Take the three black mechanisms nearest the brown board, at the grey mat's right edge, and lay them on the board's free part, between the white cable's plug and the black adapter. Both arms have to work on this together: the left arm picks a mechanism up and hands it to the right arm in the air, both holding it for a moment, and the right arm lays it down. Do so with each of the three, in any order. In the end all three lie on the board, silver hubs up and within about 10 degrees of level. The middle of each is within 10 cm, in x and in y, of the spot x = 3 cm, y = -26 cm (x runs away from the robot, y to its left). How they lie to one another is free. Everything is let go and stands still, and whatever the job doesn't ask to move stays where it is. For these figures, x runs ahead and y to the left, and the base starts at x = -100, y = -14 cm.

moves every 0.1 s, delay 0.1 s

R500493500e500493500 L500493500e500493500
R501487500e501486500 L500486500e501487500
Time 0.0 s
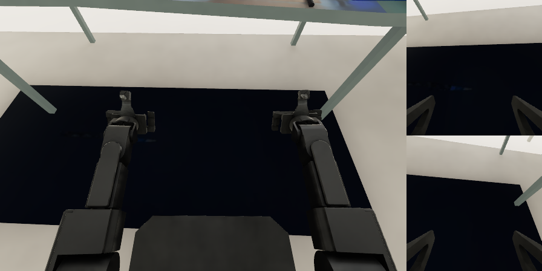C560 R579631349511556582599487495099e582605232 L441629348491555583599511504099e437605231

R501481500e501479500 L500480500e501480500
R501475500e501474500 L500474500e500474500
R501470500e501469500 L499469500e500469500
R501466500e500465500 L500466500e500466500
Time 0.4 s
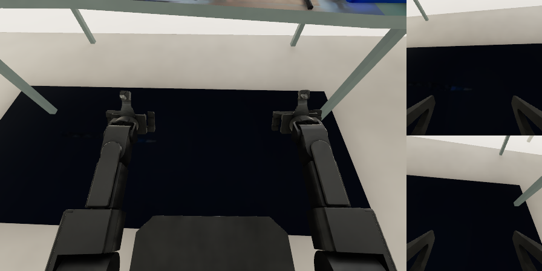C560 R579631349511556582599487495099e582605232 L441630348491555583599511504099e437606231

R500463500e500462500 L500462500e501462500
R500459500e500458499 L500458501e501458500
R500458501e500454499 L500457502e501454500
R500459501e499450499 L500458501e501450499
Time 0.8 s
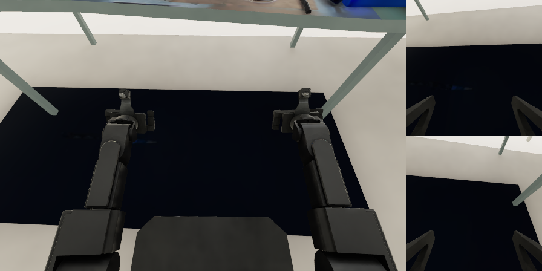C560 R579629349511557581599487495099e582605232 L441628347490556582599511504099e437606231

R500459501e498446499 L500457502e502446499
R500458501e497443499 L500456502e503443499
R500458502e496439499 L500456502e504439499
R499458502e495435499 L500455503e505435499
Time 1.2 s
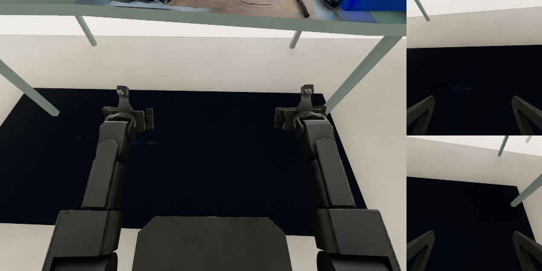C560 R579625348511557581599487495099e583605232 L441624347490557582599511504099e436605231

R499465502e494438499 L500462503e507439499
R499470503e493442499 L500469504e508442499
R500469502e492438499 L499467503e508438499
R500472502e492441499 L499470502e508441499
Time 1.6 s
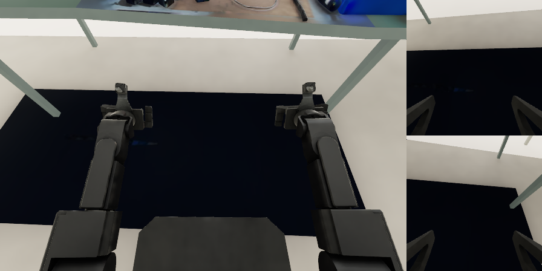C560 R579623348511556582599487495099e584605232 L441622347490556583599511504099e435605231

R500468502e492437499 L499466503e508437499
R500471502e492440499 L499469503e508440499
R500467502e492436499 L499465503e508436499
R500470502e492439499 L499468503e508439499
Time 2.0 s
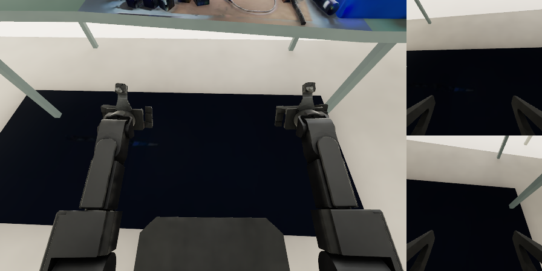C560 R579623348511557581599487495099e584605232 L441622347490556582599511504099e435605231

R499473503e492442499 L500471504e508442499
R500469502e492438499 L499467503e508438499
R500472502e492441499 L499470503e508441499
R500467502e492437499 L499466503e508437499
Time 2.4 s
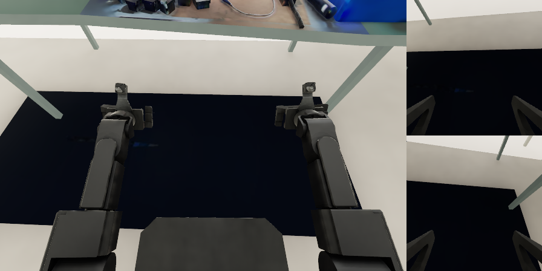C560 R579623348511556582599487495099e584605232 L441622347490556582599511504099e435605231

R500471502e492440499 L499469503e508440499
R500467502e492436499 L499465503e508436499
R500470502e492439499 L499468503e508439499
R500473503e492442499 L499471504e508442499
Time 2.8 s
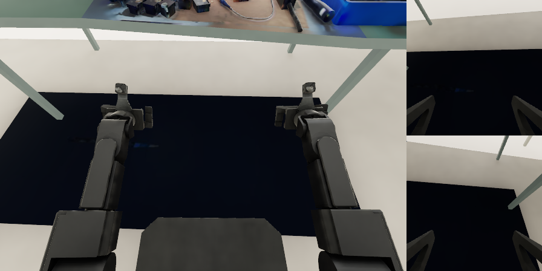C560 R579623348511557581599487495099e584605232 L441622347490556582599511504099e435605231

R500469502e492438499 L499467503e508438499
R500472502e492441499 L499470502e508441499
R500468502e492437499 L499466503e508437499
R500471502e492440499 L499470503e508440499
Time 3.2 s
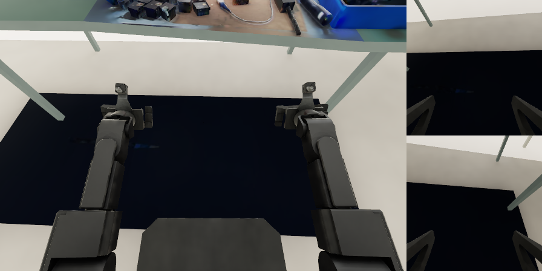C560 R579623348511557582599487495099e584605232 L441622347490556582599511504099e435605231

R500467502e492436499 L499465503e508436499
R500471502e492439499 L499468503e508439499
R500473503e492442499 L499471504e508442499
R500469502e492438499 L499467503e508438499
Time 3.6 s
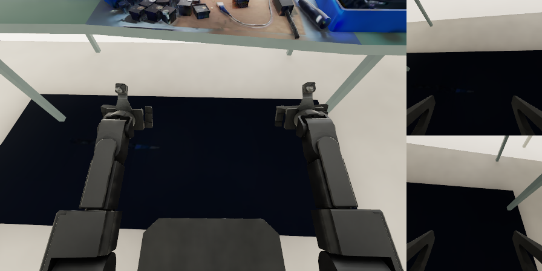C560 R579623348511557582599487495099e584605232 L441622347490556582599511504099e435605231

R500472502e492441499 L499470502e508441499
R500468502e492437499 L499466503e508437499
R500471502e492440499 L499470503e508440499
R500467502e492436499 L499466503e508436499
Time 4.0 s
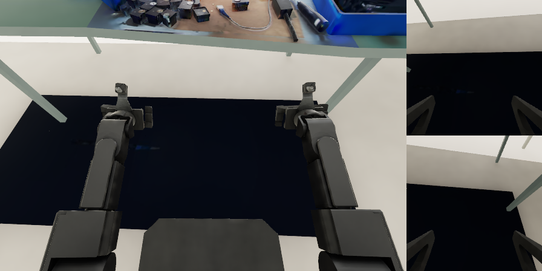C560 R579623348511557582599487495099e584605232 L441622347490556582599511504099e435605231

R500471502e492439499 L499469503e508439499
R500473503e492442499 L499471503e508442499
R500469502e492438499 L499467503e508438499
R500471502e492441499 L499470503e508441499
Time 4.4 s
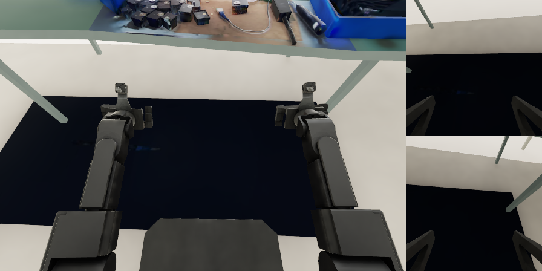C560 R579623349511556582599487495099e584605232 L441622347490556583599511504099e435605231

R500468502e492437499 L499466503e508437499
R500471502e492440499 L499469503e508440499
R500467502e492436499 L499465503e508436499
R500471502e492439499 L499469503e508439499
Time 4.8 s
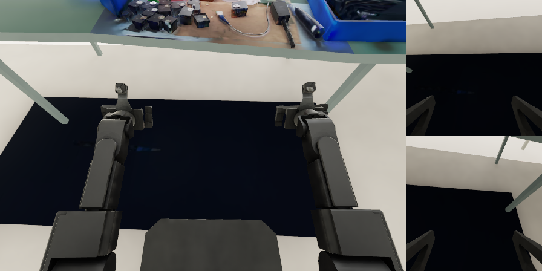C560 R579623348511557582599487495099e584605232 L441622347490556582599511504099e435605231

R500473503e492442499 L499471504e508442499
R500470502e492438499 L499468503e508438499
R500472502e492441499 L499470502e508441499
R500468502e492437499 L499466503e508437499
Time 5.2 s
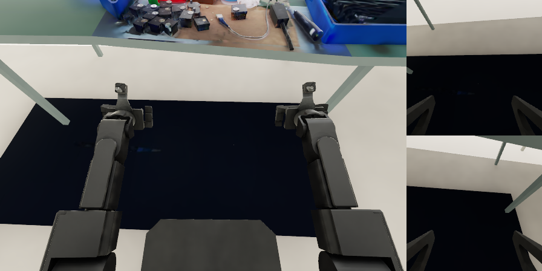C560 R579623349511556582599487495099e584605232 L441622347490556583599511504099e435605231

R500471502e492440499 L499470503e508440499
R500467502e492436499 L499466503e508436499
R500471502e492439499 L499469503e508439499
R500473503e492442499 L499471503e508442499
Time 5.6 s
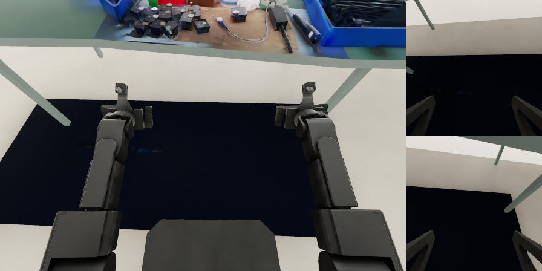C560 R579623348511557581599487495099e584605232 L441622347490556582599511504099e435605231

R500470502e492438499 L499468503e508438499
R500472502e492441499 L499470503e508441499
R500467502e492437499 L499466503e508437499
R500471502e492440499 L499469503e508440499
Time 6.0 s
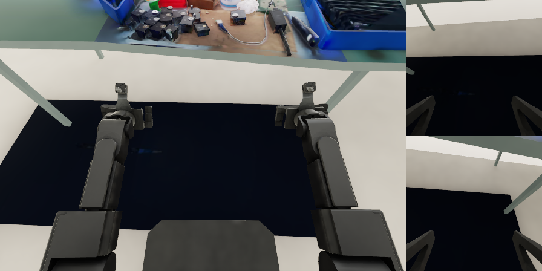C560 R579623348511557582599487495099e584605232 L441622347490556582599511504099e435605231

R500467502e492436499 L499465503e508436499
R500471502e492439499 L499469503e508439499
R500473502e492442499 L500471503e508442499
R500470502e492438499 L499468503e508438499
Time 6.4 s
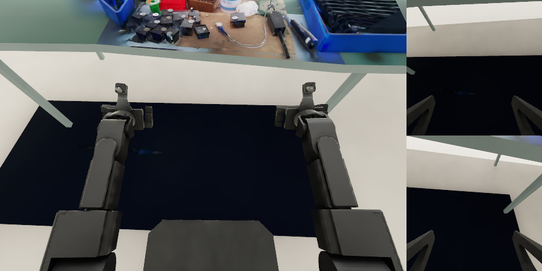C560 R579623348511557582599487495099e584605232 L441622347490556582599511504099e435605231

R500472502e492441499 L499470502e508441499
R500468502e492437499 L500466503e508437499
R500471502e492440499 L499470503e508440499
R500467502e492436499 L500466503e508436499
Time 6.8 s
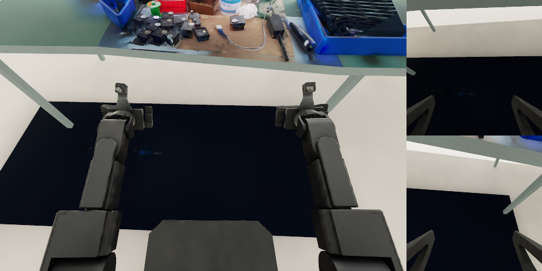C560 R579623348511557582599487495099e584605232 L441622347490556582599511504099e435605231

R500471502e492439499 L499469503e508439499
R500473503e492442499 L500471503e508442499
R500473502e492441499 L499471503e508441499
R500475502e492444499 L499473503e508444499
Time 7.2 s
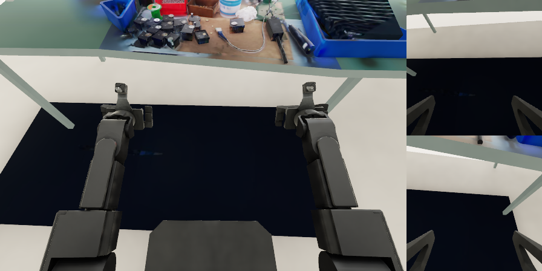C560 R579623349511556582599487495099e584605232 L441622347490555583599511504099e435605231

R500477502e492447499 L499476502e508447499
R500481501e492450499 L499480502e508450499
R501483501e492453499 L500482501e508453499
R500484500e493456499 L499483501e507456499
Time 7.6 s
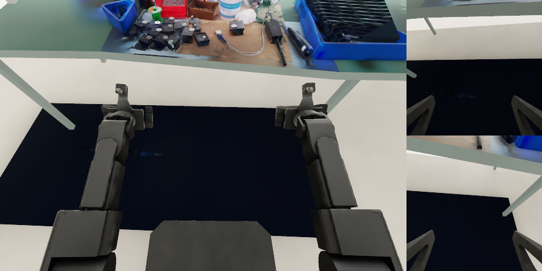C560 R579624349511555583599487496099e584605232 L441623348491555583599511504099e435605231

R501484500e493459499 L500482500e507459499
R500483500e493462499 L499482500e507462499
R501483500e494464499 L501483501e507465499
R500483500e495467499 L501484500e506467499
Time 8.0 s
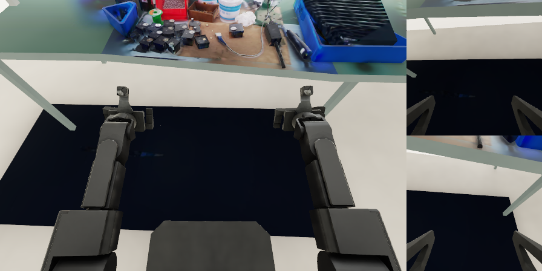C560 R579627349511556582599488496099e583605232 L441625348491555583599511504099e436605231

R501484500e496470499 L500484500e504470499
R500484500e497473499 L499482500e503473499
R500484499e498475499 L500484499e502475499
R500483500e499478499 L500484500e502478499
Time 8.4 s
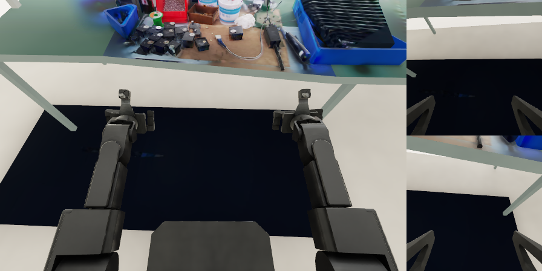C560 R579630349511556582599487496099e583605232 L441628348491555583599511504099e437606231

R500483500e499481499 L501485499e501481499
R500486500e499484499 L500486500e501484499
R500489500e499487499 L501489500e500487499
R500492500e499490499 L501491500e501490499
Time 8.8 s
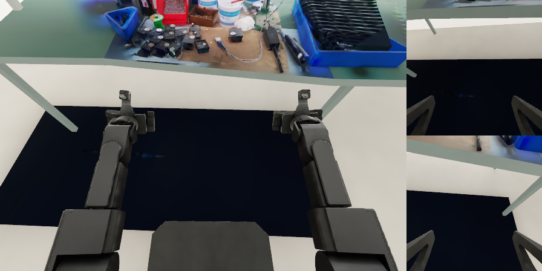C560 R579630349511556582599487496099e582605232 L441629348491555583599511504099e437606231

R500495500 L501495500
R500497500 L501497500
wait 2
R488493493501496501500 L503494495497505501500
R477487486502492502500 L505489490494510501500
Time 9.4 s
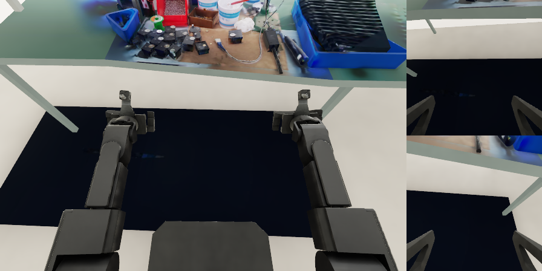C560 R579630349510557582599487496099e582605231 L442630347492557581599511503099e436605231

R463478477504488503500 L503478485492516503500
R453477470503485504500 L501475480490519505500
R448472468503484505500 L503474478489520504500
R449468468504484505500 L508475477488521503500
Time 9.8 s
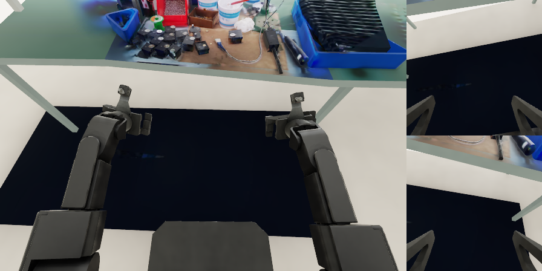C560 R565623340495555583599491512099e582606224 L444624341508570571597511479099e426602231

R449468468505484505500 L507474480489521504500
R449470468504484505500 L506471484490521504500
R453474470503485505500 L504471489492519504500
R457475473503486505500 L504475489493516504500
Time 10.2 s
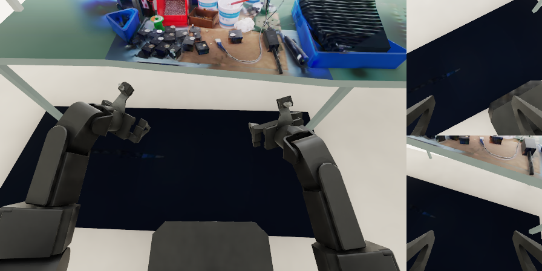C560 R547613329475551582595496532099e582606217 L448617330524584549586506449099e414596233

R463479475502488504500 L504481489494514503500
R467482478502490503500 L505483491495513502500e466471516
R473485481502492504500 L502486493495510502500e464468516
R476488484501493504500 L497488493496509505500
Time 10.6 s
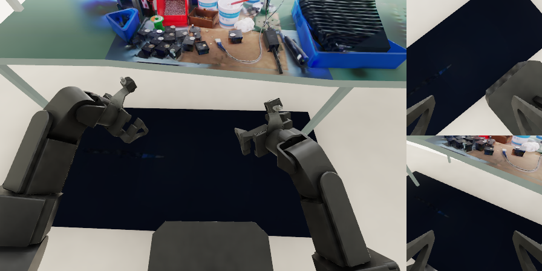C560 R534606322462548579589497545099e582605215 L450611325530589534575500434099e405589239

R485493489501495503500 L502492497499505501500
R490496493501497502500 L505495500501503499500e493492504
R494499495 L502497500e494493502
R494499495 L500497500
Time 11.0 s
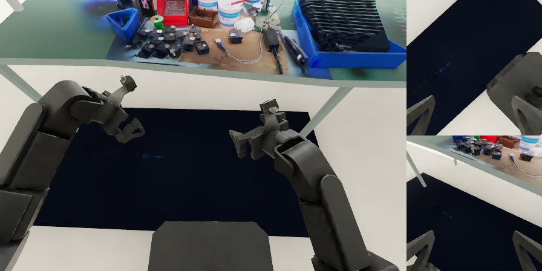C560 R531603319458547578587498549099e582605214 L450609324530591530571500430099e400584242

R495499495 L500496501
R495499495 L500496501
R496500496 L500496501
R498499498 L500497501
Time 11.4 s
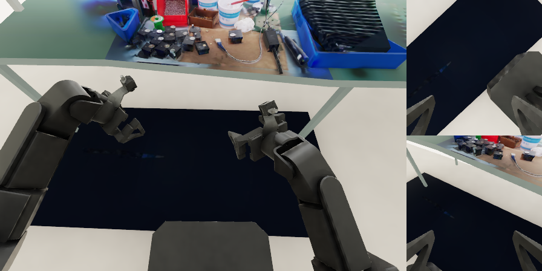C560 R530604318457547577587499549099e582605214 L450609324530591530571500430099e399583242

R499499499
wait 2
B505499501
B510498501
B515498500
B519497500
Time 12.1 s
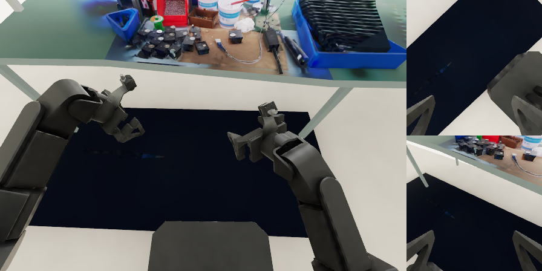C560 R530604318456547577587499550099e582605213 L450608324530590530571500429099e399583242

B521497500
B521496500
B521496500
B520496500
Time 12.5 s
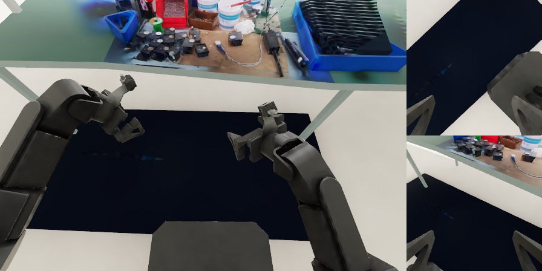C560 R530604318456547577587499550099e582605213 L450608324530590530571500429099e399583242

B520496500
B520496500
B520496500
B521496500
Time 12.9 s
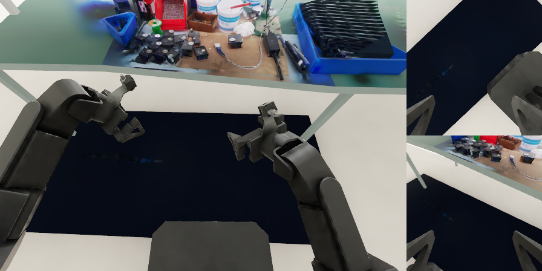C560 R530604318456547577587499550099e582605213 L450608324530590530571500429099e399583242

B521496500
B521497500
B520497500
B520497500
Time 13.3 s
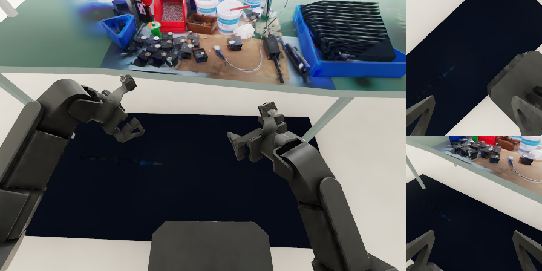C560 R530604318456547577587499550099e582605213 L450608324530590530571500429099e399583242

B520496500
B520496500
B521496500
B521496500
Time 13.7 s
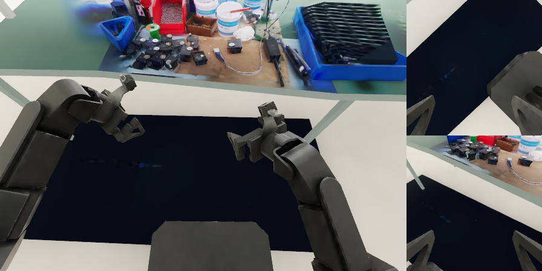C560 R530604318456547577587499550099e582605213 L450608324530590530571500429099e399583242

B521496500
B521496500
B520496500
B520496500
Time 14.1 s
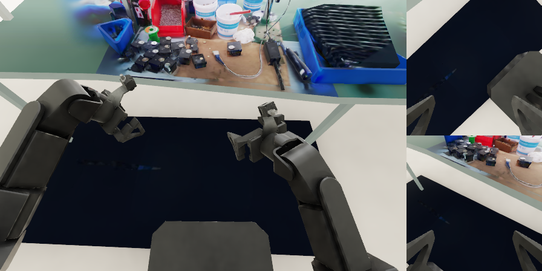C560 R530604318456547577587499550099e582605213 L450608324530590530571500429099e399583242

B520496500
B520496500
B521497500
B521497500
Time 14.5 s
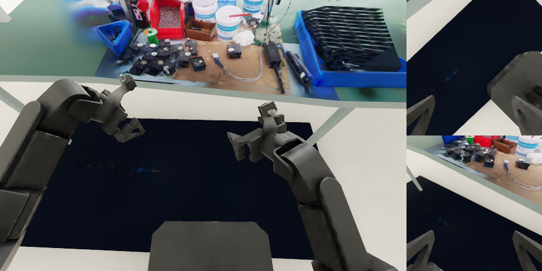C560 R530604318456547577587499550099e582605213 L450608324530590530571500429099e399583242

B521497500
B521496500
B520496500
B520496500
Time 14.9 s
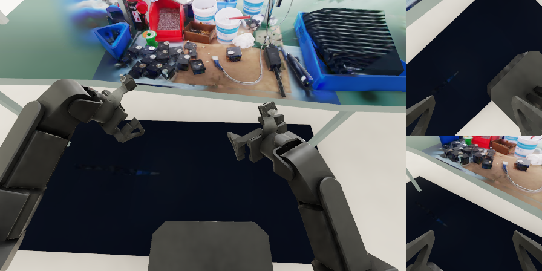C560 R530604318456547577587499550099e582605213 L450608324530590530571500429099e399583242

B520496500
B520496500
B520496500
B521496500
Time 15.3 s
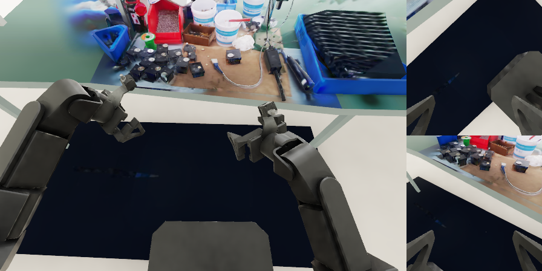C560 R530604318456547577587499550099e582605213 L450608324530590530571500429099e399583242

B521496500
B521496500
B521496500
B520497500
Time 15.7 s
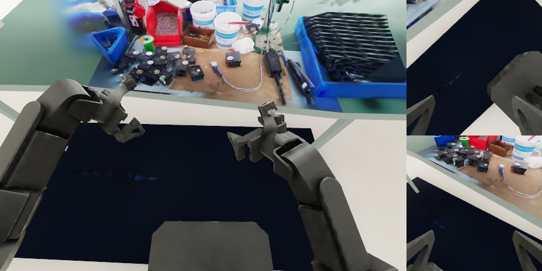C560 R530604318456547577587499550099e582605213 L450608324530590530571500429099e399583242

B520497500
B520497500
B520496500
B520496500
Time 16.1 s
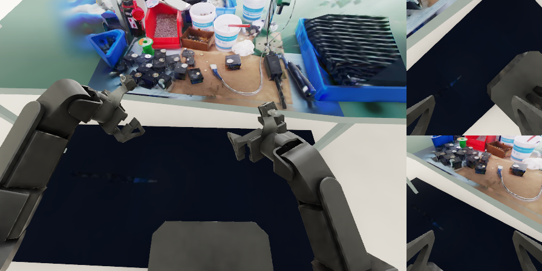C560 R530604318456547577587499550099e582605213 L450608324530590530571500429099e399583242

B521496500
B521496500
B521496500
B521496500
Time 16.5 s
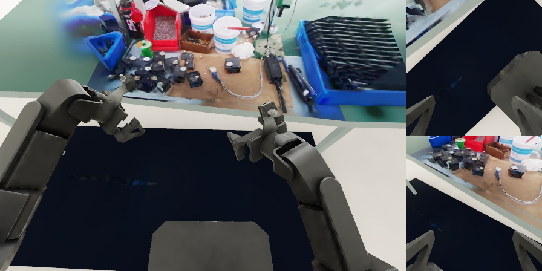C560 R530604318456547577587499550099e582605213 L450608324530590530571500429099e399583242

B520496500
B520496500
B520496500
B520496500
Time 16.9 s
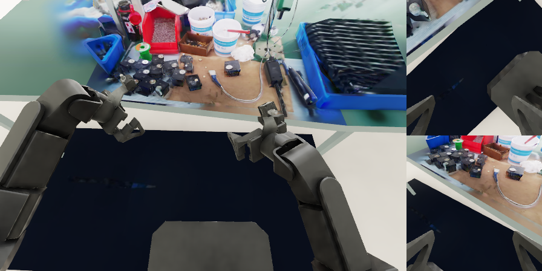C560 R530604318456547577587499550099e582605213 L450608324530590530571500429099e399583242

B521497500
B521497500
B521497500
B521496500
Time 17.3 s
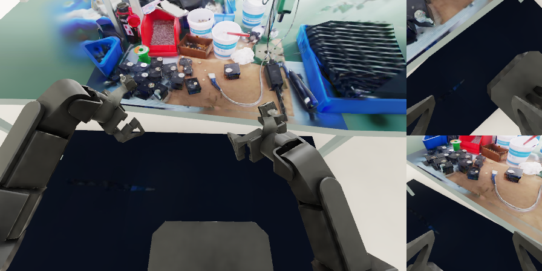C560 R530604318456547577587499550099e582605213 L450608324530590530571500429099e399583242

B520496500
B520496500
B520496500
B520496500
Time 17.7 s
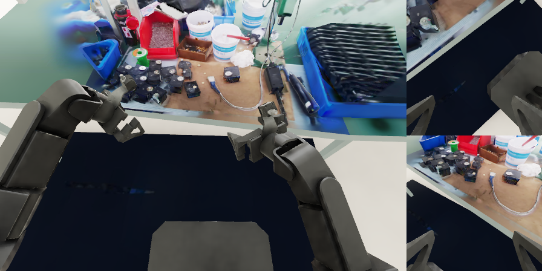C560 R530604318456547577587499550099e582605213 L450608324530590530571500429099e399583242

B520496500
B521496500
B521496500
B521496500
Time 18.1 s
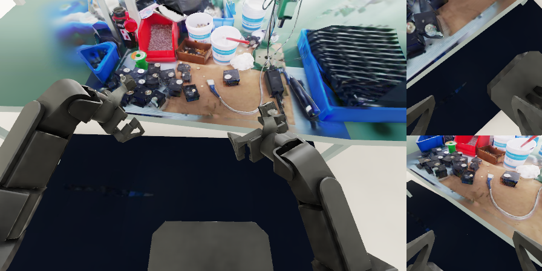C560 R530604318456547577587499550099e582605213 L450608324530590530571500429099e399583242

B521496500
B520496500
B520497500
B520497500
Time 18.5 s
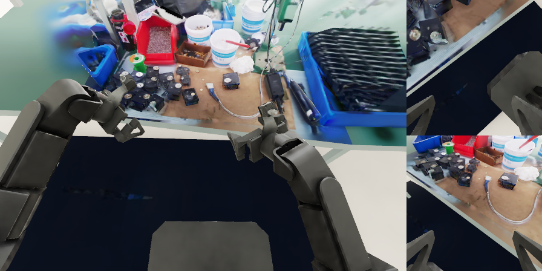C560 R530604318456547577587499550099e582605213 L450608324530590530571500429099e399583242

B520497500
B520496500
B521496500
B521496500
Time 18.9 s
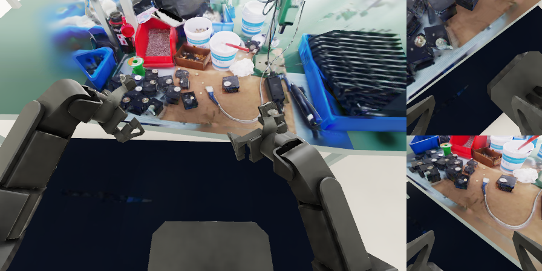C560 R530604318456547577587499550099e582605213 L450608324530590530571500429099e399583242

B521496500
B521496500
B520496500
B520496500
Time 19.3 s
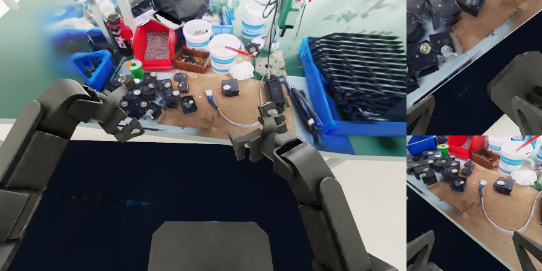C560 R530604318456547577587499550099e582605213 L450608324530590530571500429099e399583242

B520496500
B520496500
B521497500
B521497500
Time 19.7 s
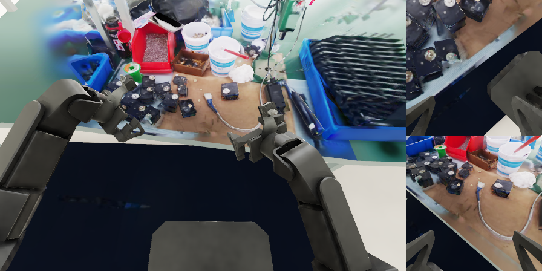C560 R530604318456547577587499550099e582605213 L450608324530590530571500429099e399583242

B521497500
B521496500
B520496500
B520496500
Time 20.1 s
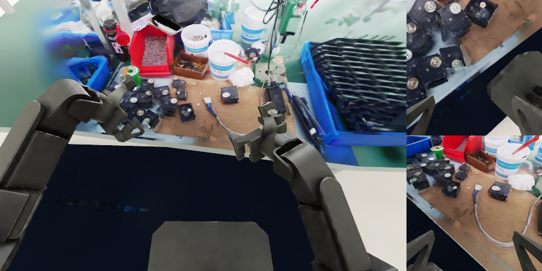C560 R530604318456547577587499550099e582605213 L450608324530590530571500429099e399583242

B520496500
B520496500
B520496500
B521496500
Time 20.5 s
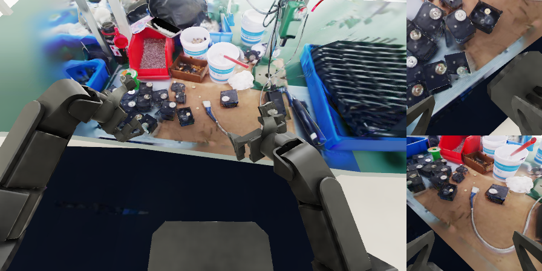C560 R530604318456547577587499550099e582605213 L450608324530590530571500429099e399583242

B521496500
B521496500
B521496500
B515497500
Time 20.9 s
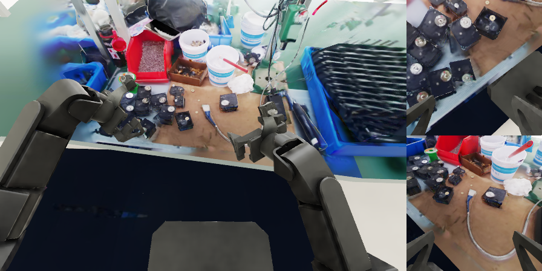C560 R530604318456547577587499550099e582605213 L450608324530590530571500429099e399583242

B510498500
B506499500
hold
hold
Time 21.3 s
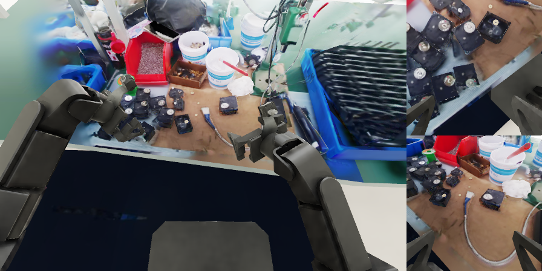C560 R529604318456547577587499550099e582605213 L450608324530590530571500429099e399583242

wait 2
L500502500500507503500
L501503501500514505500
L499505505499521507494e480468528
L497508506498524510494e479461534
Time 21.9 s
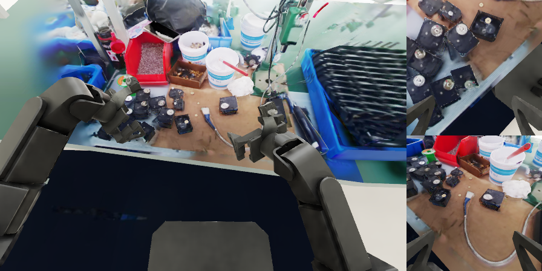C560 R529604318456547577587499550099e582605213 L452608324532591527558504419098e397580246

L491510506498525514493
L498510505498526510500
L501511504497526509494e500474535
L501510507498526510500e502473537
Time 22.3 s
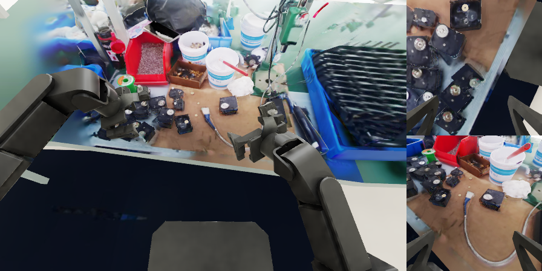C560 R530604318456547577587499550099e582605213 L451611325525595516525510404089e392569258

L496509507499526512494
L495510507499525511500
L503511506498526510494
L509509507498526509500e519487533
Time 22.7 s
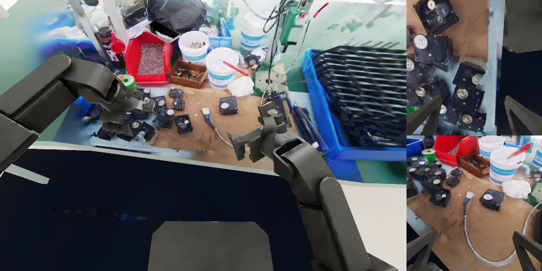C560 R530604318456547577587499550099e582605213 L450614327514599505478508403080e395560272

L507508507499524508494e518489528
L502505506499523509500
L506514504499517506500
L507517503500515505500
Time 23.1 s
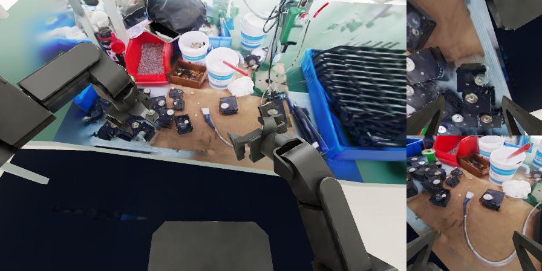C560 R530604318456547577587499550099e582605213 L451618329502600501447502415073e401555282

L509521497499509501500
L513521495499504499500e506491510
L507512498e504490508
hold
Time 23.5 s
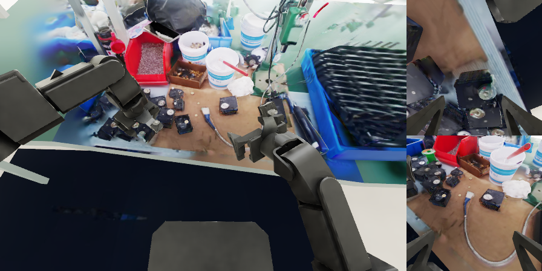C560 R530604318456547577587499550099e582605213 L453626329500600501438501421073e403552286

hold
hold
hold
L500502498500503500500
L499503496500506500500
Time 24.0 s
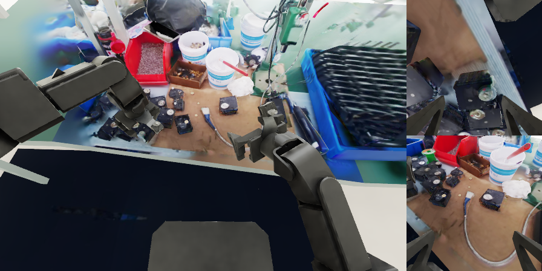C560 R530604318456547577587499550099e582605213 L453627329500600500438500422073e404550288

L497502498501505501500e499482507
L498501499e499483507
L495502499
L497505498
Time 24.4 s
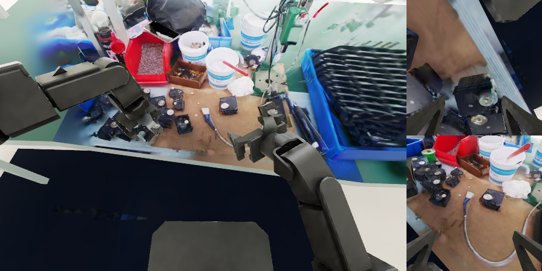C560 R530604318456547577587499550099e582605213 L453628329501600500435501424073e404546290

L498508497
L498510498e503493505
L498510497e504492506
L496506499
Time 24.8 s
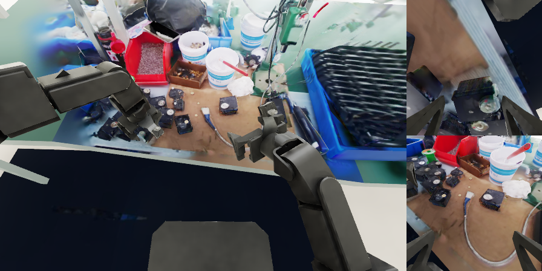C560 R530604318456547577587499550099e582605213 L453631328501600501434501425073e404545291

L498505503
L498506501
L498507501
L500509501
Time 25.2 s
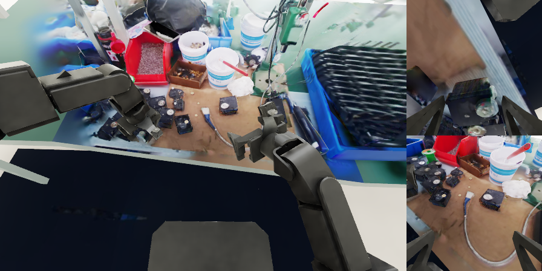C560 R530604318456547577587499550099e582605213 L452632329501600500435501424073e405544292

L501507499e506497506
L502505497e505497505
hold
L503499502
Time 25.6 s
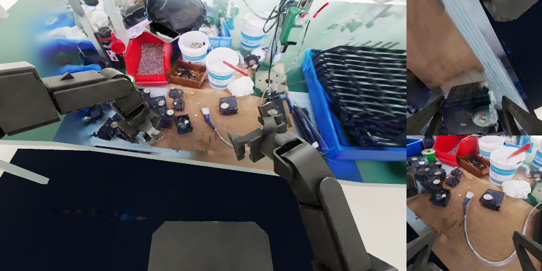C560 R530604318456547577587499550099e582605213 L451635328500600500435500424073e406543292

L503499502
L503499503
L503499502
L501499502
hold
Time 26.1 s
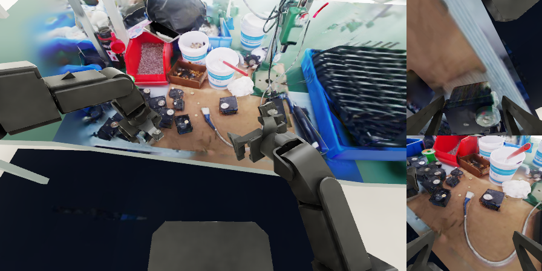C560 R530604318456547577587499550099e582605213 L452635328500600500434500424073e406543293

hold
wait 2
L500499500500501500461
L500499500500500500461
L500500499500500501476
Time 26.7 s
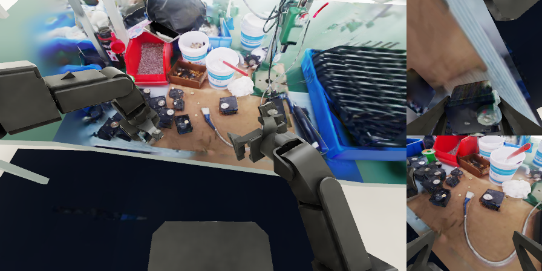C560 R530604318456547577587499550099e582605213 L452634329500600501434500425055e406543293

L501500498499500500483
L502501497499500500483
L500500498500500500483
L500495498
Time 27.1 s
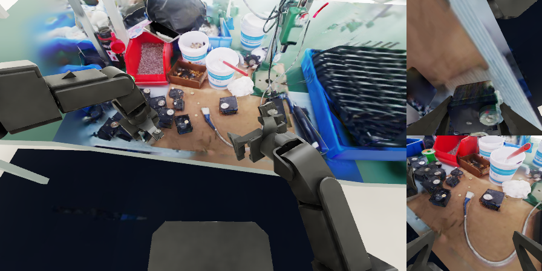C560 R530604318456547577587499550099e582605213 L452634330499600501434500425052e406543293

L500490497
L500482499
L501472502
L499459505
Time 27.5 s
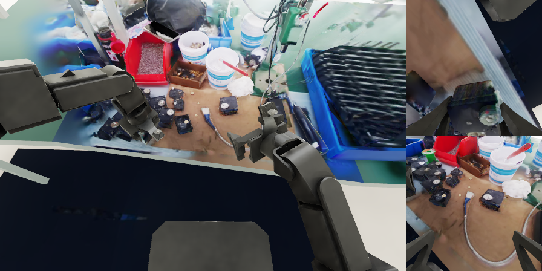C560 R530604318456547577587499550099e582605213 L453632328499600499434498425052e406542293

L499451505502499499490e488469499
L508461508502487499490e494480501
L511474511503476502490
L512495509501471501490
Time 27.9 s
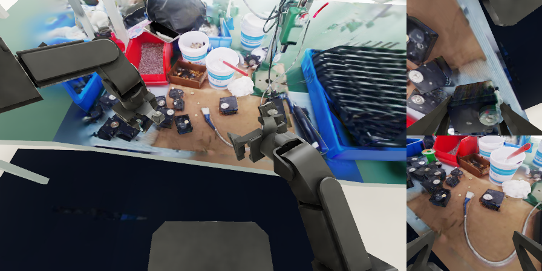C560 R530604318456547577587499550099e582605213 L455616329500600500440500420052e403534293

L511503505499470501490
L515505503499471502490
L517505502499472501490
L520507498498474500490
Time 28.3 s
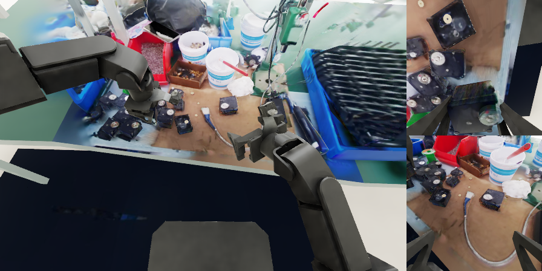C560 R529604318456547577587499550099e582605213 L462613335499600503489503401052e405535294

L522507495498474499490
L526504496499473498490
L527501497499474497490
L527502496498474498490
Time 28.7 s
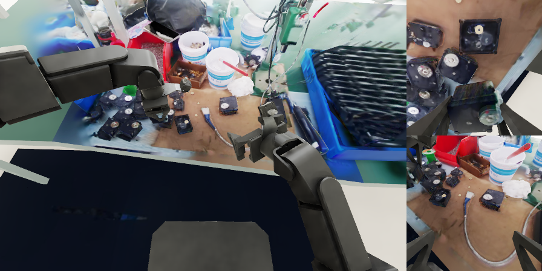C560 R529604318456547577587499550099e582605213 L468615337497600502533503406052e408540295

L526502496498473498490e515508507
L528502497499474497490e518505509
L524502497499475500490
R490503504502502501500 L525498500499474499490
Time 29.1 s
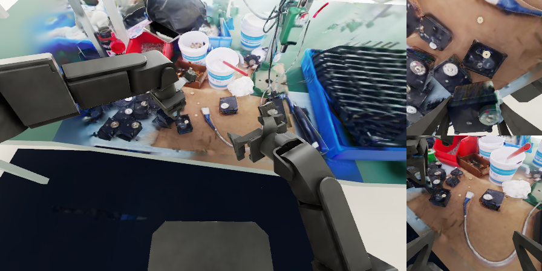C560 R529604318456547577587499550099e581605213 L476616339498600501571503430052e414545297

R480507508504504502500 L528499499499474498490
R469512508503504504500 L527504496498473498490e526506511
R468517507502504504500 L525505497498472498490e528503512
R471518506502504503500 L520502502499474501490
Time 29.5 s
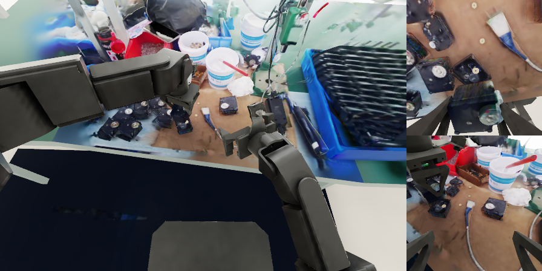C560 R523604322460538583590498544099e573607214 L485616339499600500594500466052e423548301

R470519505501504502500 L521497508501472500490
R469519505501504502500 L522498507500473499490
R468519506502504503500e483501508 L521501504499476498490e528504507
R471518510501503502492e490501516 L516505501498478499490e523504504
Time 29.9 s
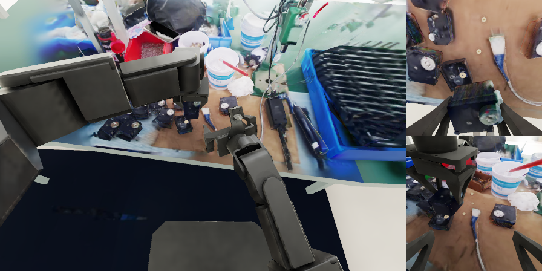C560 R513608326465531588593500537099e563608215 L493615342499600501600501506052e435550305

R471516514501500499492 L511502503499482501490
R481506526502501499487 L510501504500485499490
R480501528501500501492 L509502501500488499490
R486500526500500500491e503499536 L504505498499493499490
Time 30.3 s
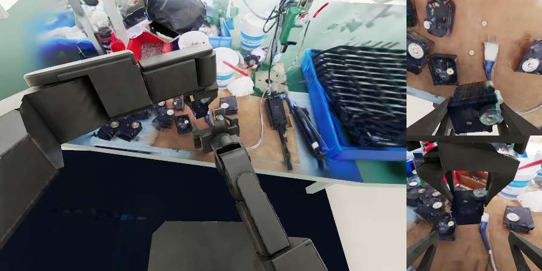C560 R504613332467529590594501534085e559609221 L498614344499600501595500531052e443552306

R490501522500500500495e509498534 L502506496
R492501512501497498500 L499504497
R499505504 L499504497
R499503500 L499504497
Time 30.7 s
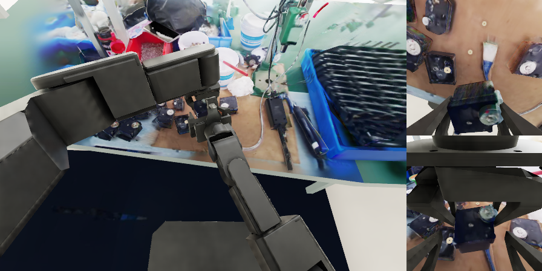C560 R501612339467528590594501534079e559608231 L499615344500600501594500534052e444553306

L499504497
L499504497
L499502499
hold
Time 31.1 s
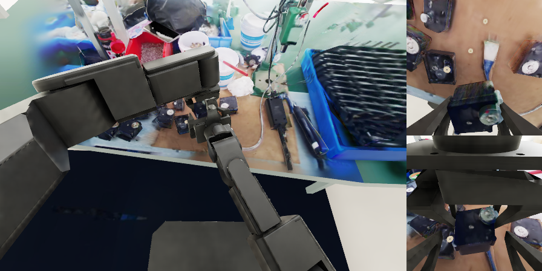C560 R501613338467529590594500534079e559608231 L499616343500600500594500534052e444554306

hold
hold
hold
hold
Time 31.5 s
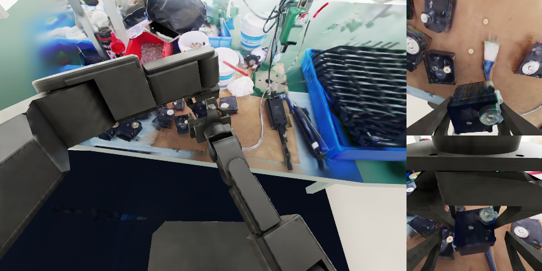C560 R501613339467529590594500535079e559608231 L499616343500600500594500534052e444554306

R502500499500500500485
R503500498500500500485
R502499499500500500463
R501498499500500500471e505499502
R500498499500500501483e505499502
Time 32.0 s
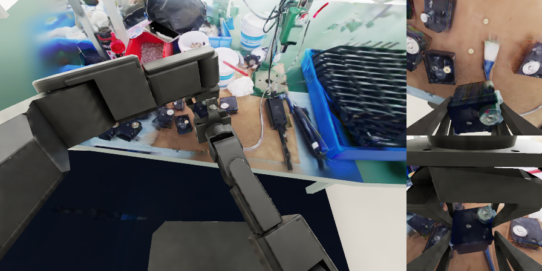C560 R501614338467529590594500535048e560608231 L499616343500600500594500534052e444554305

R501497500500501500489
R501497500501501500489 L500498501
R501498500500501500489 L500498501
L500498501
L500498501
L500498501
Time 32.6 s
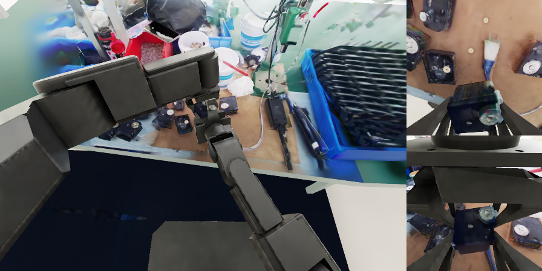C560 R501614338466529590594500535046e561608232 L499616343500600500594500534052e444554305

L500498501
hold
L500499500500500501523
L499499500500500501523
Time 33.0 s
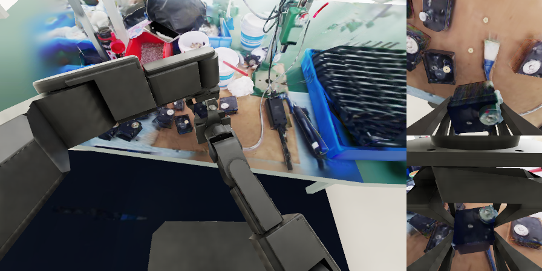C560 R501614338467530590594500535046e561608232 L499616343500600500594500534054e444554305

L500499500500500500518
hold
hold
hold
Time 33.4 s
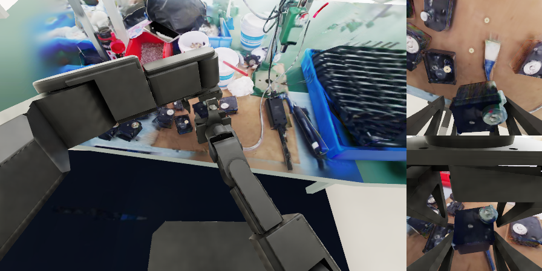C560 R501614338468530590594500534046e561608231 L499616343500600499594500535074e444553306

hold
R507499488 L498486504
R514499477501501500490 L495474508501501500500
R534499490501506500490 L480476510510509501500
R549501510500511500490e521498498 L465488505516516501500
R557496530501514501490e519497515 L455507492517518502500
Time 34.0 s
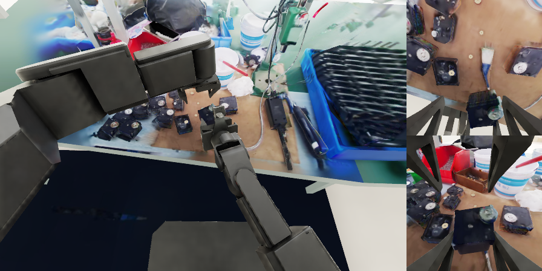C560 R509615334472531591596500529046e564608227 L495608348500600509596498527074e438550306

R552492537502513500490 L458518482515519501500
R551493539501513501490 L466521476513520500495
R549500536500512501490 L465516481514519500495
R545509531500511500490 L466513485513516501500
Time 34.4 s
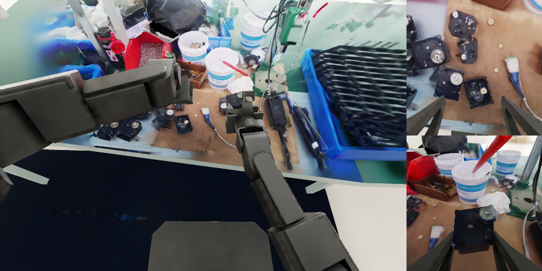C560 R530613347490529595599500511046e569608233 L478613346503594535600498499070e416554295

R538515527499510500490 L467513486511513501500
R521527516498506500490 L480519487507510500500
R508533508 L485527489504506500500
R501533502 L494527492
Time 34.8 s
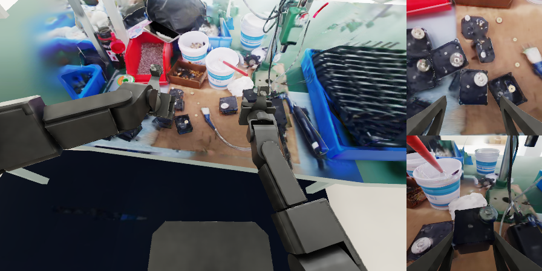C560 R543619355501527596600499499046e570607238 L467618343509587549598500480069e403556284

R501527501 L494526494
R500513502e504498505 L496515498
R499505502e504498505 L498509497
R496497504 L501504497
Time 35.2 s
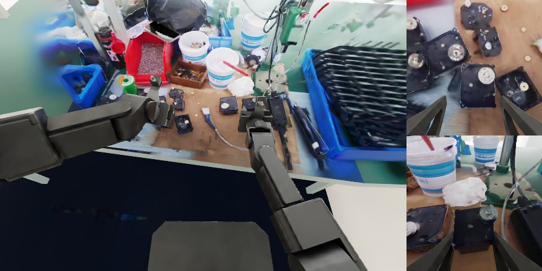C560 R544629355502530595600500498046e570607238 L465625342509586549598501479069e402559281

R497495504 L502504497
R498496504 L502504497
R499498502 L502504497
L502503497
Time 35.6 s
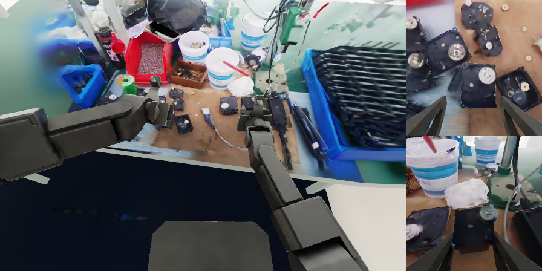C560 R543628355501529596600500499046e571607239 L465625342509587549598501479069e402559281

L502501498
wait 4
L500501499
L500503498
R501500500 L500506497
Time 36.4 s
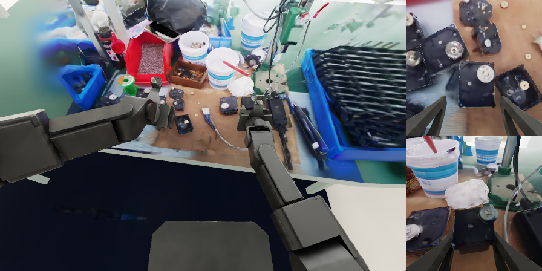C560 R543628356501529596600500499046e571607239 L466626342510587549598501479069e402560280

R502501500 L499508498
R502502500 L499507500
R503503499 L498506501
R503503499 L499506501
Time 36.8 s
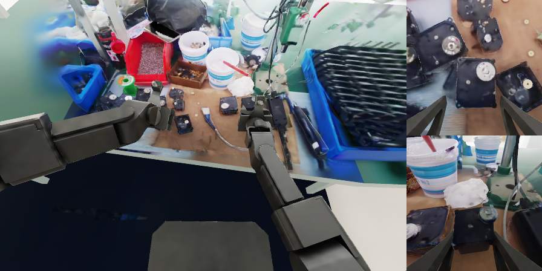C560 R543629356501529596600500499046e571607239 L466629341510587549598500479069e403561280

R503503499 L499506500
R502504499 L499507500
R502504499 L499507501
R502504499 L499507501
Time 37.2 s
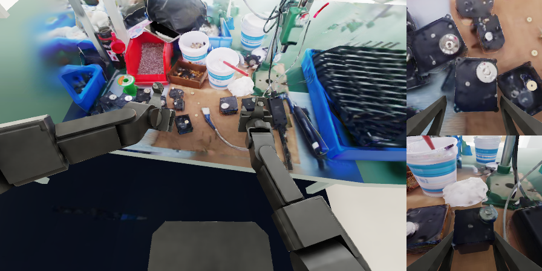C560 R544630355501529596600500499046e572607239 L466631341510587549598501479069e403562280

R502503500e504498502 L499508500
R501504500e505498502 L499508500
L499505500
L499502500
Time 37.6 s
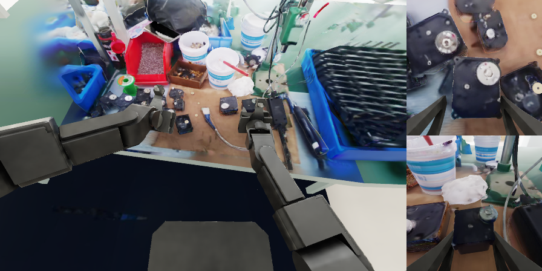C560 R544631355501529596600500499046e573606240 L466634342510587549598501479069e404563280

hold
hold
hold
R500499499500500500520 L499499500500500500466
R500499499500500500520 L499499500500500500466
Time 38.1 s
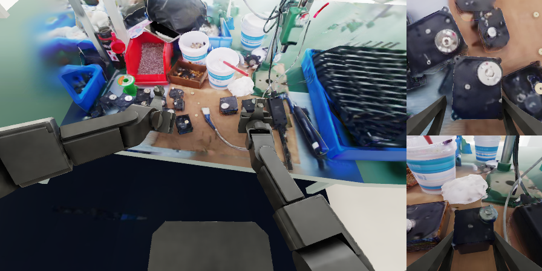C560 R544631355501529596600500499048e573606240 L466634342510587549598501479062e404564280

R500499500500500500515 L499499500500500500480
L499499500500500500485
L499499500500500500485
L499499500500500500485
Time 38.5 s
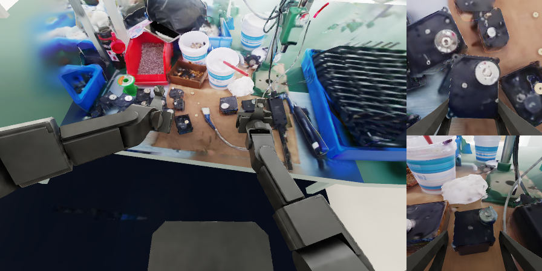C560 R544631355501529596600500499064e573606239 L466634342510587549598501479050e404564280

hold
R500491487 L499494501
R499482474 L500489501
R498463471502497500500 L501479501
R497454475501495500500 L501472501
R493458484503487499505 L501456506
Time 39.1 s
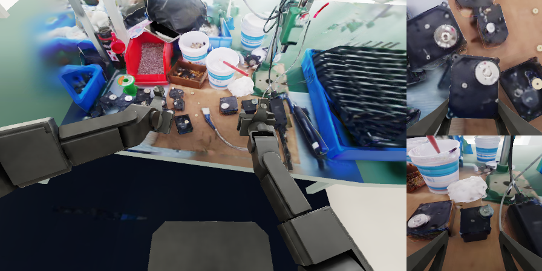C560 R544624348499532595600501501064e576606234 L466633340509588547598500480050e404562280

R485472487504478500505 L502447507503501499490
R487495484500476500507 L514455502503514499490
R490502484499477498505 L523468497503526499490
R487501486500476498507 L522484494502529500490e492484501
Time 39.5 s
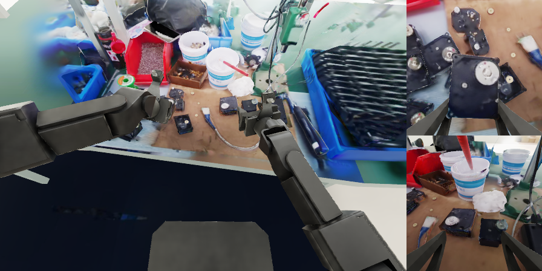C560 R537615344470529591595501531070e589603233 L470618340517587546595499467050e400555281

R485498488501476499505 L519492494502528501490e495488501
R489497493501477499507 L517496495501527501490
R489500493500477498505 L514495501502527502490
R490505493499477497507 L512495504503525502490
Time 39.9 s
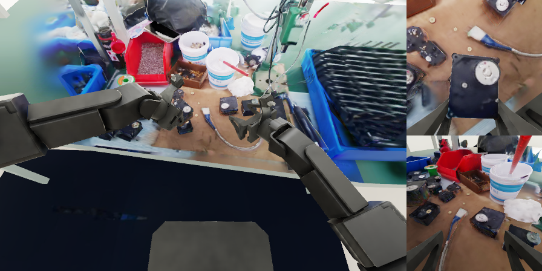C560 R529613338438528574577501564078e602597238 L481616334537587533570497429050e399551283

R490504493500477498505 L515497502503526502490
R490503494500478499507 L519499500502527502490
R491505494499478498505 L524497500502527501490
R490505494499477498507 L521497502502525501490e520494519
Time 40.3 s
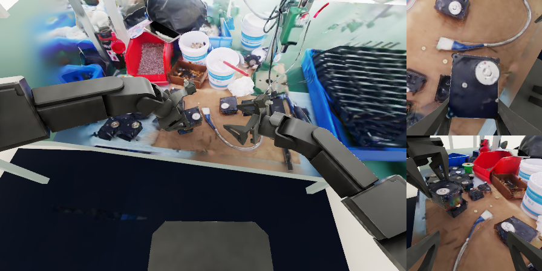C560 R522613332416527547549500587085e608589250 L488617331547587516536498407050e402546288

R490504495499478498505 L517498503502523501490e520495518
R488505497499480498500 L515498505502518500490
R483506496499480498500 L513495507503516501490
R473507501499488498493 L510495506502513502490
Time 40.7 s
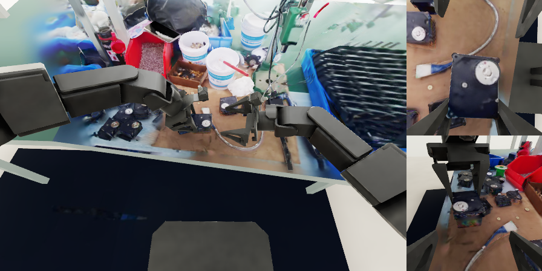C560 R516612328405528516516500599090e608583264 L496617328551586501504498400050e409545294

R463505505499495499493 L509497504502510502490
R465506500499498500490 L505497505502505501490
R473506501500499499494e478509505 L501496506
R488504501 L499496505
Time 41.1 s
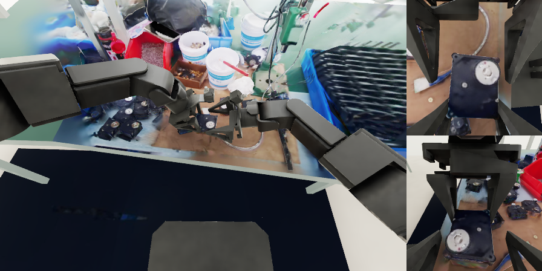C560 R504614328404529508508500600079e600583272 L499617328550586495493499400050e414544298

R496501503 L500496504
R501501502 L500496504
R502501502 L501496504
R502501502 L501496504
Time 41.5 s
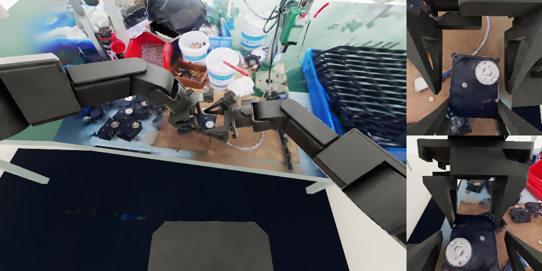C560 R501614328405529507507500600078e597585272 L498617329550587496493499400050e414543298

R502501502 L501497502
R501502501
R501502500
hold
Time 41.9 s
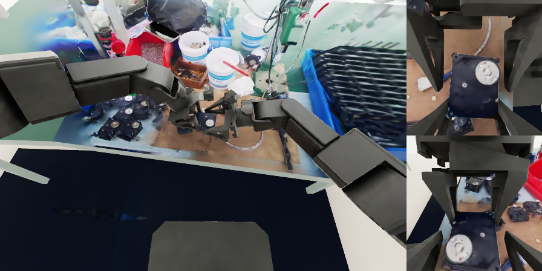C560 R502614329405529508508500600078e597585272 L498616329550587496492500400050e414543298

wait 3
R501499500500500500486
R503498500500500500486
R503498500500500500463
R502498500500500500471
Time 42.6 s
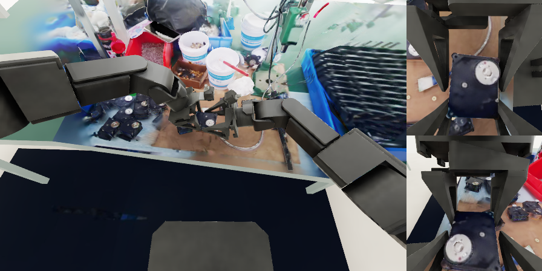C560 R502614329405529508508500600057e597585272 L499616329550587496492500400050e414543298

R500498500500500501483
R500498500500500501485
R501499500500501500485
R502499500500501500485
R500498499
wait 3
L500500500500500500523
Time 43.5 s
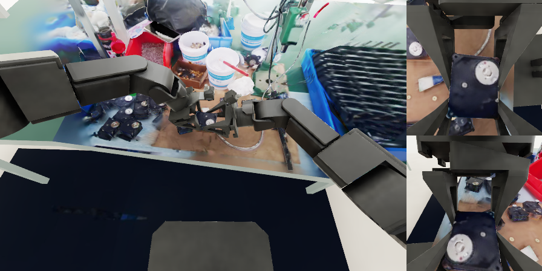C560 R502614329405529508508500600049e597585272 L499616330549587496492500400050e414543298

L500500500500500500523
L500500500500500500517
hold
hold
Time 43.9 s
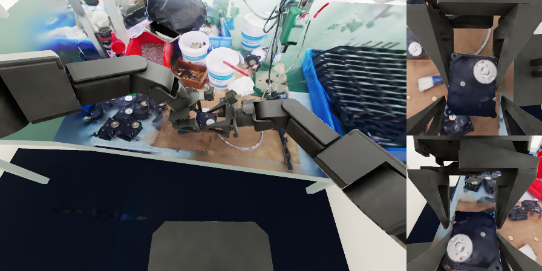C560 R502614329405529509509500600049e598585272 L499616329549587496492500400071e414543298

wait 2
R516499498500501500490 L494493501
R531499498500503500490 L488488501
R538499503500515500490 L479482507500498502500
R532497508500525500490 L471480510500497503500
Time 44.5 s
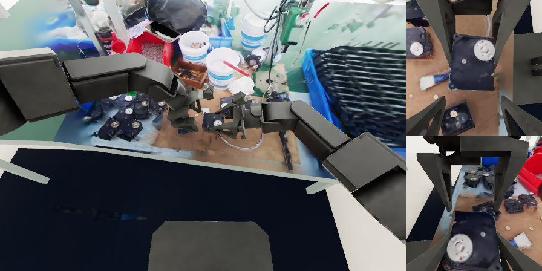C560 R511615330406531515516500599049e602585267 L497614330549587496491500400071e413541298

R520494500501525502490 L468488520500494507500
R514491500502525503490 L467497526499491510500
R514488505502526502490 L467506531498489513500
R513489505502526502490 L466508533498488514500
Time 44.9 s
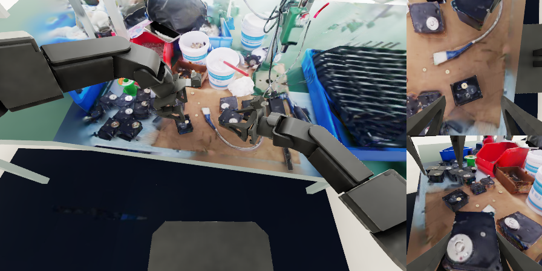C560 R524617334420532551554501584049e607591249 L485611337538592499499499400071e411535298

R510488504503526502490 L471508534499489513505
R510489504502527502490 L473507534499489513505
R511489505502527503490 L472508533498489513505
R512490507503527503490 L473507531499489512500e517501509
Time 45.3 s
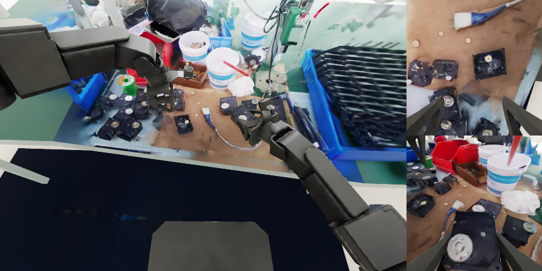C560 R533616338449532580584499554049e599599234 L474614349519598501512498401075e416533302

R513491507502527502490 L474506529499490511500e516503507
R513493507501527502490 L477506525499490509500
R511497507502524502490 L482512520499491507500
R510503506501522502490 L485516515499494506500
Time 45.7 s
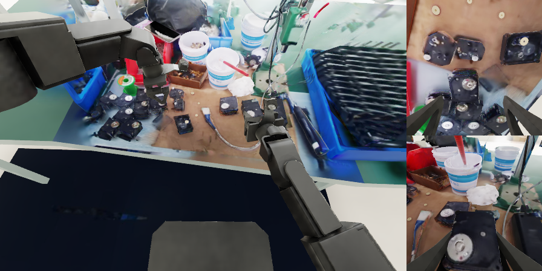C560 R541615341485530594599499516049e584605227 L465617359504600501524500403077e423533305

R505521504500513501490e468506496 L488520508499496504500
R499537501499505501490 L492523502499497502500
R500541498496502500490 L494523496498498501500
R499535498496501500490 L496525492497499501500
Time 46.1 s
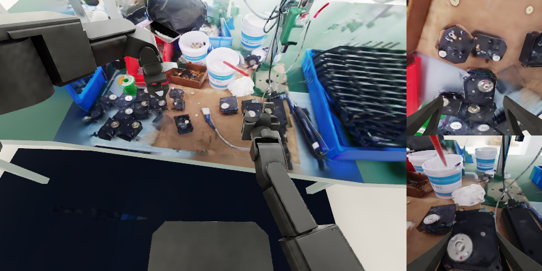C560 R544621342500527596600500500049e573608225 L463620365500600503528503404077e428534307

R498516500 L496518493
R496507501 L496511494
R496500502 L496508494
R496499502 L497508494
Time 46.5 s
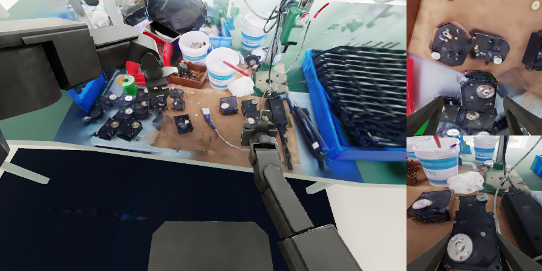C560 R545628342501529596600499499049e573608225 L462624364500600502527502404077e430536308

R496499502 L497508494
R496498502 L497508494
R496499502 L497504496
R498499502 L498501499
hold
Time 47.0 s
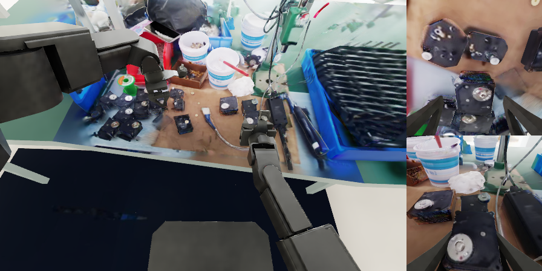C560 R544628342501529596600500499049e572608225 L462626363500600501528501404077e430537307

hold
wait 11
L502501499500499500500
L503504498
R501500499 L503506497
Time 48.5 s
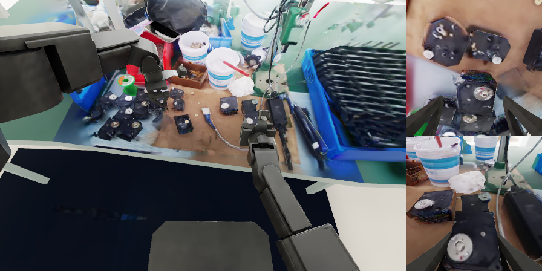C560 R544628342501530596600500499049e572608225 L462626363499600501529501404077e430538307

R501501499 L503507497
R502502499 L503506499
R503504498 L503506500
R503504498 L503507501
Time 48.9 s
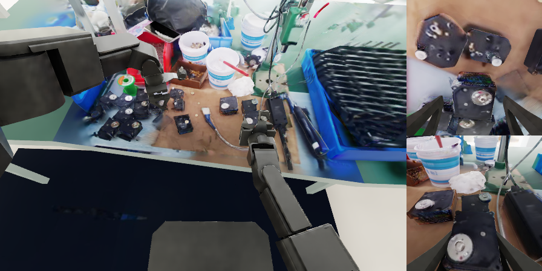C560 R543628342501529596600501499049e572608225 L462628362500600500530500404077e430539307

R503505498 L503507500
R503505498 L502507500
R503506498 L502507500
R503505498 L503506501
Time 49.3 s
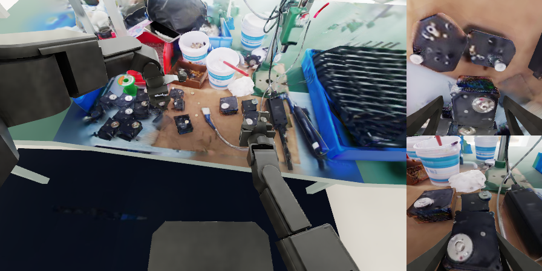C560 R543629342501529596600501499049e572608225 L462631363500600501530501405077e433540308

R503505498e506498501 L503507500
R503505499e506498501 L503507500
R500503499 L502505499
L502502500
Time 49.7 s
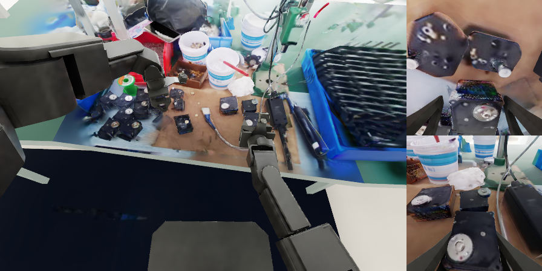C560 R544631342501529596600502498049e572608225 L462634363500600501530501405077e435541308

L503500500
L503500500
L504500500
L504500500
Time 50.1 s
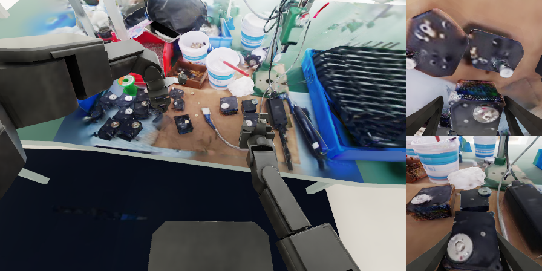C560 R544631341501530596600501499049e572608225 L461634363500600500530500405077e435542308

L504500500
hold
hold
hold
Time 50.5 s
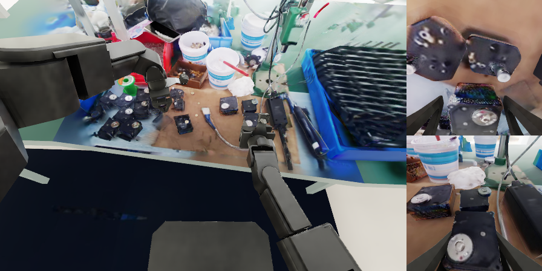C560 R544631341501530596600501499049e573608226 L463634363500600501529501404077e436542308

R500499500500500499520 L499500500500499500460
R500499500500500500520 L499499500500499500460
R500500500500499500516 L500499499500499500472
L500499500500499500481
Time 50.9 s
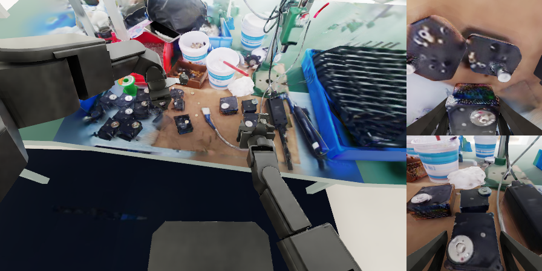C560 R544631341501529596600501499066e573608226 L462634363499600501529501404054e436542308

L500499500500500499481
L500499499500500499481
hold
L501494499
L501489499
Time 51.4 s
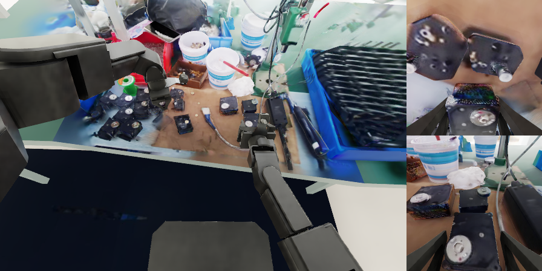C560 R544631341501529596600500499067e574608226 L462634363499600501529501404054e435542308

L500480501
L500471504
L501458507
L503445511503500498490
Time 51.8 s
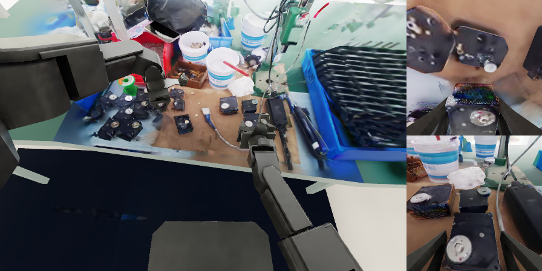C560 R544631341500529596600500499067e574608225 L462631359497600497530498405054e431540307

R500493489 L513450508504489498490
R500486477 L522462501504477498490
R499474475 L530480489502477497490
R500470477 L533490485501477497490
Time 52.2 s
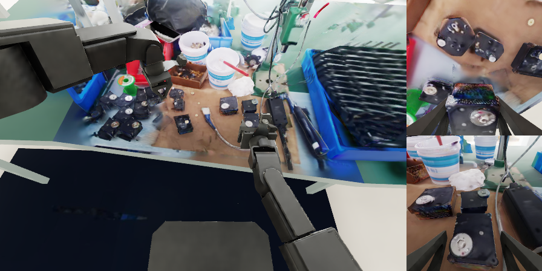C560 R544628338500530595600501499067e574608223 L465616361497600501553502415054e424536305

R494464486502499500500 L531499481499476497490
R488464489503497500500 L531499482499476498490
R476478488501494500508 L532495485500476498490
R469488487501492500508 L537494486501476497490
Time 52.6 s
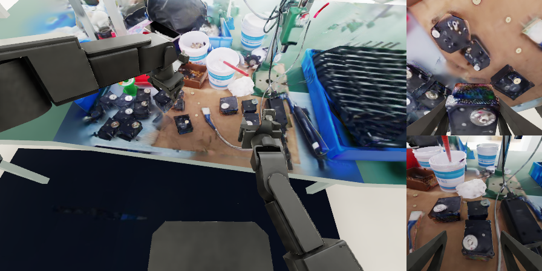C560 R541617334498529596600500502069e575607219 L472617356496600500583504445054e423541304

R464496487500491501509 L539495485501476496490
R464499487499491500506 L537497484500477497490
R463498488499491500508 L534496485500476497490e523504507
R462497489499491501506 L534495486500476497490e525503508
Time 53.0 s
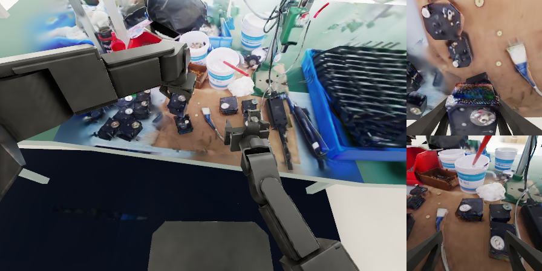C560 R528615331486529595599499515079e574607220 L483617351498600500599502484054e429546304

R463496490500491501509 L529493490501479500490
R463496491500491501506 L529494492502480499490
R463497495500492501507 L526497491501483498490
R463495500501492500500 L523498491500486498490
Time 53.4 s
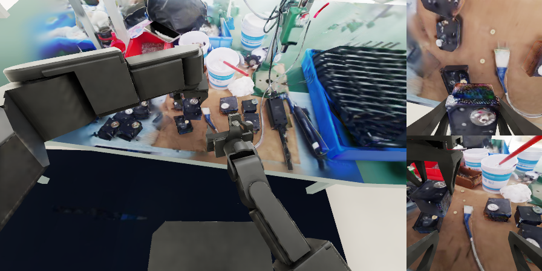C560 R514614327474530592596500527088e571608221 L492616346498600500598502518054e438549306

R469496514501494500496 L517496495500488498490
R477499524 L515495497500490498490
R485501527499499500493 L508496500501495499490
R488502524e495497530 L505498502
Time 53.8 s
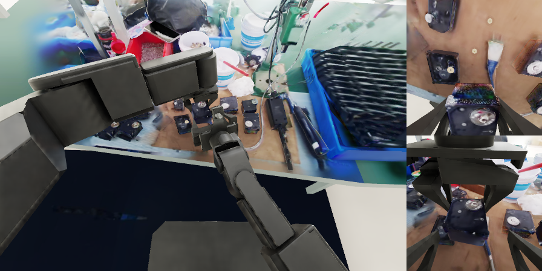C560 R504612333467528590594499534085e567608229 L498616343500600499594501534054e443553306

R495503513e500497518 L501498503
R496502504 L501497503
R499504498 L501497503
R500504497 L501497504
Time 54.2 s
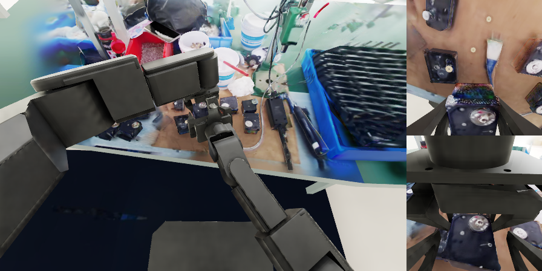C560 R501612338467528590594500535083e565608236 L498616343500600499594501534054e443554306

R499503497 L502497503
R500503498 L501498502
R500502499 L501498501
L500498501
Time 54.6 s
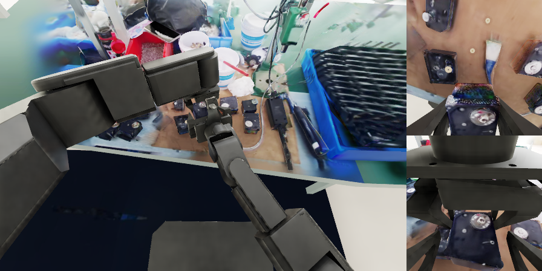C560 R501612338467528590594500535083e565608236 L499616343500600500594500534054e444554306

L500498501
L501498501
L500498501
L501498501
L500498501
hold
R501501497500501500485
R502503494500501500485
R501503493500500500460
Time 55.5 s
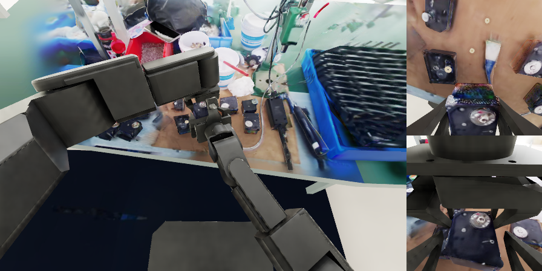C560 R501613338467528590594500534072e565608236 L499616343500600500594500534054e444554306

R500501495500500500466
R501499498500500500479
R501499498500500500480
R501498498501500500480
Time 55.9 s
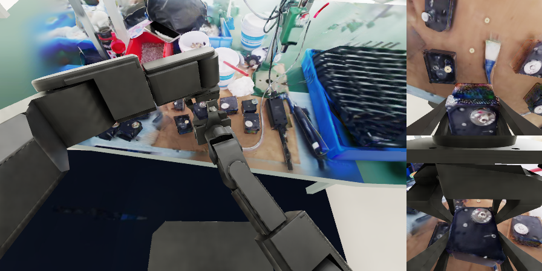C560 R501614337467529590594501534055e565608235 L499616343500600500594500534054e444554306

R501499498
R501500498
R501500498
R501501498
R501501498
R500501498
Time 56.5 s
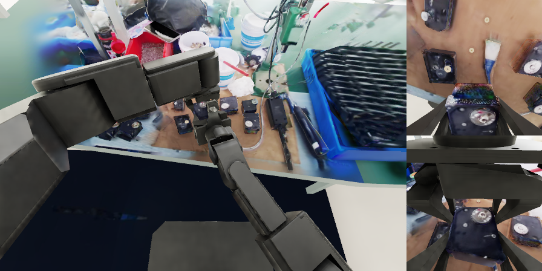C560 R501614337467528590594501534055e565608234 L499616343500600499594500534054e444554306

hold
hold
L499500501500500500523
L499500501500500500523
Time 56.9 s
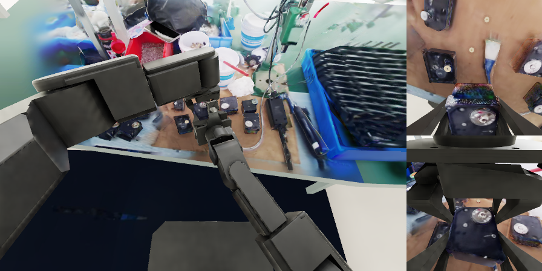C560 R501614337467528590594501534055e566608234 L499616343500600499594500534056e444554306

L499500500500499500518
R499495503
R499494504
R499494504
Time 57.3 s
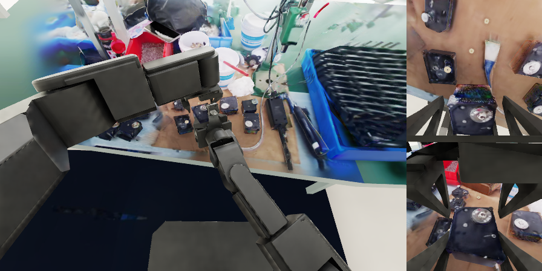C560 R502616336467530590594501534055e566608232 L499616343500600500594500534075e444553306

R499496503
R506495491 L497486504
R514496479500502500490 L494474508500501500500
R534497491500508500490 L474470512505508501500
R547504507499514499490 L455474511509514502500
R551507522500515500490 L445490501508515503500
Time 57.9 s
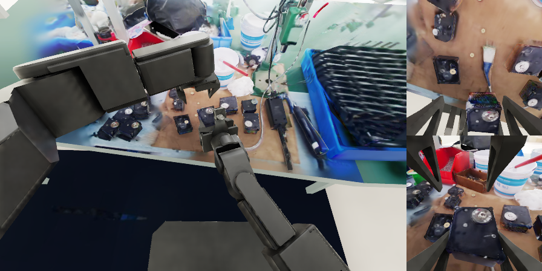C560 R509615333473530592596501528055e568608229 L494608347500600504596499528075e438547306

R543512524501513500490 L450496497507515502500
R526525517500508499490 L462496496506514501500e458487485
R512535509499503499490e503499507 L467497494505512502500e464487486
R504535502497501500490e504499505 L474497494503510502500
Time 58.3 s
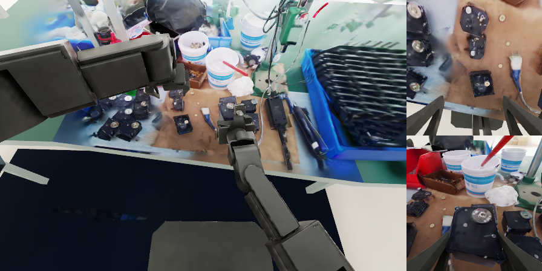C560 R522619339487527595599501514055e569608229 L475607347499599514600499509075e419543301

R503529502 L479494498504507501500
R502514503 L489495499502504500500
R502506503 L496497498
R501499503 L502497499
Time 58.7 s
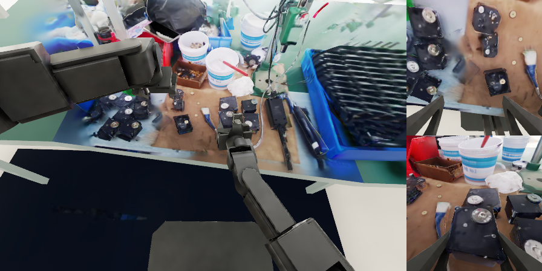C560 R523629339487529595599501513055e570608229 L468607347500599516600500502075e411541297

R501499503 L502497499
R501499502 L502498499
L501498499
L500498499
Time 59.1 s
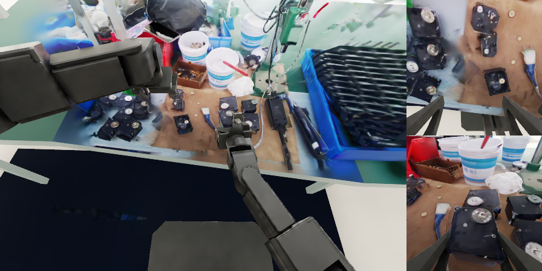C560 R523628340487529595599501513055e570608230 L468606346500599516600500501075e411541297

hold
hold
hold
hold
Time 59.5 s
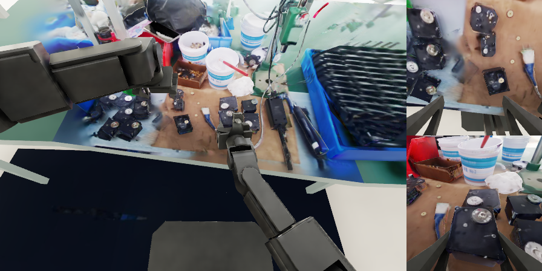C560 R523628340487529595599501513055e570608230 L468606346500599517600500500075e411541297

R501501500
R501502500
R501504499
R501504499
R501505499
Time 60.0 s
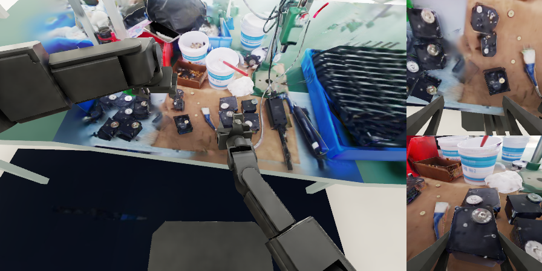C560 R523629340487529595599501513055e570608230 L468606346500599517600500500075e411541297

R501505499
R501505500
R500505500
R500503500
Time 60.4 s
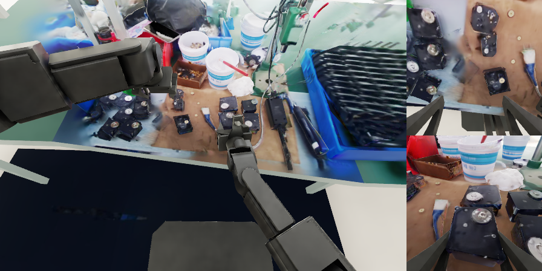C560 R523631340487529595599501513055e570608230 L468606346500599517600500500075e411541297

Re503499503
Re503499503
hold
R500500499500500499520
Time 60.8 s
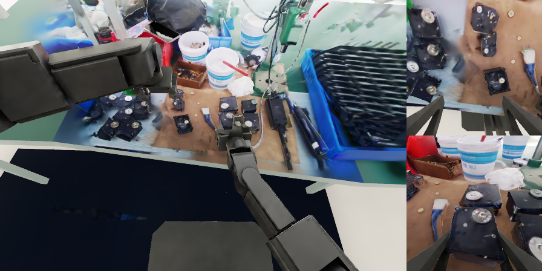C560 R523632340487529595599501513055e571608231 L468606346500599517600500500075e411541297

R499500499500500499520
R499500499500500500517
hold
hold
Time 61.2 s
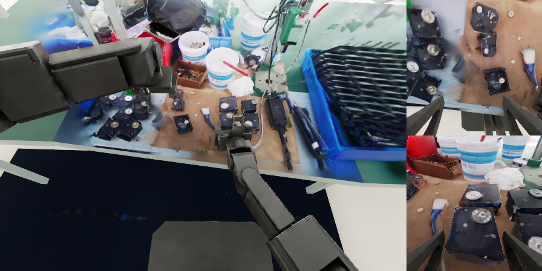C560 R523632340487529595599501513073e571608231 L468606346500599517600500500075e411541297

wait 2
R501492487
R502484474
R503466469
R502457471
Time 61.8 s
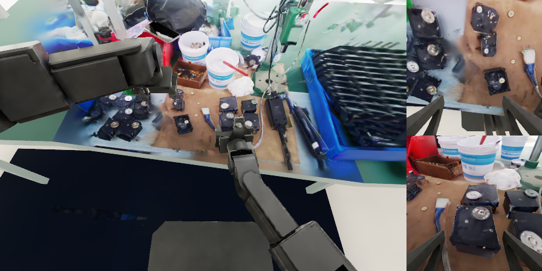C560 R524629335488531594599500513073e572608228 L468606346500599517600500500075e411541297

R501450481503499501500
R500452485503499501500
R502465487
R502472488
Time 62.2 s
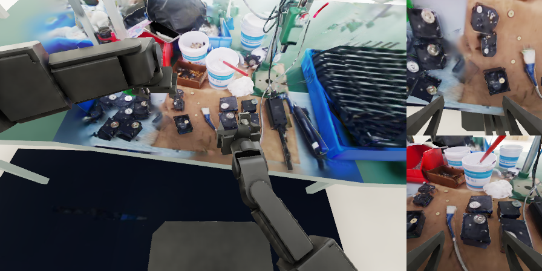C560 R524615329487531594599500513073e574607222 L468606346500599517600500500075e411541297

R502485491
R502493494
R502500495
R502500494
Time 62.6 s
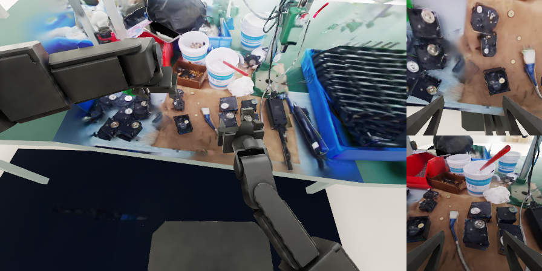C560 R524608327487529595599501514073e575607221 L468606346500599517600500500075e411541297

R502500495
R501500496
R501499499
hold
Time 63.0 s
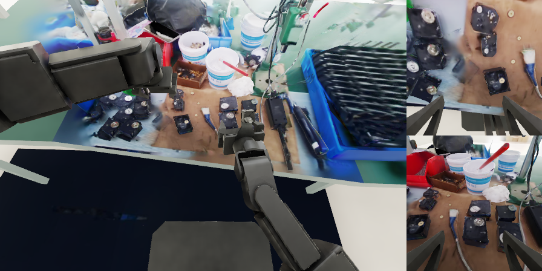C560 R524608326487529595599500514073e575607220 L468606346500599517600500500075e411541297

hold
hold
hold
hold
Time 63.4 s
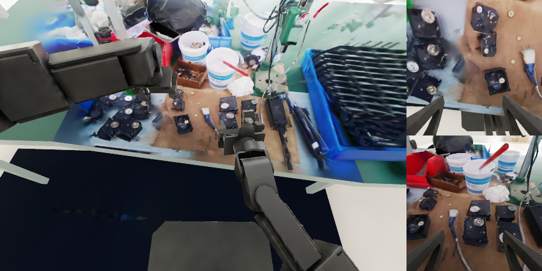C560 R524608326487529595599500514073e575607220 L468606346500599517600500500075e411541297

hold
hold
hold
hold
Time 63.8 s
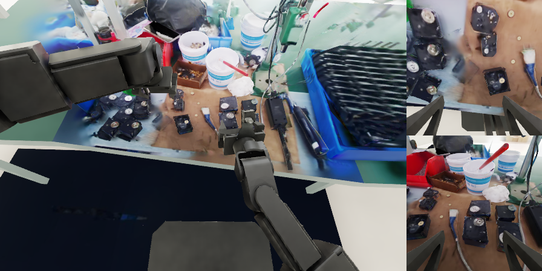C560 R524608326487529595599500514073e575607220 L468606346500599517600500500075e411541297

hold
hold
hold
hold
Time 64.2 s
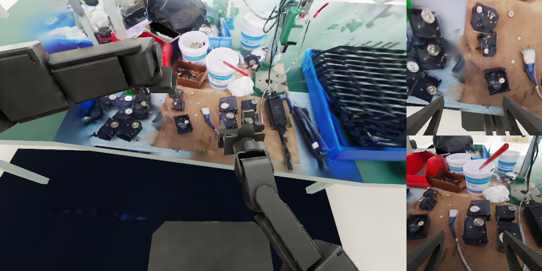C560 R524608326487529595599500514073e575607220 L468606346500599517600500500075e411541297

done
